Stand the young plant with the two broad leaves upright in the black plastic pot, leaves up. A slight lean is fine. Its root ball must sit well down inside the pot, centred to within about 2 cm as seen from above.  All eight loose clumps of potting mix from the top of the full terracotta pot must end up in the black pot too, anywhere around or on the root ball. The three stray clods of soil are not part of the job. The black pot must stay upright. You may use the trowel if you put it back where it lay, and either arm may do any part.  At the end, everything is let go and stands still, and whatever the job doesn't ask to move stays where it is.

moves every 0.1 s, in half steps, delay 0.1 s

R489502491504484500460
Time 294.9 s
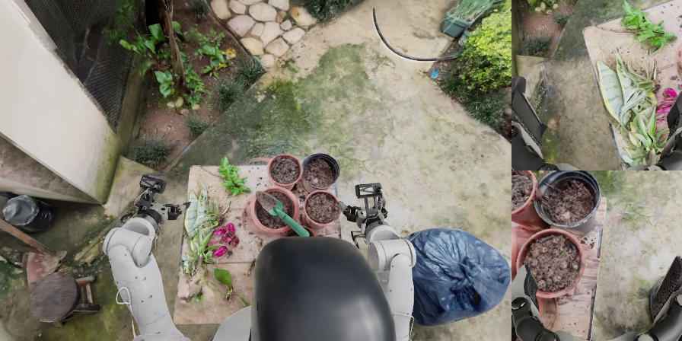C564 R575757349491557582599502510121e581754224 L427755353522560577596501472121e436750237

R481506481508470502460
R480512467512456501460
R474516460514446501460
R475522455514442499472
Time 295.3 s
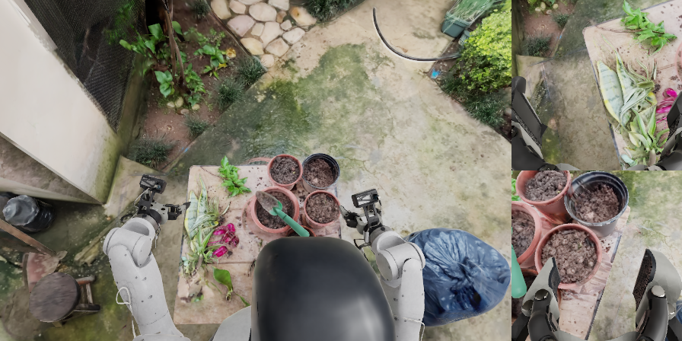C564 R569757346467549581593502537071e586752220 L427755353522560577596501472121e436750237

R473522456514442499486
R475520455514442499500
R473518458514440499500
R474518460514440501500e580466527
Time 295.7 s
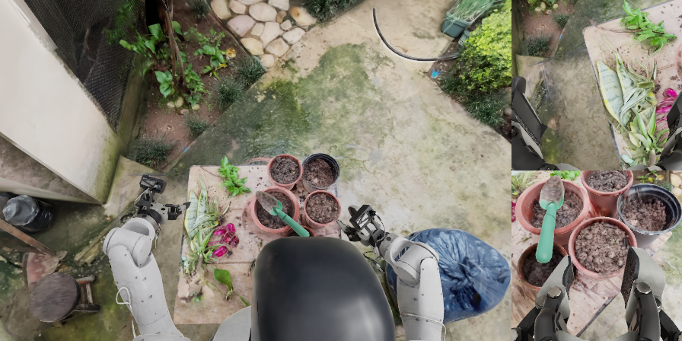C564 R560759336434540564568496573051e600747217 L427755353522560577596501472121e436750237

R470516462516440501500e629424544
R471522458514440497500
R471526450514434495500
R475528451516434495500e595390611
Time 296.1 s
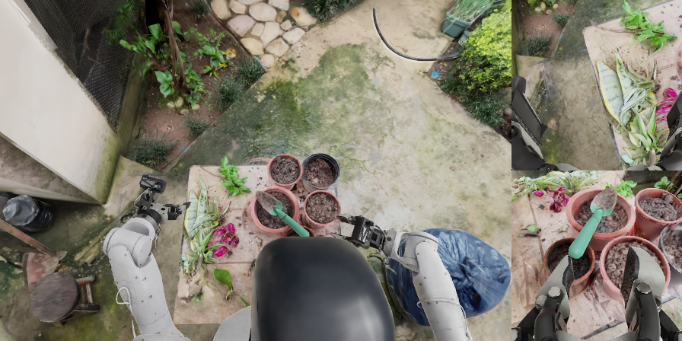C564 R550760327410529531528485595051e621733229 L427755353522560577596501472121e436750237

R475524451516434495500e555414617
R477522453518432495500e519444615
R476516459520434497500
R468510466518438499500
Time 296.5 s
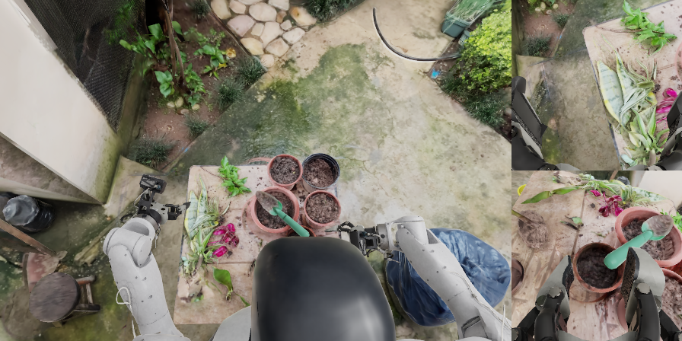C564 R545765316404529495488475596051e629721247 L427755353522560577596501472121e436750237

R460506466516438503500
R460508466518438503500e460478603
R462508464518438503500e454472603
R466510462518436499500
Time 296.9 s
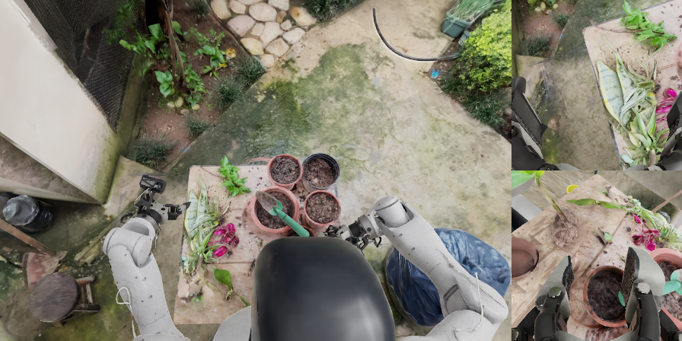C564 R537767306417530454445462574051e620717269 L427755353522560577596501472121e436750237

R462510464518436501500
R464512462518436501500
R472516462520434497500
R474516461522432495500
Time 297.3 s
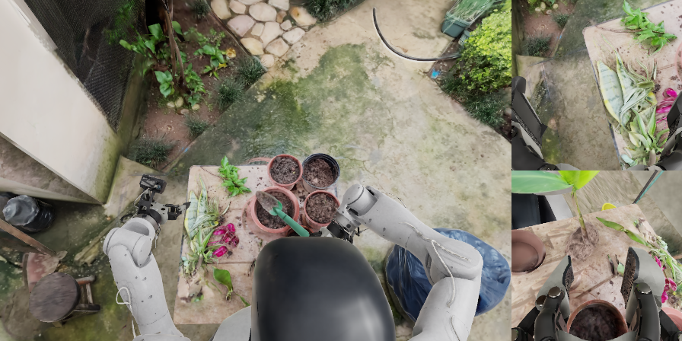C564 R529769297441534427422451540051e604703289 L427755353522560577596501472121e436750237

R474516463522432495500
R478512467518444495500
R484512475516454493500
R491506487508476500500
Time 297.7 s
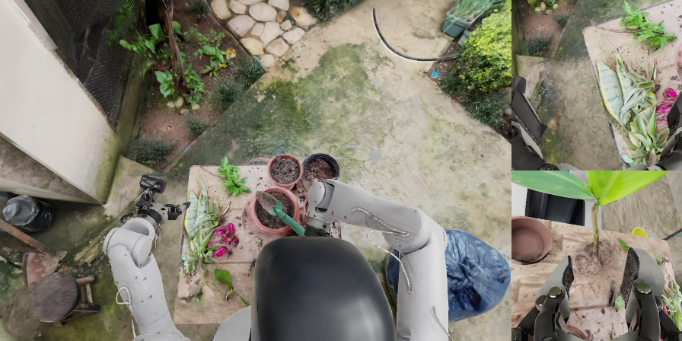C564 R525771290473545415414450501051e582689302 L427755353522560577596501472121e436750237

R496502496502492498500
Re490494501
hold
hold
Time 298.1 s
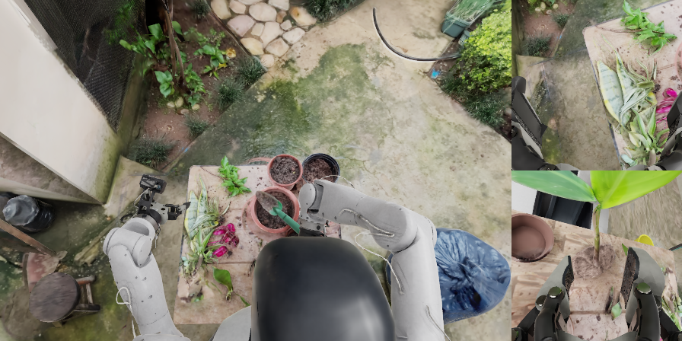C564 R524772289476546414413450498051e577687303 L427755353522560577596501472121e436750237

hold
hold
R497510480
R494522458
R491526446
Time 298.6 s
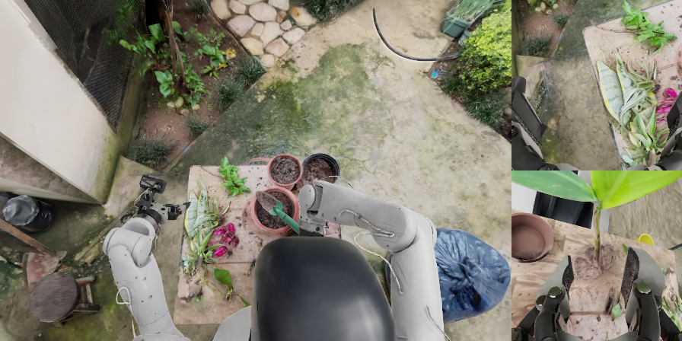C564 R523774286476546415413450497051e577687303 L427755353522560577596501472121e436750237

R491526446
R491524452
R494520458498500498500
R496512474498500498460
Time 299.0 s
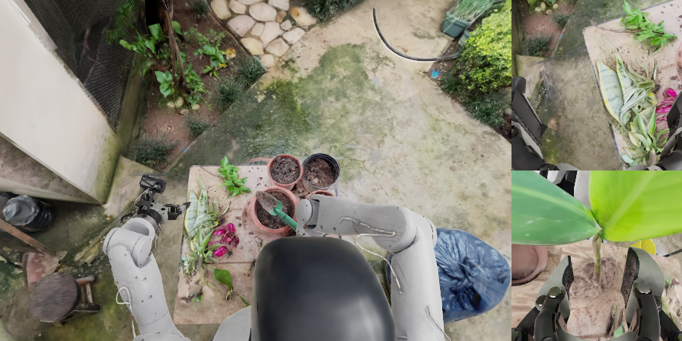C564 R521778277476546415413450498050e577688303 L427755353522560577596501472121e436750237

R501506488498500498460
R502504496500500498462
R500502496500500500480
R500502496500500500493
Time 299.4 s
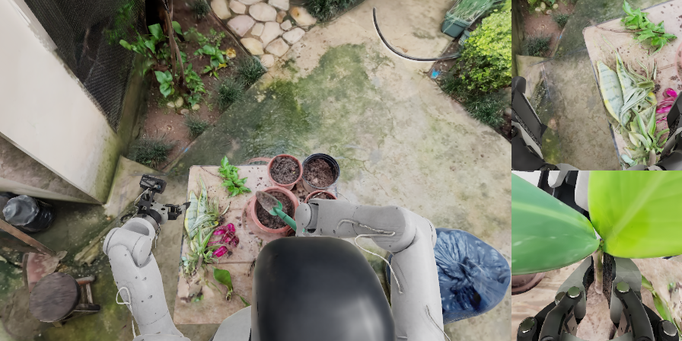C564 R521779276476546414413451498007e577688303 L427755353522560577596501472121e436750237

R500500496500500500494
R500500498500500500494
hold
hold
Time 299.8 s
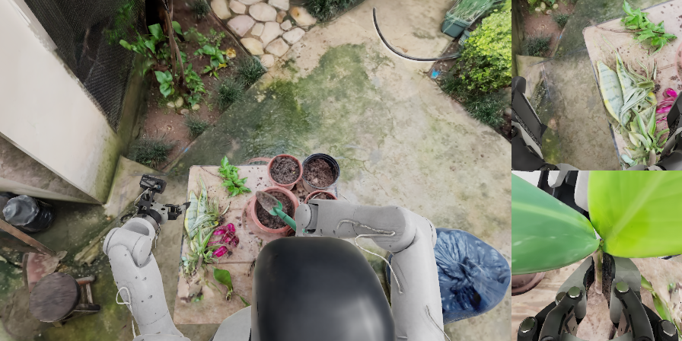C564 R521779276476546415413451498007e577687303 L427755353522560577596501472121e436750237

R501482518500502500494
R502464538500504500494
R504430560500516500494
R500406566502528502494
R499386556504540502494
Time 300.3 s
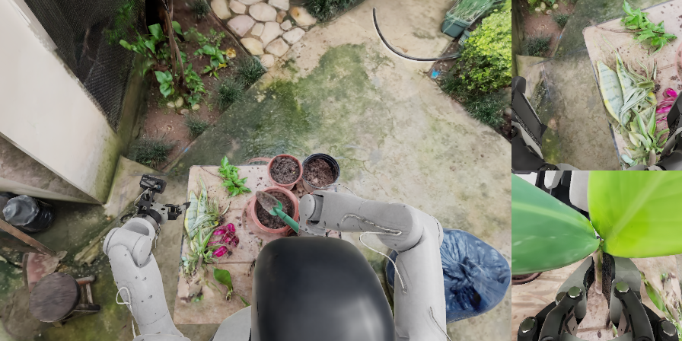C564 R522770283471545416412452504007e581682302 L427755353522560577596501472121e436750237

R499378542504548502494
R500392538502556502494
R502412542502560504494
R507440544502560502494e610474431
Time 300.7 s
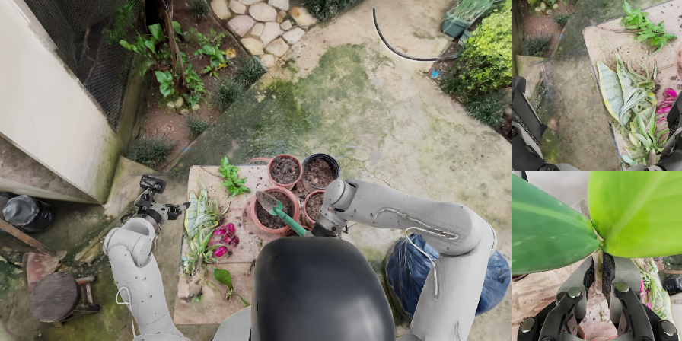C564 R520750291443547432419452534007e599667295 L427755353522560577596501472121e436750237

R507458546502560502494e604492430
R503470548502562504494
R503476550502560504494
R503484550500560502494
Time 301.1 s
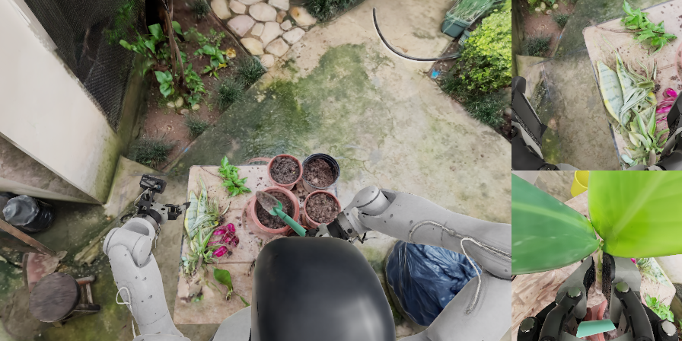C564 R521743302420547463441451565007e617665282 L427755353522560577596501472121e436750237

R501484554500560502494
R499486554502560502494
R497488556502560502494e545528447
R497490556500558502494e536532460
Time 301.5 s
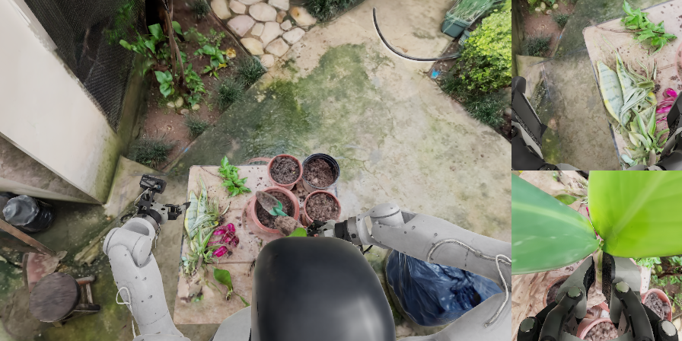C564 R521742315413549506478451584007e627667271 L427755353522560577596501472121e436750237

R496488562500560504494
R496492564500558502494
R496496562500556502494
R496498566500556502494
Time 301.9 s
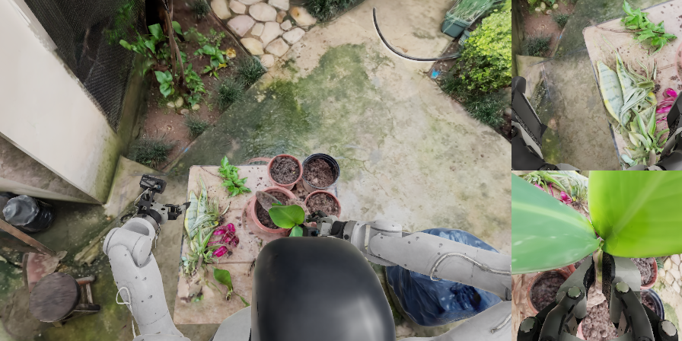C564 R522741331424547544518450585007e630671269 L427755353522560577596501472121e436750237

R494498564500556500494e475524546
R494498568500556500494e463526556
R494498570500556502494
R497502576500554502494
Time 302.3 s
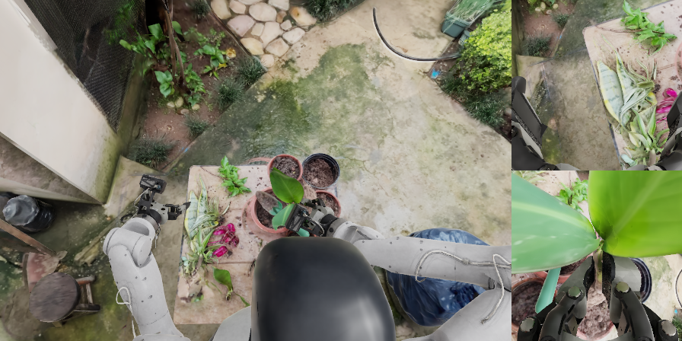C564 R524741344446548569549450572007e624675277 L427755353522560577596501472121e436750237

R497500580500554500494
R503498584502556500494
R503496586502554500494e433582552
R507498588502556500494e444648529
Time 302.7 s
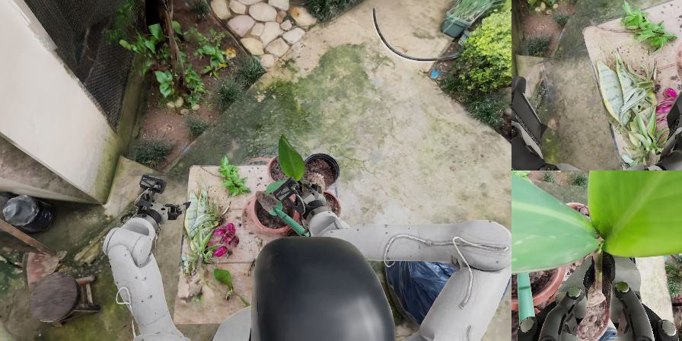C564 R528742363483547586574448543007e608684291 L427755353522560577596501472121e436750237

R520502593500564506494e429664518
R530510594496568508494e403634520
R530514592496566508494e385592521
R527510587498560504494
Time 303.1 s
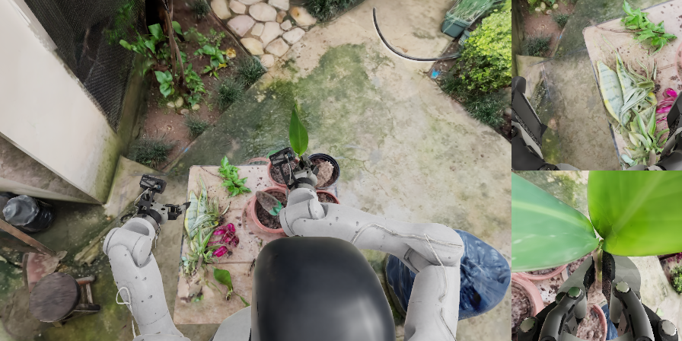C564 R535742382521547586586449506006e592704295 L427755353522560577596501472121e436750237

R527506581498558502494
R524500567500546502494e384518511
R517500549500536502494e402512502
R507504524498518502494
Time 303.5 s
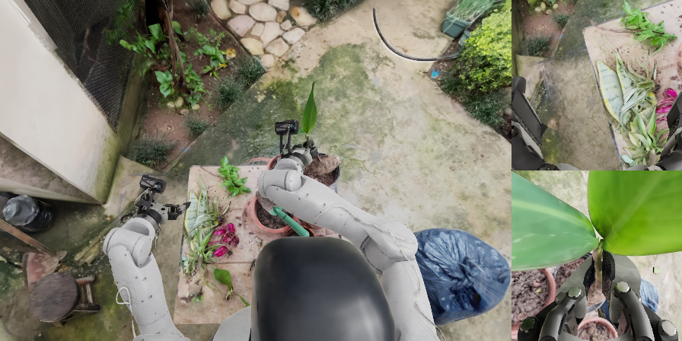C564 R542742395549547574583450477006e573710298 L427755353522560577596501472121e436750237

R498500506
hold
hold
hold
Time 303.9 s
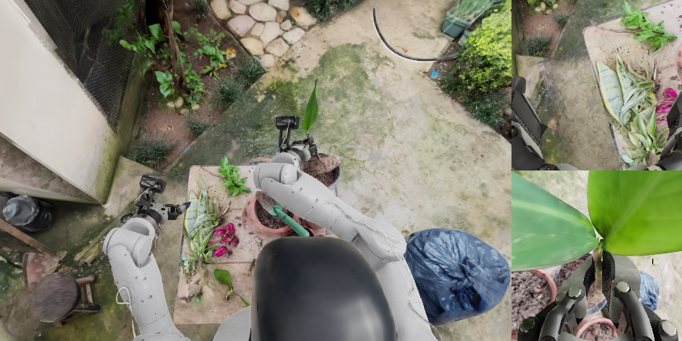C564 R541743396550548573583450476006e568711298 L427755353522560577596501472121e436750237

hold
R500524500
R500550500
R498578496
R496586496e462562466
R498588496e456560463
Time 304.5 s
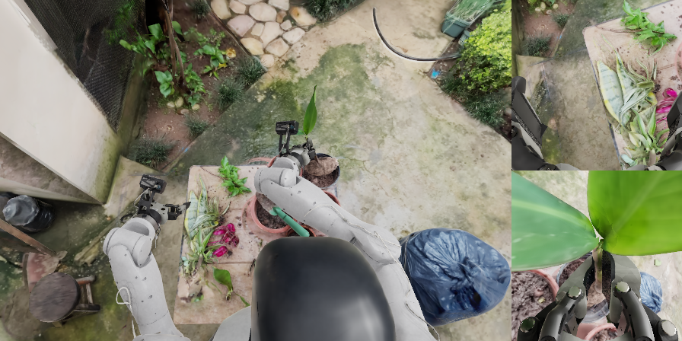C564 R542753397550545574583449475006e565716295 L427755353522560577596501472121e436750237

R495592490
R496566492
R496540496
R498524498e475516483
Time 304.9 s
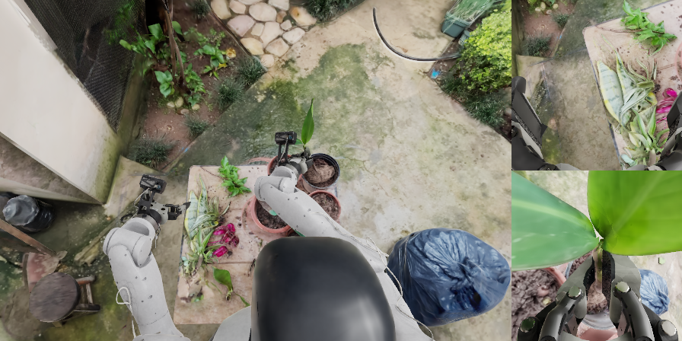C564 R542767396550547573583450476006e559724290 L427755353522560577596501472121e436750237

R498522498e475518483
R496522494
R496510496
R498500500502500500540
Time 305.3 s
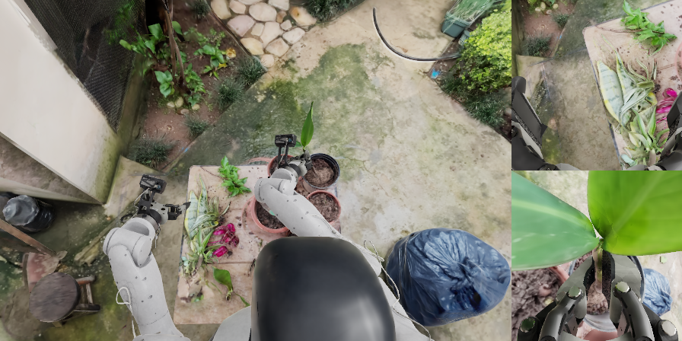C564 R542770396550548572583450476006e556726288 L427755353522560577596501472121e436750237

R498500500502500500540
R498502500500500500536
R498502500500500500516e490506493
R500500500500500500505e492506494
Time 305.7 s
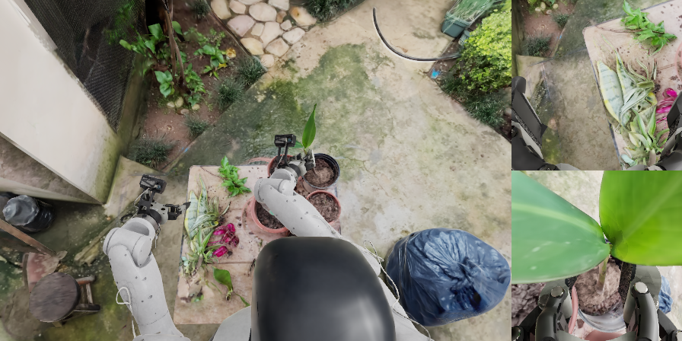C564 R542769396550547573583450475047e555726288 L427755353522560577596501472121e436750237

R498506496
hold
hold
hold
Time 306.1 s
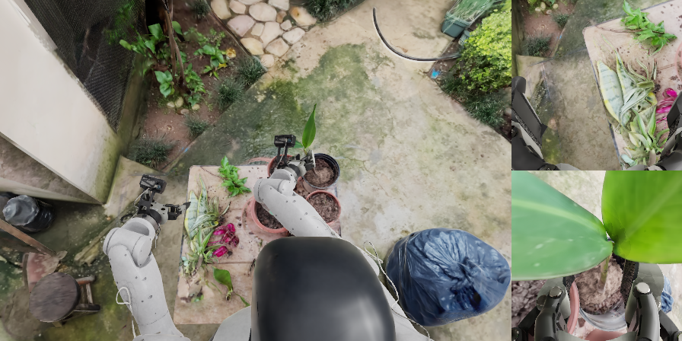C564 R541770396550547573583450475049e555726287 L427755353522560577596501472121e436750237

hold
hold
hold
hold
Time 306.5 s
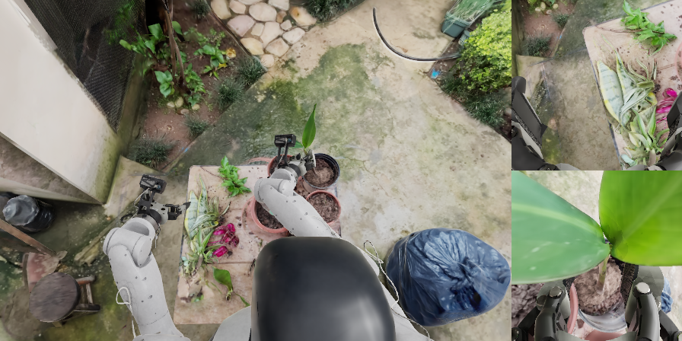C564 R541770396550547573583450475049e557728287 L427755353522560577596501472121e436750237

R482484471498498502500
R465468444496494504500
R468470436485472517469
R486486435471456526469e603562450
R517496443468454530479e601554444
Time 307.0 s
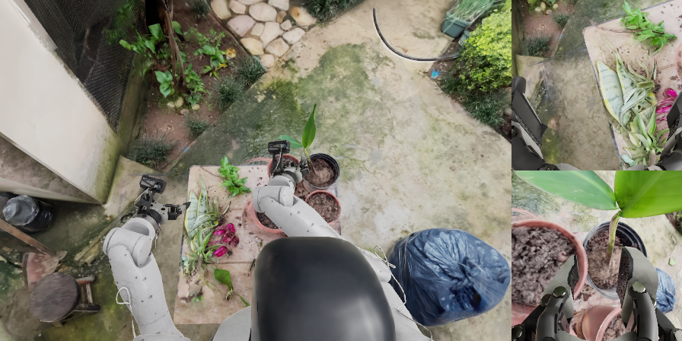C564 R534765384531560574590457498023e568733283 L427755353522560577596501472121e436750237

R521506449466456534495
R527506450464456528500
R529506450461458524500
R531514442453464515500
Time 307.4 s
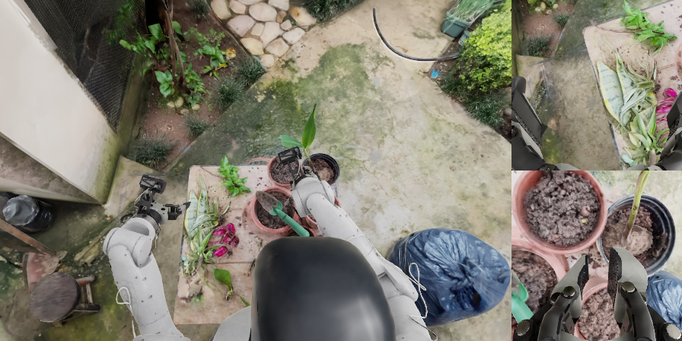C564 R535767374496580560592479534019e583737277 L427755353522560577596501472121e436750237

R532520434446470507500
R532530430445480489500e588388569
R544538429444488471500
R556548439452492463500e540366574
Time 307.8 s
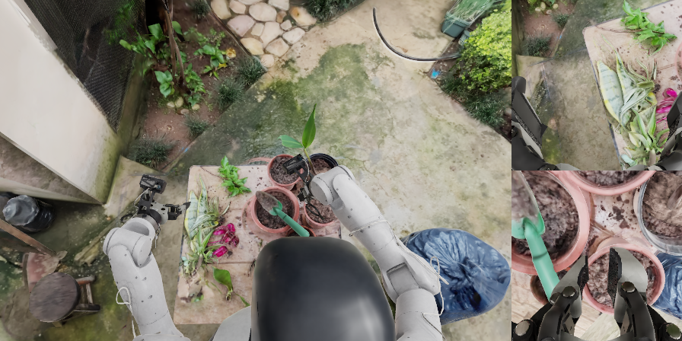C564 R536775356485598516582503557019e594725284 L427755353522560577596501472121e436750237

R556546457462496468500
R529526480483496483500
R510506497496498492500
hold
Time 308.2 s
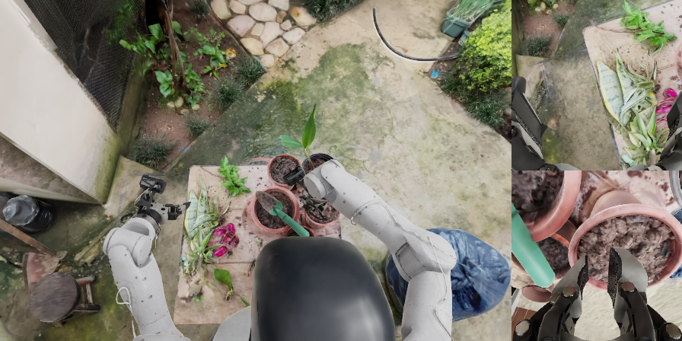C564 R543781350499600500581500559019e597712292 L427755353522560577596501472121e436750237

hold
hold
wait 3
R500514498
R502530498
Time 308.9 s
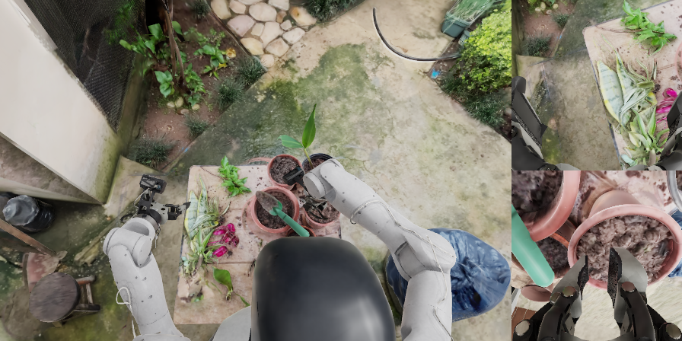C564 R543781350500600500581500559019e596711292 L427755353522560577596501472121e436750237

R502530496
R500520496e502480508
R498508500500500500481e505470512
R508500506500500498481
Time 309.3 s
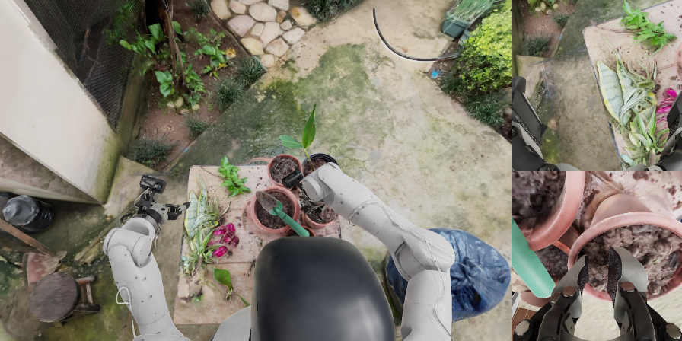C564 R542786349499600499581501559009e596711293 L427755353522560577596501472121e436750237

R506500504500500500491
R502500502500500500494
R502500502502500500494
R502500500502500500494
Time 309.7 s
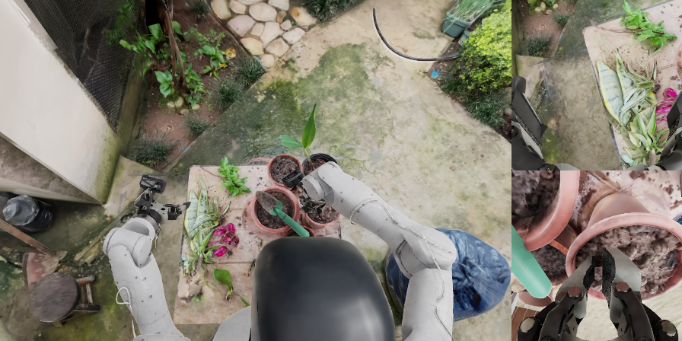C564 R543786350499600499581501559007e596709293 L427755353522560577596501472121e436750237

hold
hold
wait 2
R506478506504512504494
R515454509510522505494
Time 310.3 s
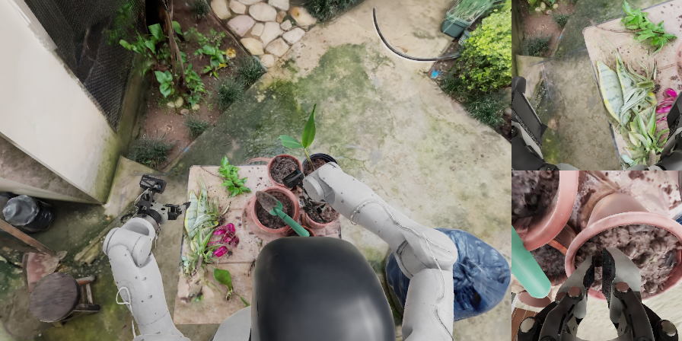C564 R544785350499600500582500558007e598709293 L427755353522560577596501472121e436750237

R525458517519536511494
R531476520523544513494e558486472
R539494524523548513494e552494469
R542496530523546511494
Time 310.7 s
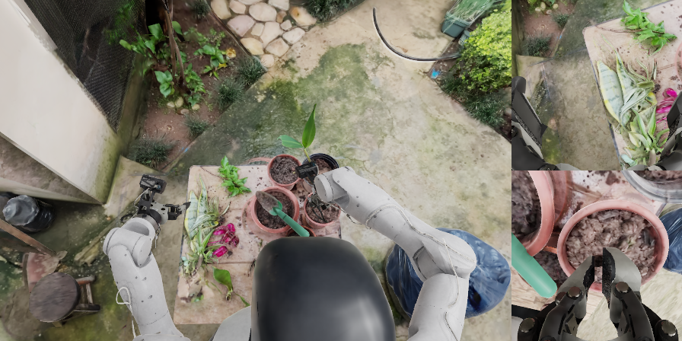C564 R549779355494598517596501529007e606708289 L427755353522560577596501472121e436750237

R536500564521542511494
R528504595517538511494
R523502617517538511494
R517502621517534511494
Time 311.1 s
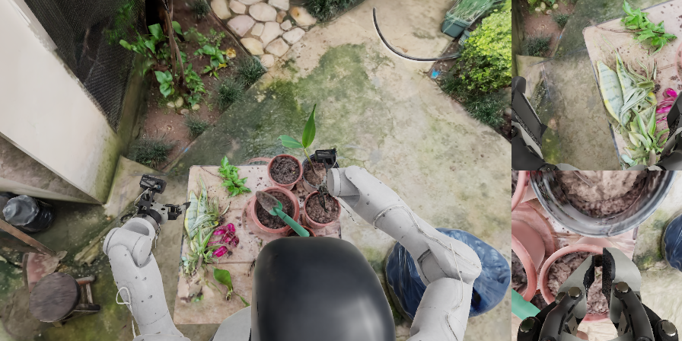C564 R557779372494594533600505502007e605710288 L427755353522560577596501472121e436750237

R512520601513526509494
R507538580508520508494
R499554544502512506494
R493560518498506504494e448530505
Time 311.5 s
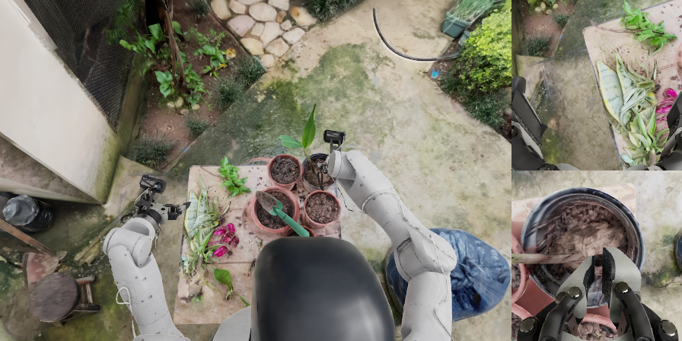C564 R560783388496591541599510488007e596713292 L427755353522560577596501472121e436750237

R490540503498502502518e468524500
R490520497498500502518
R494502500500500502514
hold
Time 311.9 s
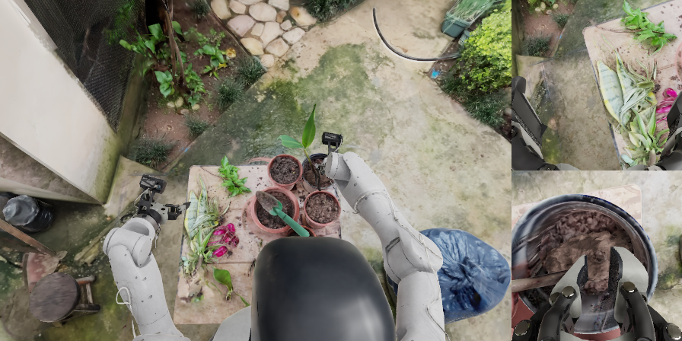C564 R559790390495591541599511487021e591716292 L427755353522560577596501472121e436750237

hold
hold
R497466490
R499432480498500500500
R501434448496496498500
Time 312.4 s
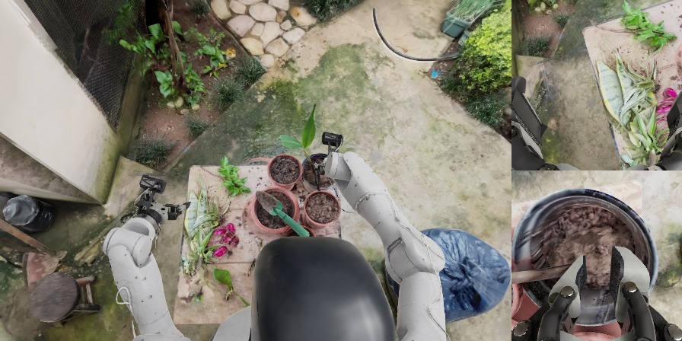C564 R558784387495592539598511486023e595715290 L427755353522560577596501472121e436750237

R503456416494496496500
R503486390492496496500
R503498384490494497500
R494508400482492493500e529506476
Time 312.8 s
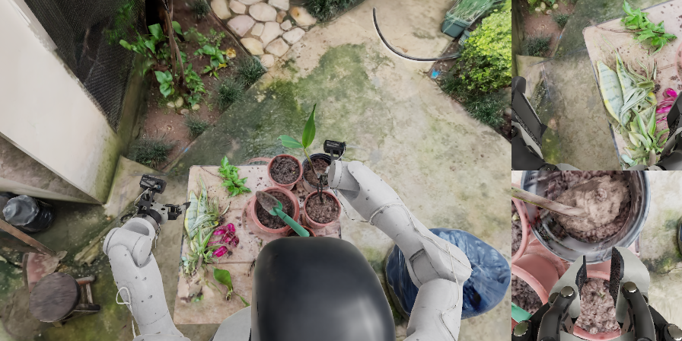C564 R558778368496594534599509488023e605713286 L427755353522560577596501472121e436750237

R485510423473492492500e500496502
R472508474472492494500
R469506516476490493500
R479500523488496495500
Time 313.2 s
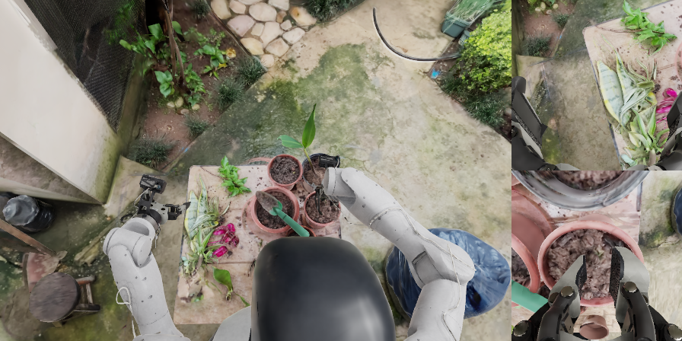C564 R555781360499599516600502493023e605712287 L427755353522560577596501472121e436750237

R488498509
hold
hold
hold
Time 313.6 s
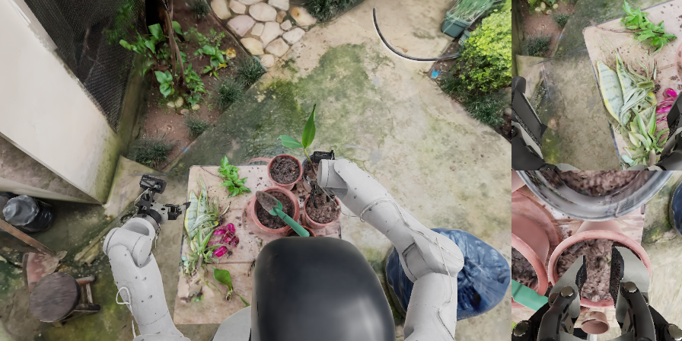C564 R553781361500599514600501493023e600711290 L427755353522560577596501472121e436750237

R504514500
R504530500
R502530496
R498518496
R498508500e500490504
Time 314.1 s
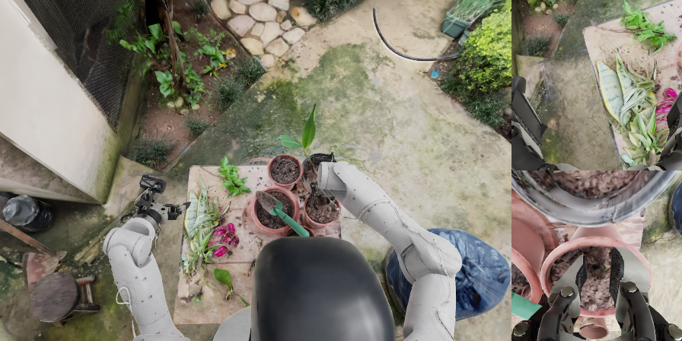C564 R554785361501599514600500493023e600712290 L427755353522560577596501472121e436750237

R498506500e502488506
R506504500500500498477
R508502502500500498477
R504502502500500500487
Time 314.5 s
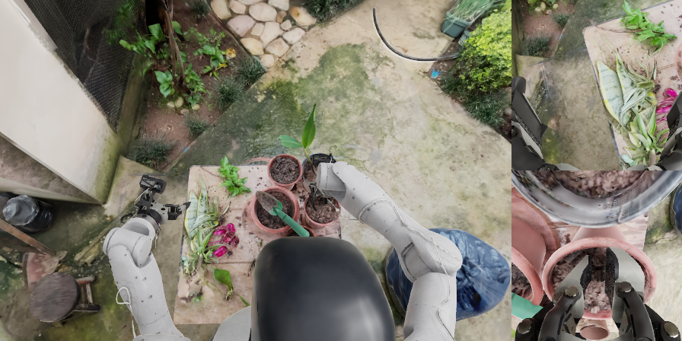C564 R553786361500599514600501493011e600711291 L427755353522560577596501472121e436750237

R502500502500500500489
R502500502500500500489
R502500500500500500489
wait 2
R505476520502502502490
R510452537506504502490
R517458579512508505490
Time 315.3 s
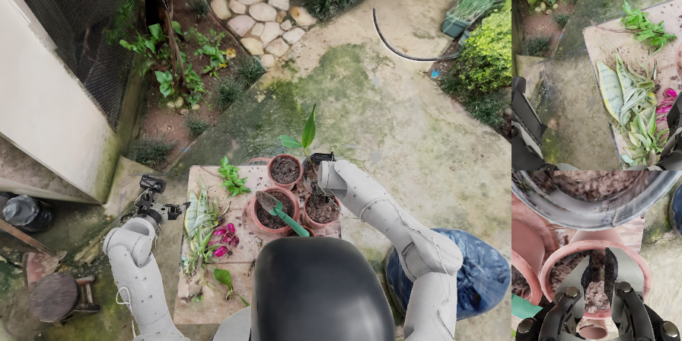C564 R555782364500599515600501492011e598710292 L427755353522560577596501472121e436750237

R518480607516508507490
R518508603514510507490
R509522588512508507490
R499540552506506506490
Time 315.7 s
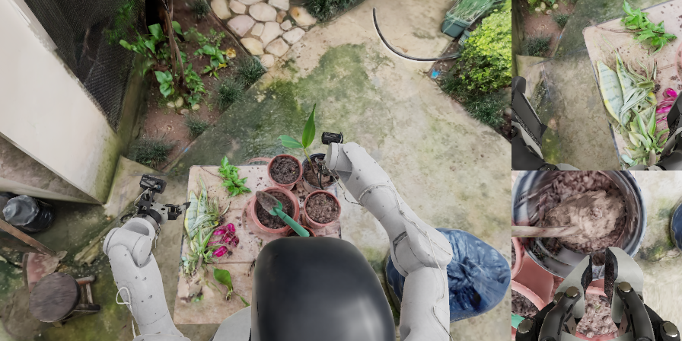C564 R560782385498596526599506487011e591709295 L427755353522560577596501472121e436750237

R491550523
R488536505500500502514
R490514499500500502513
R492502498500500502511
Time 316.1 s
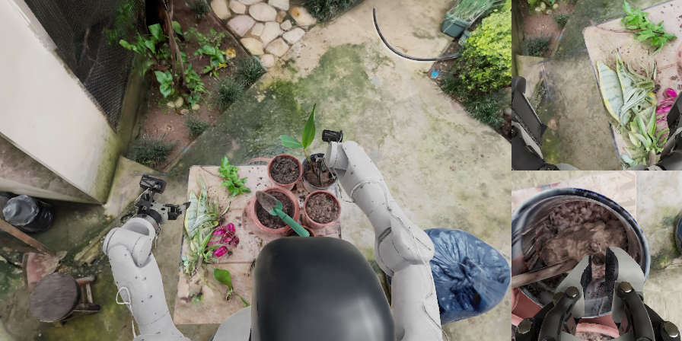C564 R560788388497596528599507486021e584710297 L427755353522560577596501472121e436750237

R494500498
R494500498
R494500498
R496500500
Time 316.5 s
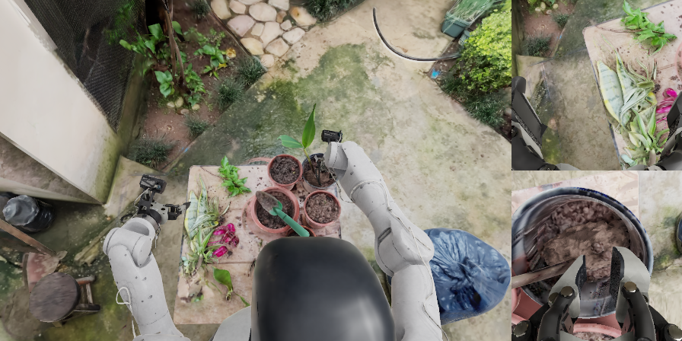C564 R560788388497596528599507486023e585710296 L427755353522560577596501472121e436750237

R495468484498496500495
R494434468496494498495
R490444436490486497500
R486476405486478495500
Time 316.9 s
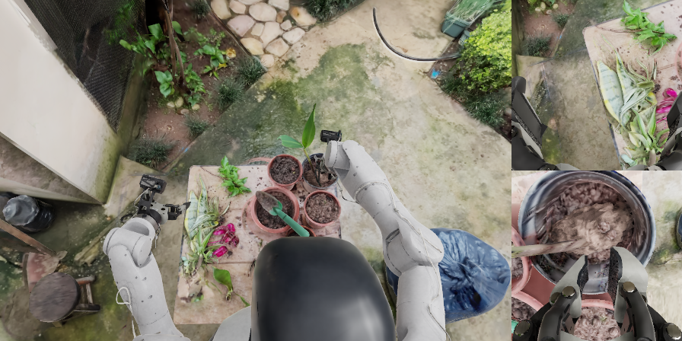C564 R557780381496597523599507490019e592709295 L427755353522560577596501472121e436750237

R483500385482474493500
R483506383481472491500
R483506383482474493500
R481508383480474493500
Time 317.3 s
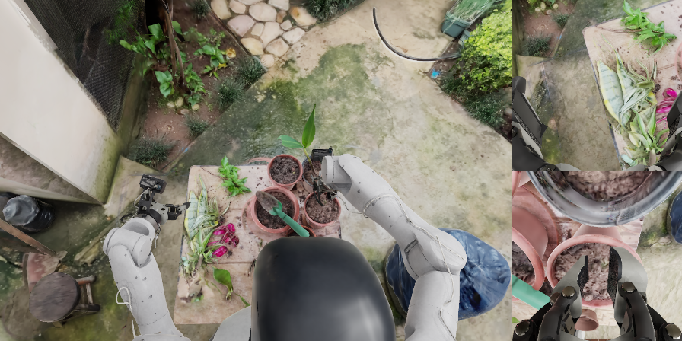C564 R553780360496599511600503505019e601708291 L427755353522560577596501472121e436750237

R486508403484478493500
R487506423488482495500
R496502460494490498500e512478501
R501500488e506478504
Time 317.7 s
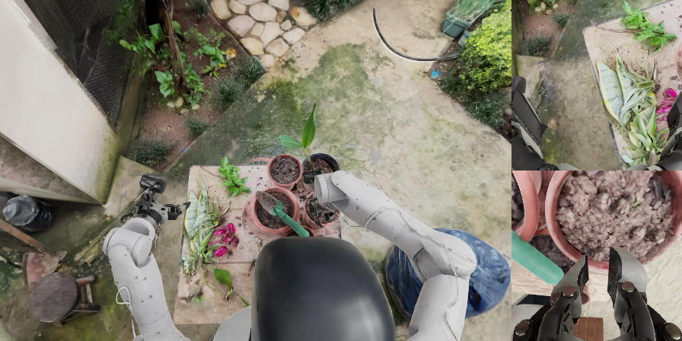C564 R548782341498600499598502520019e606707289 L427755353522560577596501472121e436750237

R508496504
R504498502
hold
hold
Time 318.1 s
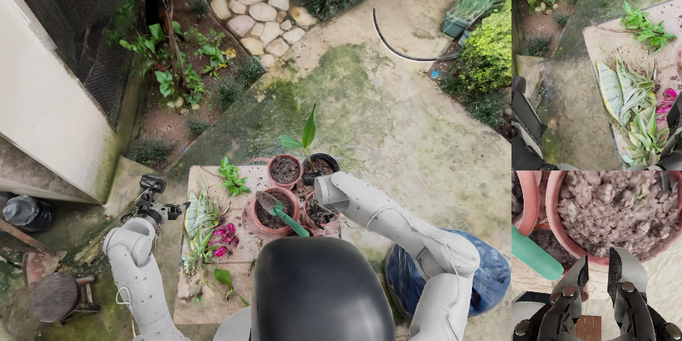C564 R550781341499600499598501520019e606706289 L427755353522560577596501472121e436750237

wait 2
R500516502
R502532502500502498500
R502530498
R498518496e496488506
R498510498e498480508
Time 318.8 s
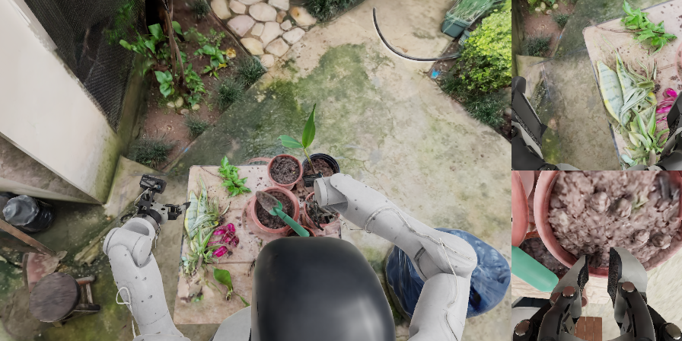C564 R550785342499600499598501519019e606706289 L427755353522560577596501472121e436750237

R502504502
R502502500500500498481
R500504500500500500481
R500502500500500500487
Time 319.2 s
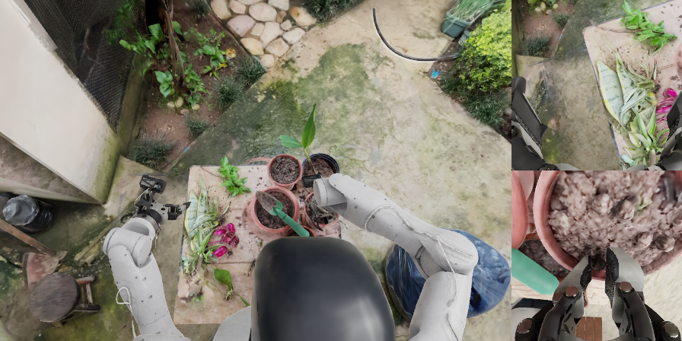C564 R550786342500600500598500519013e606704290 L427755353522560577596501472121e436750237

R500502498500500500488e500488504
R500502498500500500488e500488504
hold
hold
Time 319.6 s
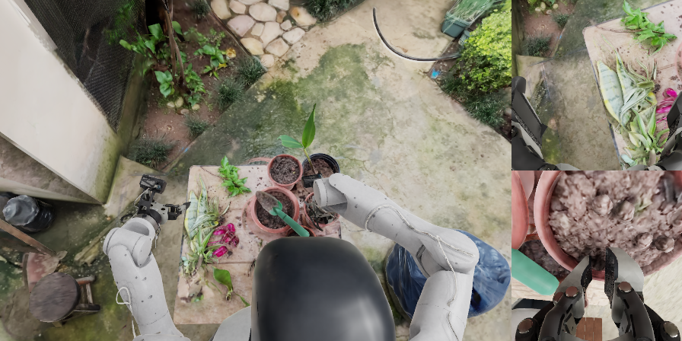C564 R550786342500600500598500519012e606703290 L427755353522560577596501472121e436750237

hold
hold
R502478502506490506490
R504454506513480509490
R513458517523470515490
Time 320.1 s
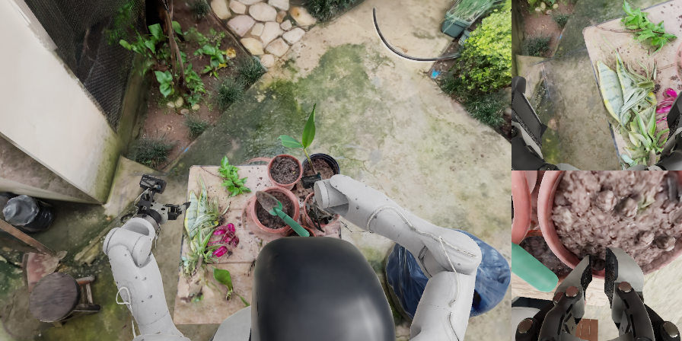C564 R550783341497600503596502526012e609702288 L427755353522560577596501472121e436750237

R516472525529462520490
R520488525529460520490
R520494529527460520490
R518496565525464521490
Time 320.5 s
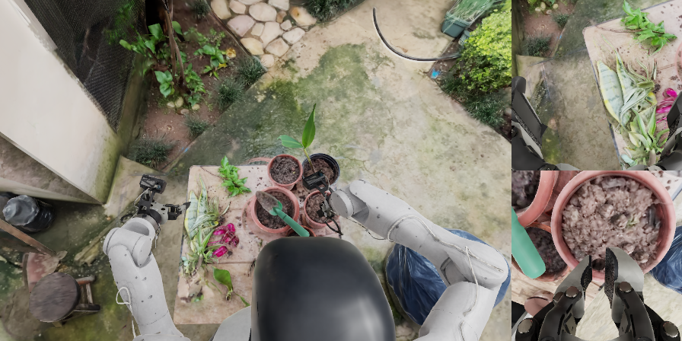C564 R551779348478596520583507556012e617701282 L427755353522560577596501472121e436750237

R520498601523470519490
R517498625521474515490
R510498630521474515490
R503512612517480513490
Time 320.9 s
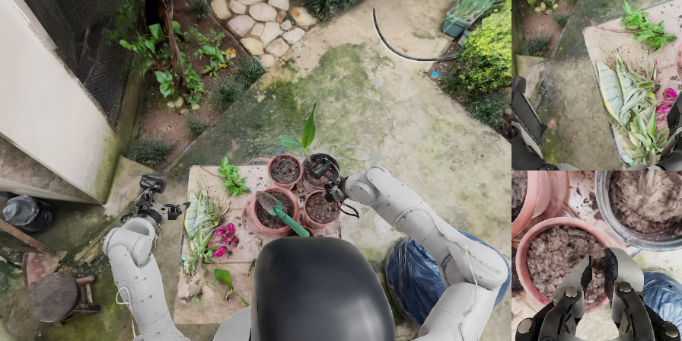C564 R554780366464589526569507573012e616702283 L427755353522560577596501472121e436750237

R499530590513486509490e428532540
R489548551506494504490e438538528
R481556525
R484534507500500504514
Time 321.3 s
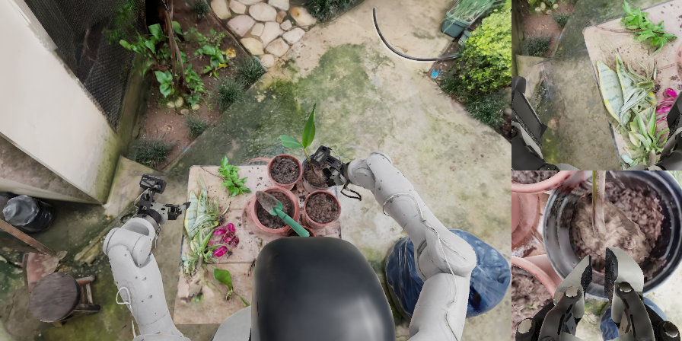C564 R554788381457585530562504578012e605707289 L427755353522560577596501472121e436750237

R492510504500500502513
R496498504500500502510
R496496502
R496494502
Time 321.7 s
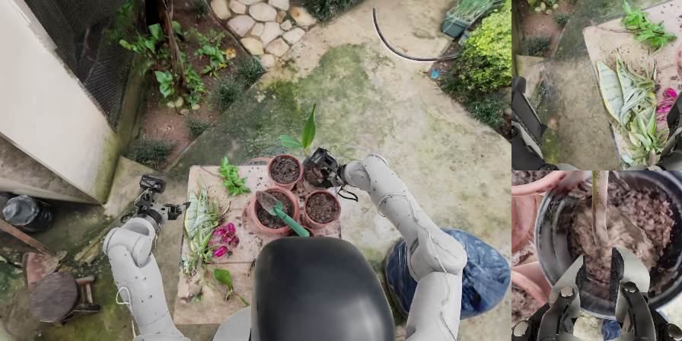C564 R553790382457585529562505578023e602709290 L427755353522560577596501472121e436750237

R496494502
R498494504
R500496502
hold
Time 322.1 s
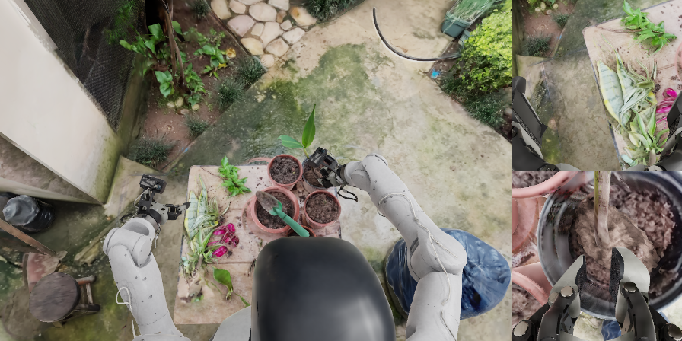C564 R553790382456585529562505579023e603708290 L427755353522560577596501472121e436750237

hold
R506462492500500498500
R511426481498498496500
R509432441493496488500
R505458408491496481500
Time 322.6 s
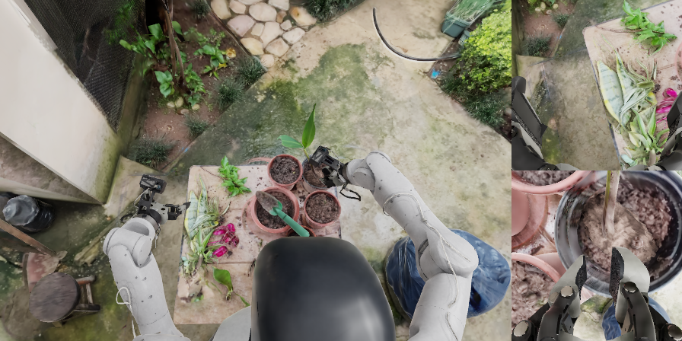C564 R554780377460588527562504578023e608705288 L427755353522560577596501472121e436750237

R493486390484494473500
R494498396480492469500e515498487
R488502433476490463500e471500524
R484506469476492459500
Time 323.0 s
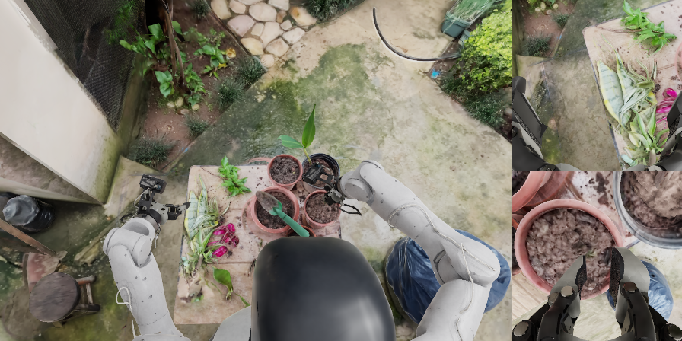C564 R555780356481597511559502581023e611702287 L427755353522560577596501472121e436750237

R478504495480492465500
R480504501482492473500
R490502503491496485500
R492500502e485484511
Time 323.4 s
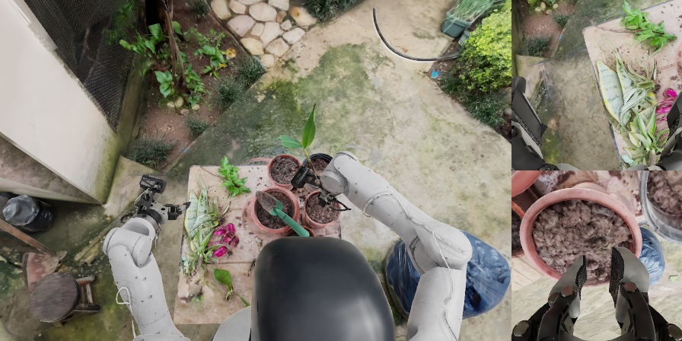C564 R552781356500600499556501583023e601701294 L427755353522560577596501472121e436750237

Re498486504
hold
hold
hold
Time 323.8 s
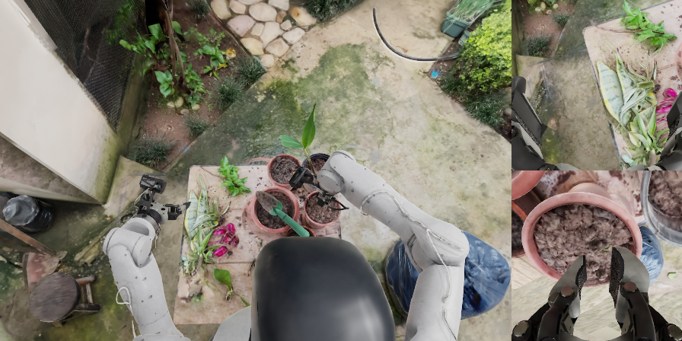C564 R552781356500600499556500583023e599700295 L427755353522560577596501472121e436750237

hold
R498516500
R496532498
R496530496
R498520496
R500508498500500502476e498482506
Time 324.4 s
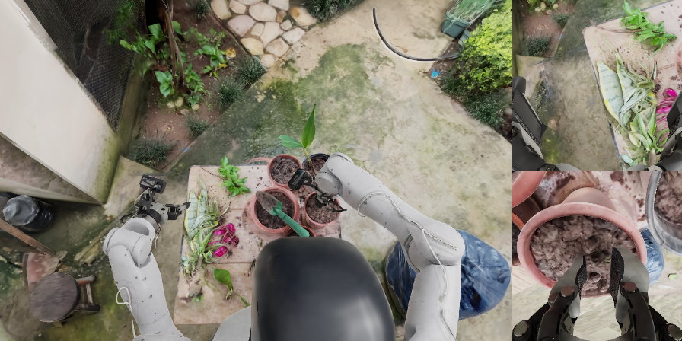C564 R551785356500600500556500583023e598701295 L427755353522560577596501472121e436750237

R500506498500500502476e500476506
R508502502500498498487
R506502500500500498489
R502502498500500500489
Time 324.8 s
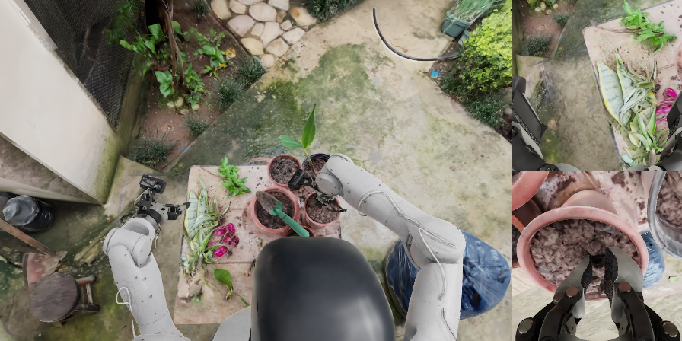C564 R551786356499600500556501583011e598698296 L427755353522560577596501472121e436750237

R502502498500500500489
hold
R505478512502494500490
R509452523506488502490
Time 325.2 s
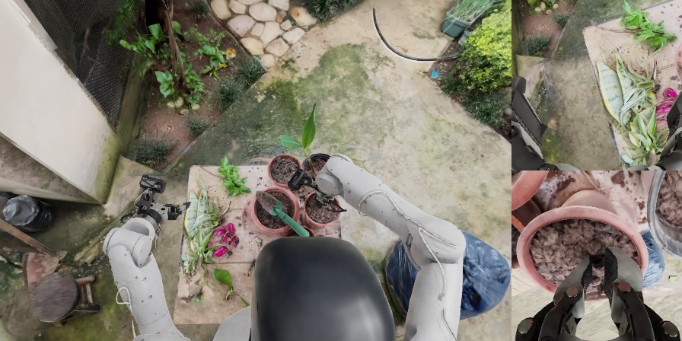C564 R551786356500600500555500584011e598698296 L427755353522560577596501472121e436750237

R517458557518476505490
R523478581524466507490
R529494584524464505490
R529498584526464504490
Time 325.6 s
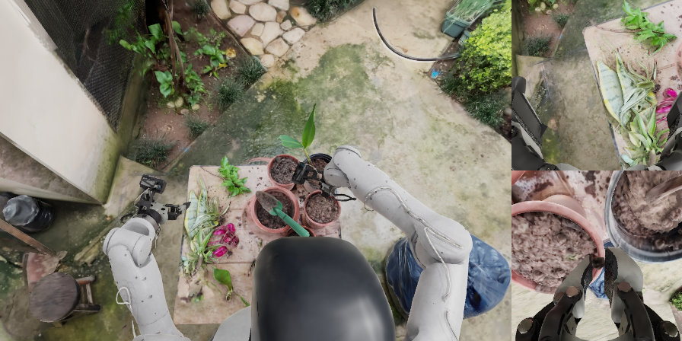C564 R555780370494599514534489593011e599696296 L427755353522560577596501472121e436750237

R520514571520470505490
R518528559516476505490
R506544534508486502490
R501552514
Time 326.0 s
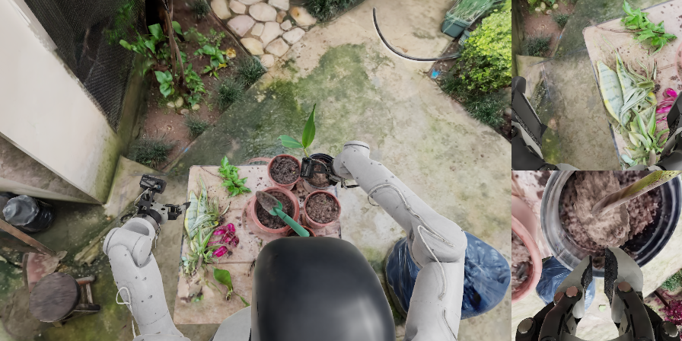C564 R559784382488596524517478596011e597697296 L427755353522560577596501472121e436750237

R492534502500498500514
R494514498500500500513
R496500502500500502511
R496500500
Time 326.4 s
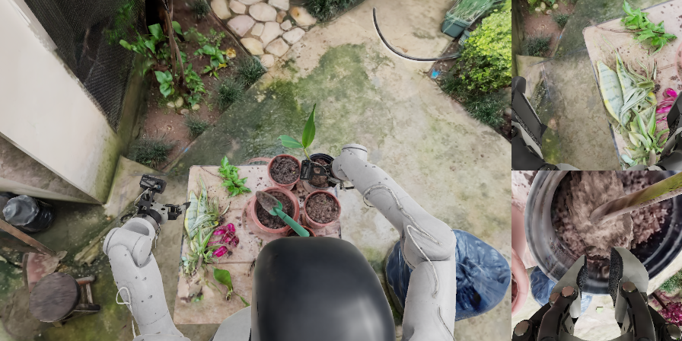C564 R559789382488596524517478596022e594700297 L427755353522560577596501472121e436750237

hold
hold
R495466488498504500500
R493432476496510498500
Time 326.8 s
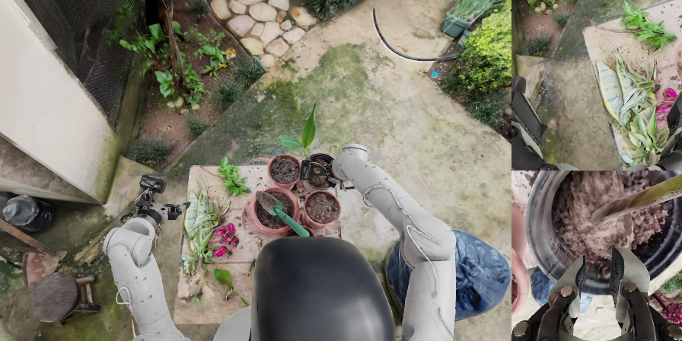C564 R558788381489597523517479596023e595699297 L427755353522560577596501472121e436750237

R477438453488524497500
R464468430478536495500
R453496415474538496500
R449500417476538495500
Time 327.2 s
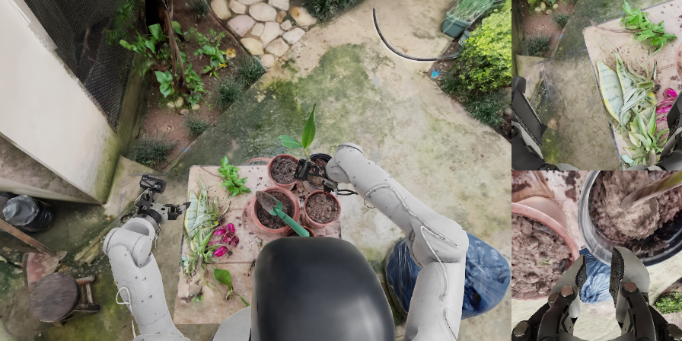C564 R554781370496599513537489592023e598696296 L427755353522560577596501472121e436750237

R456504431478530497500
R463504444482524499500
R480502471492512498500
R491500490
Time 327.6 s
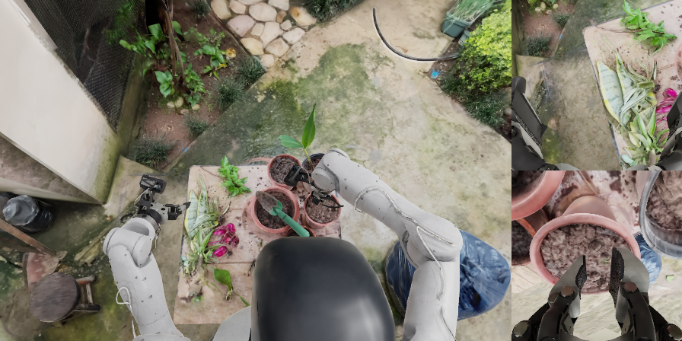C564 R547781357500600499556501583023e596697297 L427755353522560577596501472121e436750237

hold
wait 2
R502504504500500500495
R502510508500502500495
R500518506
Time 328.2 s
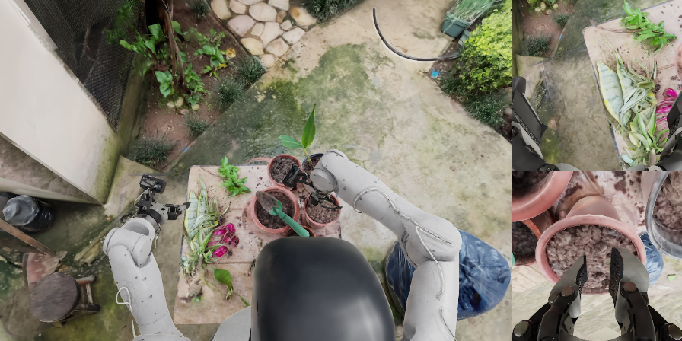C564 R547782357500600499556500583020e595697297 L427755353522560577596501472121e436750237

R498524502
R500520500e492492504
R500516500e494486504
R502504504500498500481
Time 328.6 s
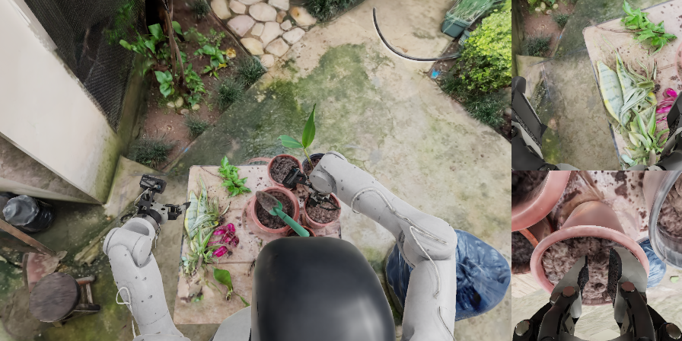C564 R547786357499600499556501583019e594698298 L427755353522560577596501472121e436750237

R502502502500500500481
R502502500500500500489
R502500500500500500489
R502500500500500500489
hold
R507476512504494502490
R512452525508488502490
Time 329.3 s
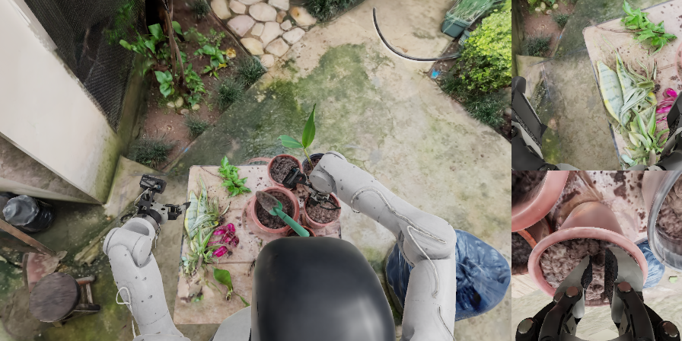C564 R547785358499600499554501584011e594696298 L427755353522560577596501472121e436750237

R523460555518476503490
R528480574524464507490
R539496578526462506490
R543500580526464504490
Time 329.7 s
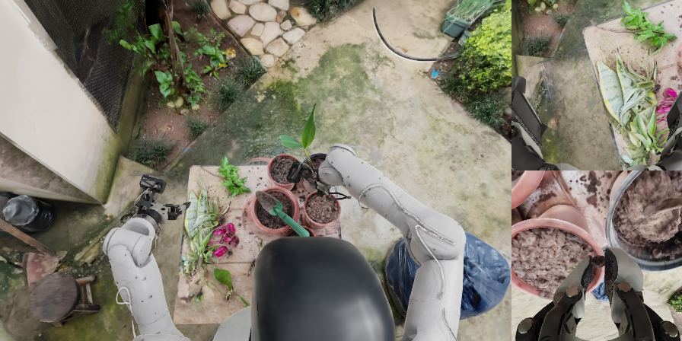C564 R551780371493599514533488594011e596694297 L427755353522560577596501472121e436750237

R534518566520472503490
R525534553514478503490
R510550527506488502490
R503554512
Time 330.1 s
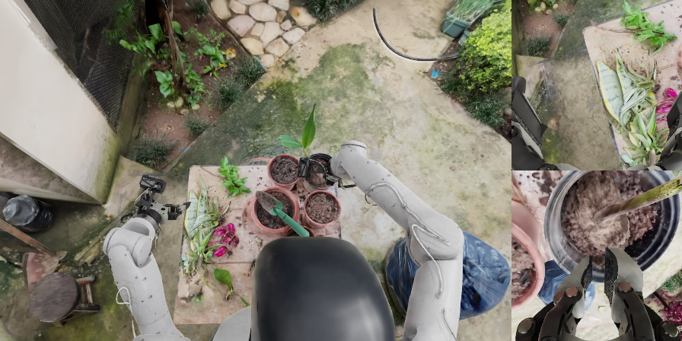C564 R557785382488596524518478596011e595696297 L427755353522560577596501472121e436750237

R496536500500498500514
R496516498500498500513
R498502500500500500511
hold
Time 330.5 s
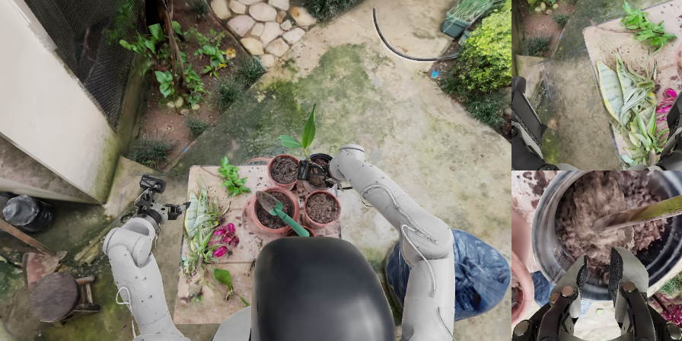C564 R556789382488596524517478596023e593698298 L427755353522560577596501472121e436750237

hold
hold
R501464484498504498495
R502426468496506498495
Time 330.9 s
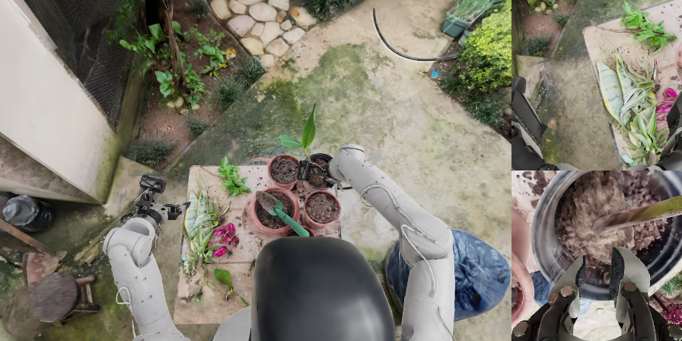C564 R556788380489597523518479596022e595697297 L427755353522560577596501472121e436750237

R498434430488518499500
R498470396480530495500
R492498370474530494500
R492500370474530494500e542510473
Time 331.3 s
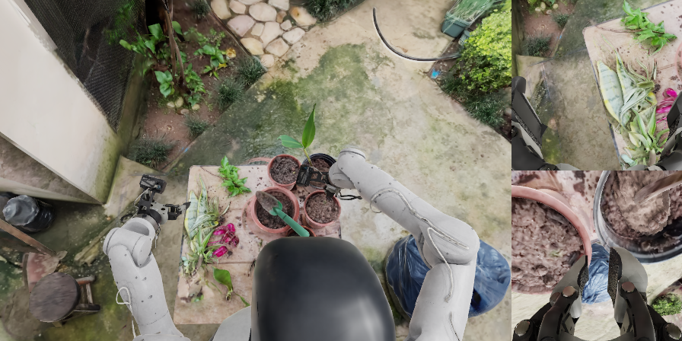C564 R556781361496599511535491593019e604693294 L427755353522560577596501472121e436750237

R494500392480526495500e533512478
R493502410482520499500
R497500452490510499500
R499500486
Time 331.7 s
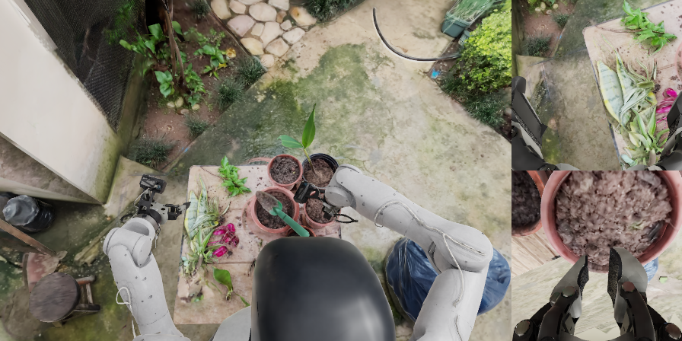C564 R555781344500600499548501588019e609694291 L427755353522560577596501472121e436750237

hold
hold
R500514500
R500530500
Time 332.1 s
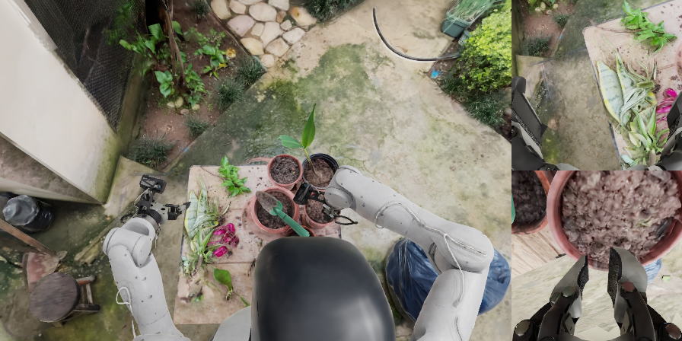C564 R555782344500600499548501588019e609694291 L427755353522560577596501472121e436750237

R500528500
R500518498
R500506500500500500481
R500504500500500500481e496482504
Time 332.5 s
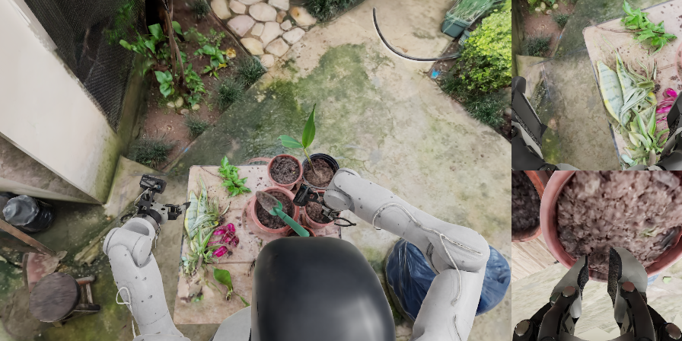C564 R555786344500600499549501587013e608695291 L427755353522560577596501472121e436750237

R500502500500500500488e496482506
R502502502502498500489
R500502502502500500489
R500502500
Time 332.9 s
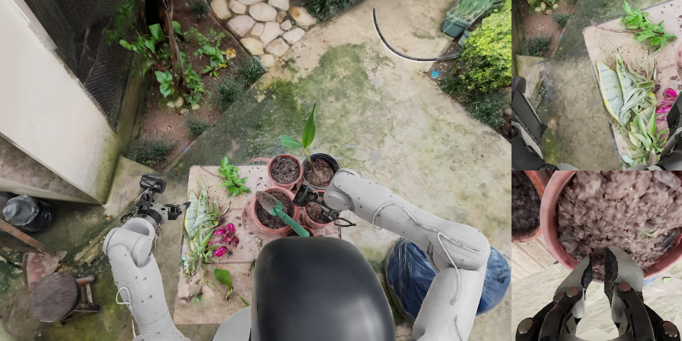C564 R555786344499600500548501587011e608694291 L427755353522560577596501472121e436750237

R502500500
R503476520504494500490
R504450538508490502490
R509458582516482505490
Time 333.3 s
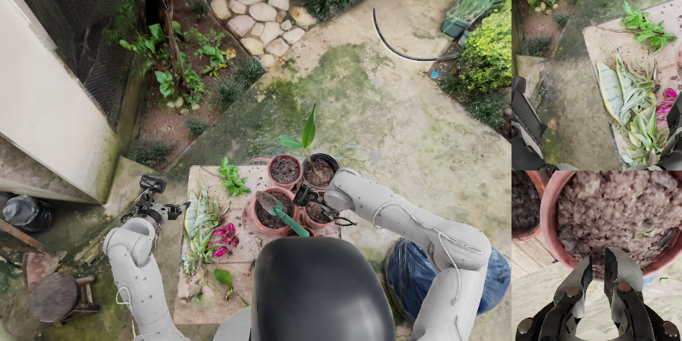C564 R555782346499600501545499589011e607693292 L427755353522560577596501472121e436750237

R513480613522472507490
R517496625526472506490
R513498623524472507490
R512514601520478505490
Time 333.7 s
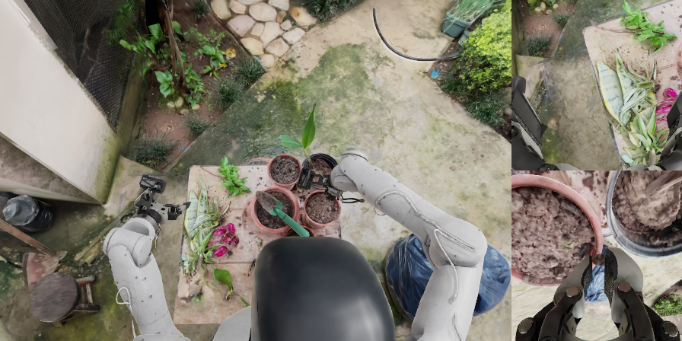C564 R558779370491598518525485596011e603692294 L427755353522560577596501472121e436750237

R507528586516482503490
R501546548508488502490
R499554522e462540508
R496538504500500500514e480530501
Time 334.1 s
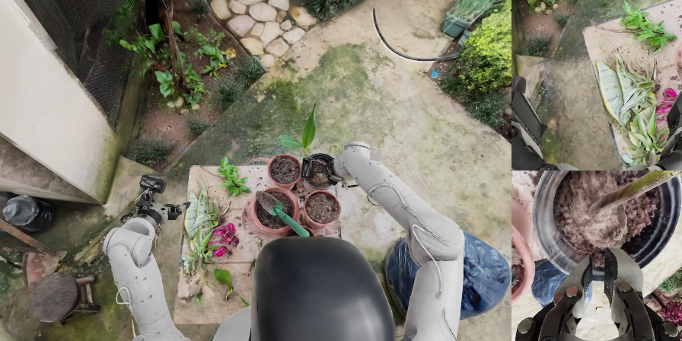C564 R559787382488596525516477596011e596696297 L427755353522560577596501472121e436750237

R494516500498502502513
R496500502500500500511
hold
hold
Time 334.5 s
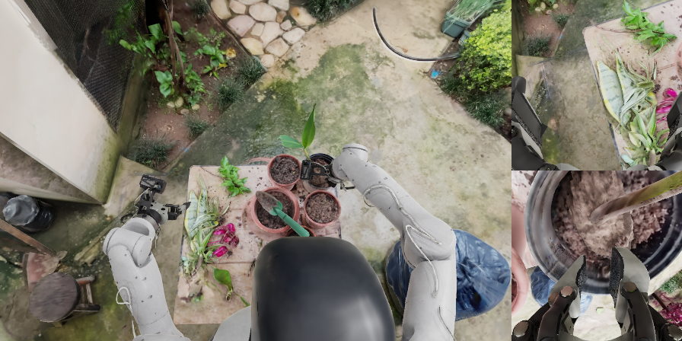C564 R559789382488596524517478596023e595699297 L427755353522560577596501472121e436750237

hold
R499466490
R501434478496500498500
R501442444488496495500
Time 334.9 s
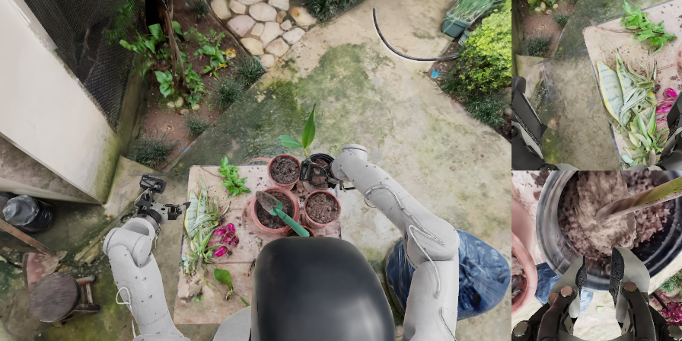C564 R558784379489597522516480597023e597697296 L427755353522560577596501472121e436750237

R499468412481492489500
R493494390477490487500
R497502390475490487500
R499504408479492489500
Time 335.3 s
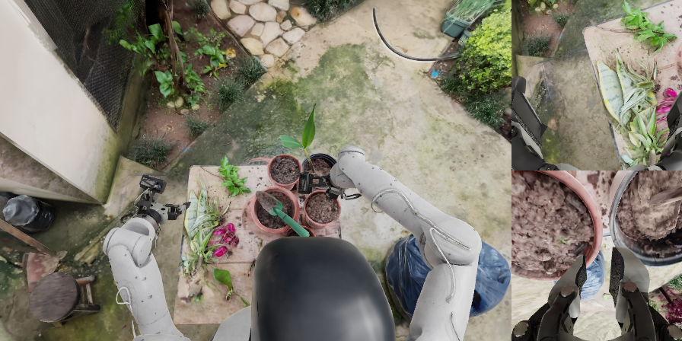C564 R557781359496600506509494599023e604692294 L427755353522560577596501472121e436750237

R500504428485494491500e515502491
R502502462492498494500e510506493
R499502488
hold
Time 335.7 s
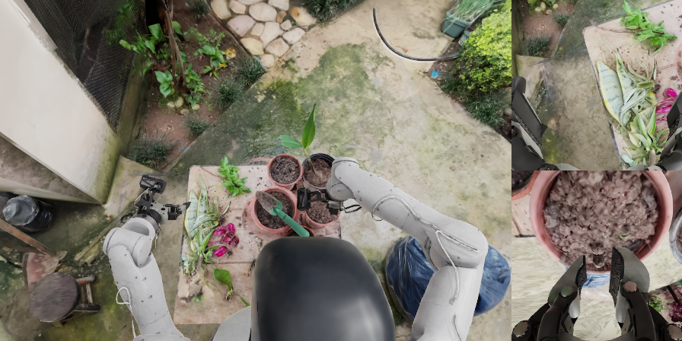C564 R557781350500600499507500600023e606692293 L427755353522560577596501472121e436750237

hold
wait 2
R500514498
R500530496500498502500
R500528496
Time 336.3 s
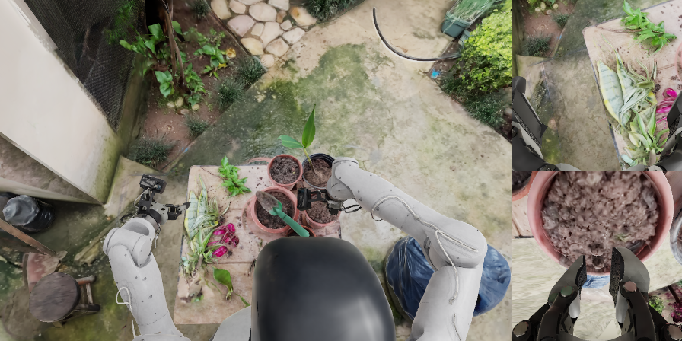C564 R556783350499600500507500600023e606693293 L427755353522560577596501472121e436750237

R502520496
R502510500500500498476
R502506500500500498476
R502502500500500500487
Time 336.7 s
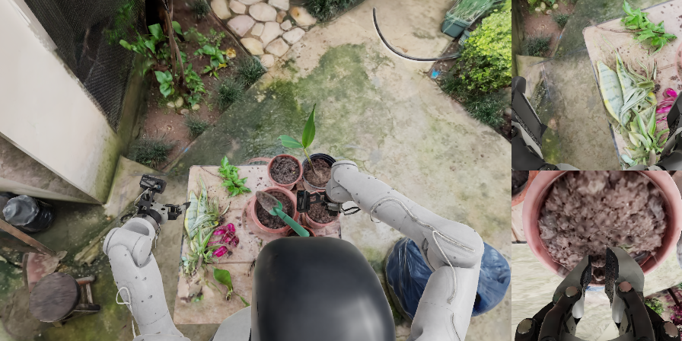C564 R556786350499600499506501600011e606695293 L427755353522560577596501472121e436750237

R504502500500500500489
R502502500500500500489
R502502500500500500489
R505476514506498500490
R506452530510496499490
R508458572524490501490
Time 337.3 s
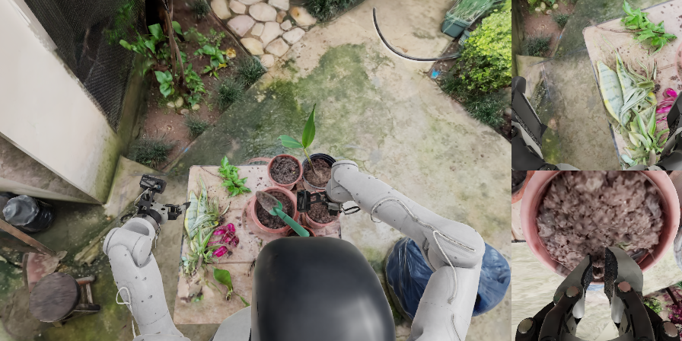C564 R557782352500600502505498600011e606694293 L427755353522560577596501472121e436750237

R508478606536486502490
R509494614538486502490
R505498610538486502490
R504512594530488500490
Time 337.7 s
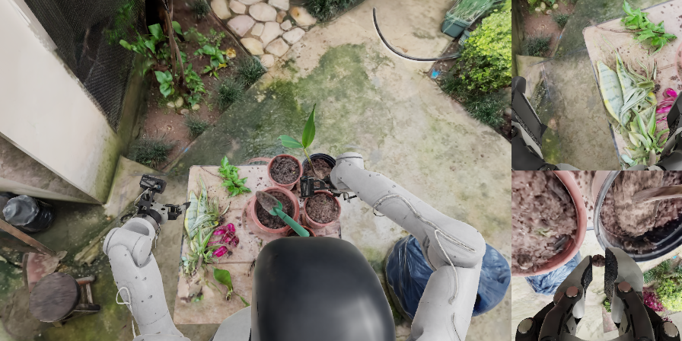C564 R559779372498597526496474596011e605694293 L427755353522560577596501472121e436750237

R503524578524490501490
R499540548514494501490
R499550522
R496534506500500500514
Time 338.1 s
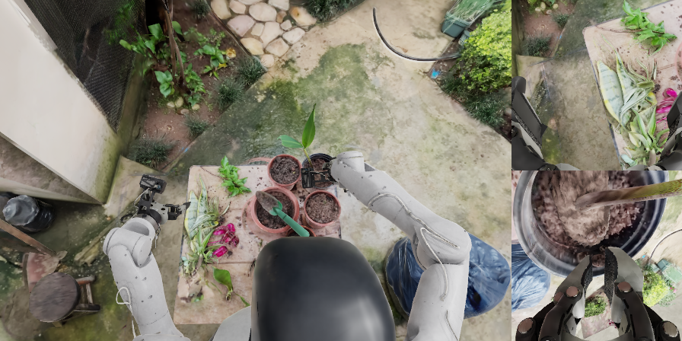C564 R560786386495592540490460591011e600698295 L427755353522560577596501472121e436750237

R496514502500500500513
R496502502500500500511
hold
hold
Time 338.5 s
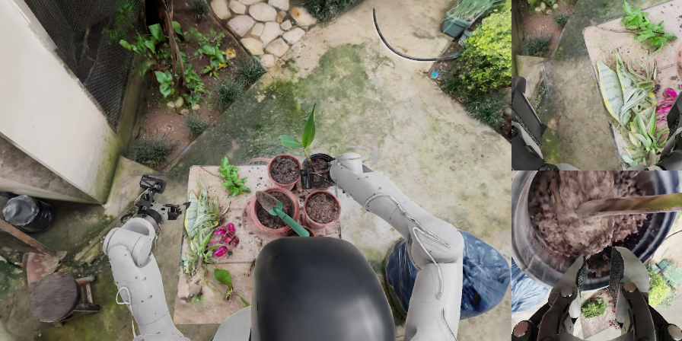C564 R560788387496592540490460591023e598699295 L427755353522560577596501472121e436750237

hold
R499466480496500498495
R502434462492500496495
R502442430482500493500
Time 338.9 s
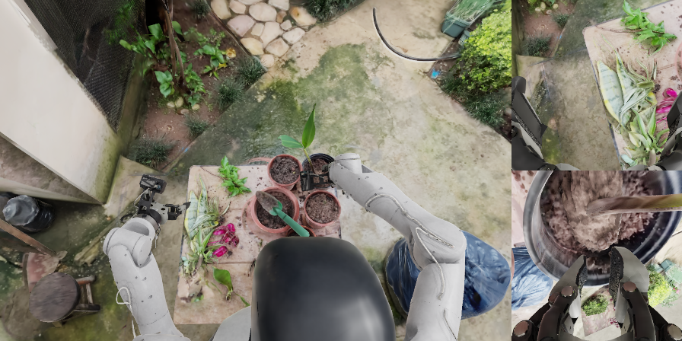C564 R560785383497593537490463592021e600698295 L427755353522560577596501472121e436750237

R506472401469502486500
R503496384463502484500
R503498386463502484500
R504500404469500486500
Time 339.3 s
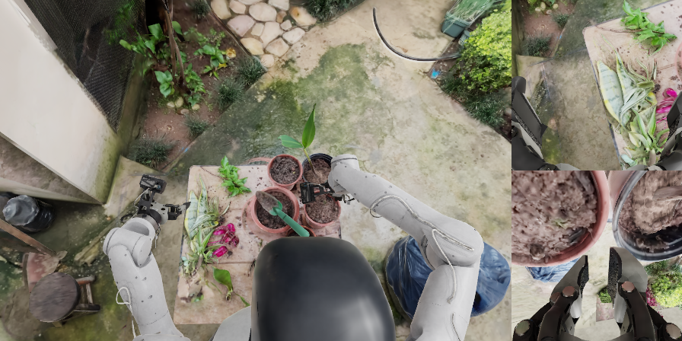C564 R561781362507599515490486598019e604693294 L427755353522560577596501472121e436750237

R504500426477500487500
R502498462488500495500
R497498490
R498496502
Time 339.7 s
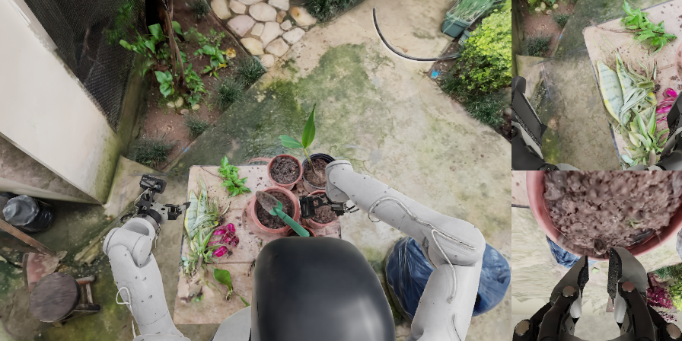C564 R562781349514599500489501599019e605691294 L427755353522560577596501472121e436750237

R498496502
R498496502
R498496502
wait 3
R500516500
R500530502
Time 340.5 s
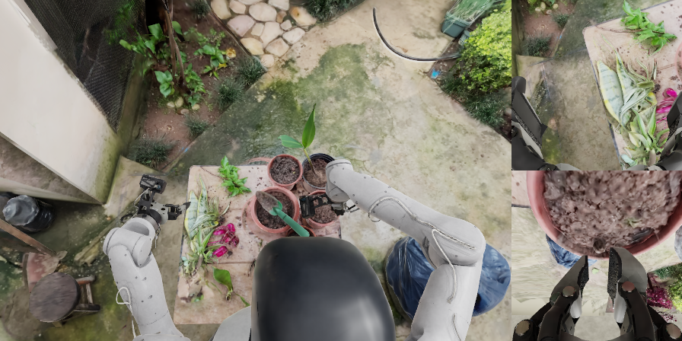C564 R562782350513599501489500599019e604691294 L427755353522560577596501472121e436750237

R500528498
R500518496
R500512498e490488507
R502508500e490484507
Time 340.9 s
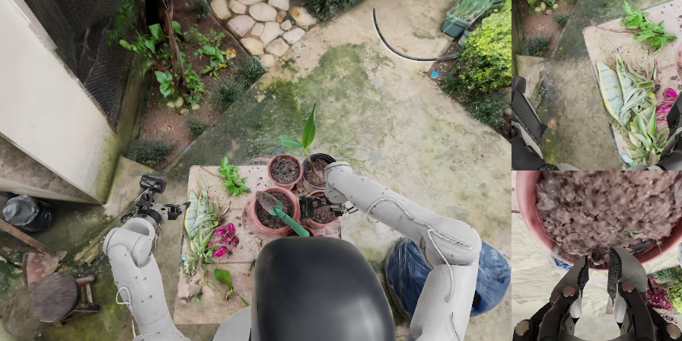C564 R561786349512599500490501599019e604692294 L427755353522560577596501472121e436750237

R504502502502500496481
R504502500502500496481
R502502500500498498490
R502502500500498498490
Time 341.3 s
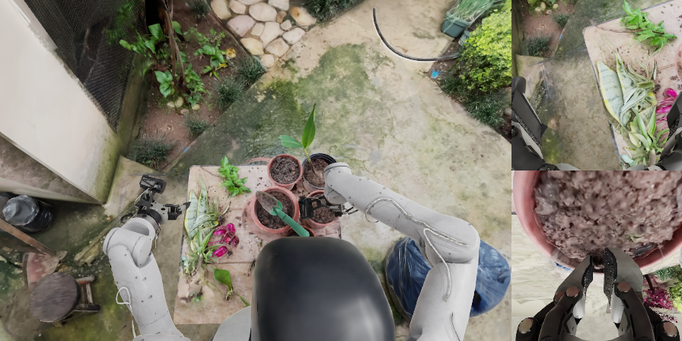C564 R561786350514599501489501599010e603691295 L427755353522560577596501472121e436750237

R502502500500500500490
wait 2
R499476514504504504490
R496452528506506508490
R488458569515514517490
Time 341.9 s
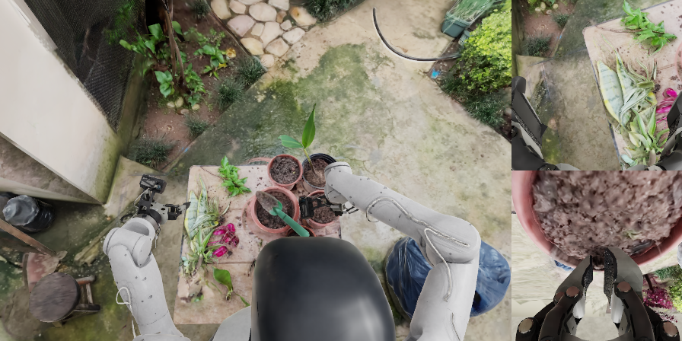C564 R561784351512599502490499600010e603691295 L427755353522560577596501472121e436750237

R484480601522522527490
R485496611524526529490
R482502607522526529490
R483518585517518523490
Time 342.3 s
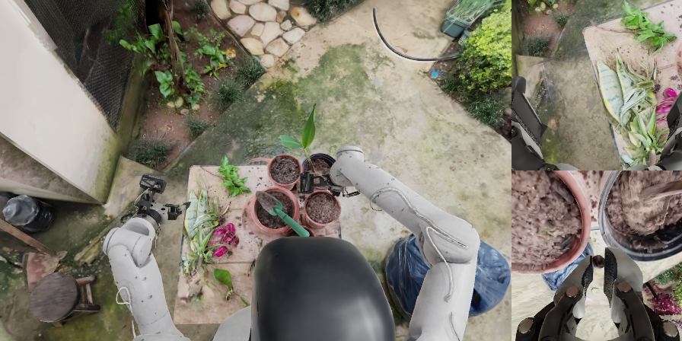C564 R559779371496599516507484598010e601692295 L427755353522560577596501472121e436750237

R486536563513512517490
R488550531505506510490
R491552513
R492534502500502500514
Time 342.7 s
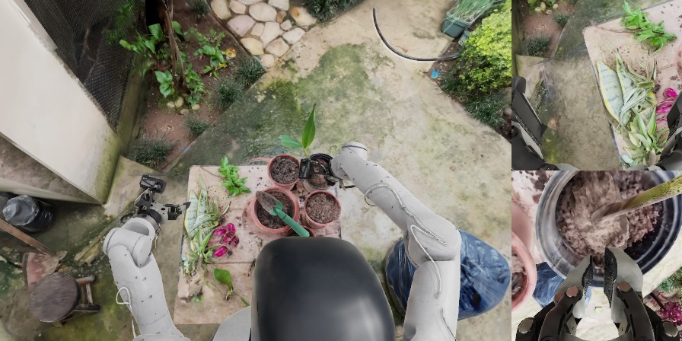C564 R557787382488596525516477596010e595698297 L427755353522560577596501472121e436750237

R496516498500500500514
R498504498498500500512
hold
hold
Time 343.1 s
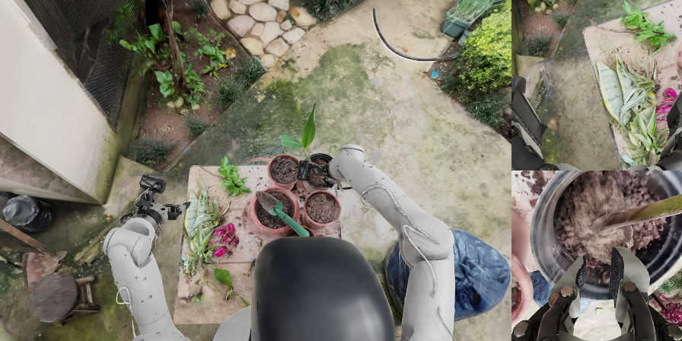C564 R556789382488596525517477596023e593699297 L427755353522560577596501472121e436750237

hold
hold
hold
R502468494502500502500
R505438490
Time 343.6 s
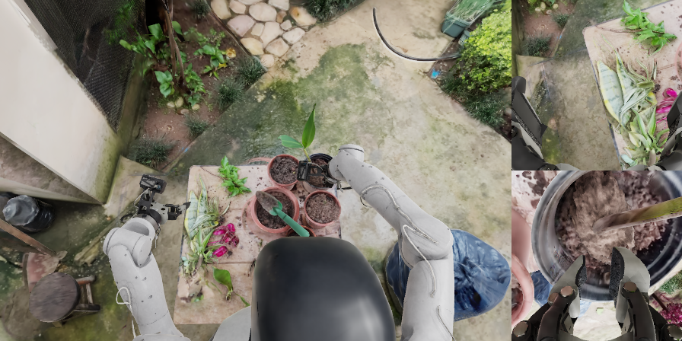C564 R556788381488596524516478596023e597698296 L427755353522560577596501472121e436750237

R522422471509504510536
R537428450515506517536
R552446427515506523524
R557456422518508525507
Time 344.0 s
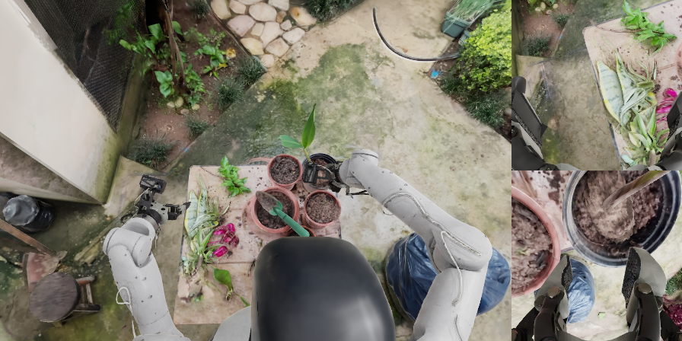C564 R560775372479592532521473594058e613693287 L427755353522560577596501472121e436750237

R548466435515508519500
R539474450511506515500e565506420
R518484473507504510500e533510454
R511496489
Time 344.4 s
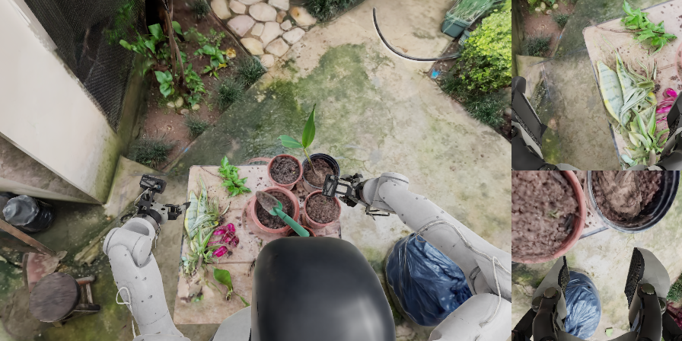C564 R567770362471587540528468591059e627692273 L427755353522560577596501472121e436750237

hold
hold
R502498502
R502498502
hold
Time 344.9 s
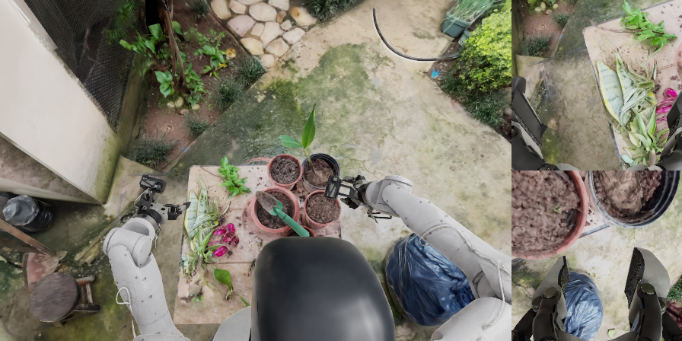C564 R568770362471587540529468590059e629693271 L427755353522560577596501472121e436750237

hold
hold
hold
hold
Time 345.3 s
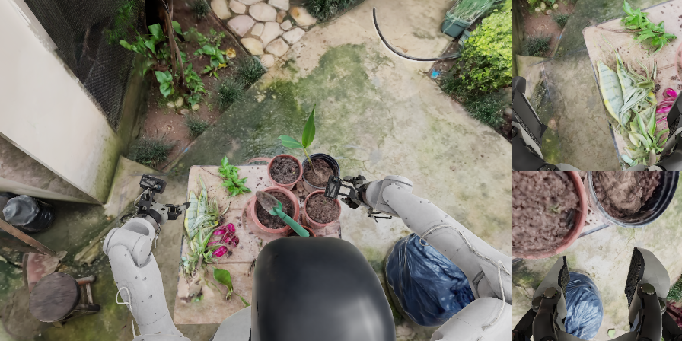C564 R568770362471587541529468590059e629693271 L427755353522560577596501472121e436750237

hold
hold
hold
hold
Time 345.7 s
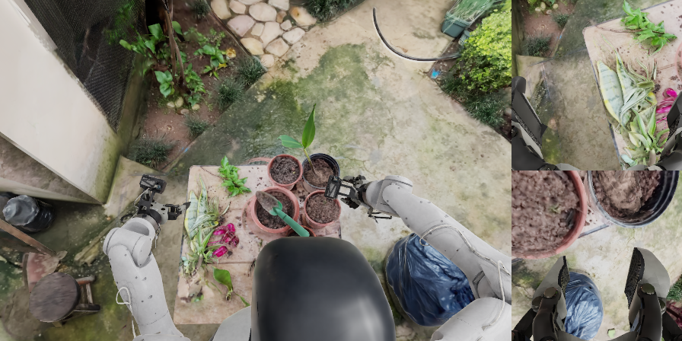C564 R568770362470587541529468590059e629693271 L427755353522560577596501472121e436750237

hold
hold
hold
hold
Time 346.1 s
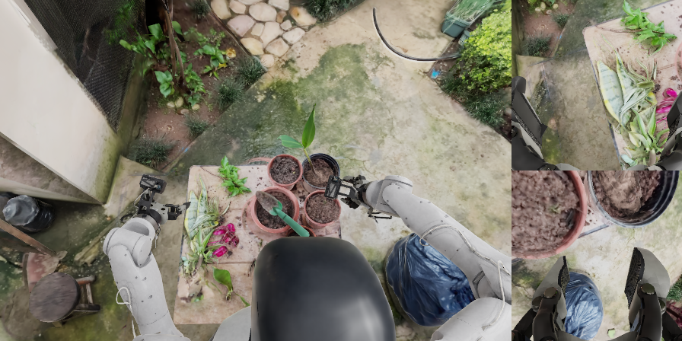C564 R568770362470587541529468590059e629693271 L427755353522560577596501472121e436750237

done
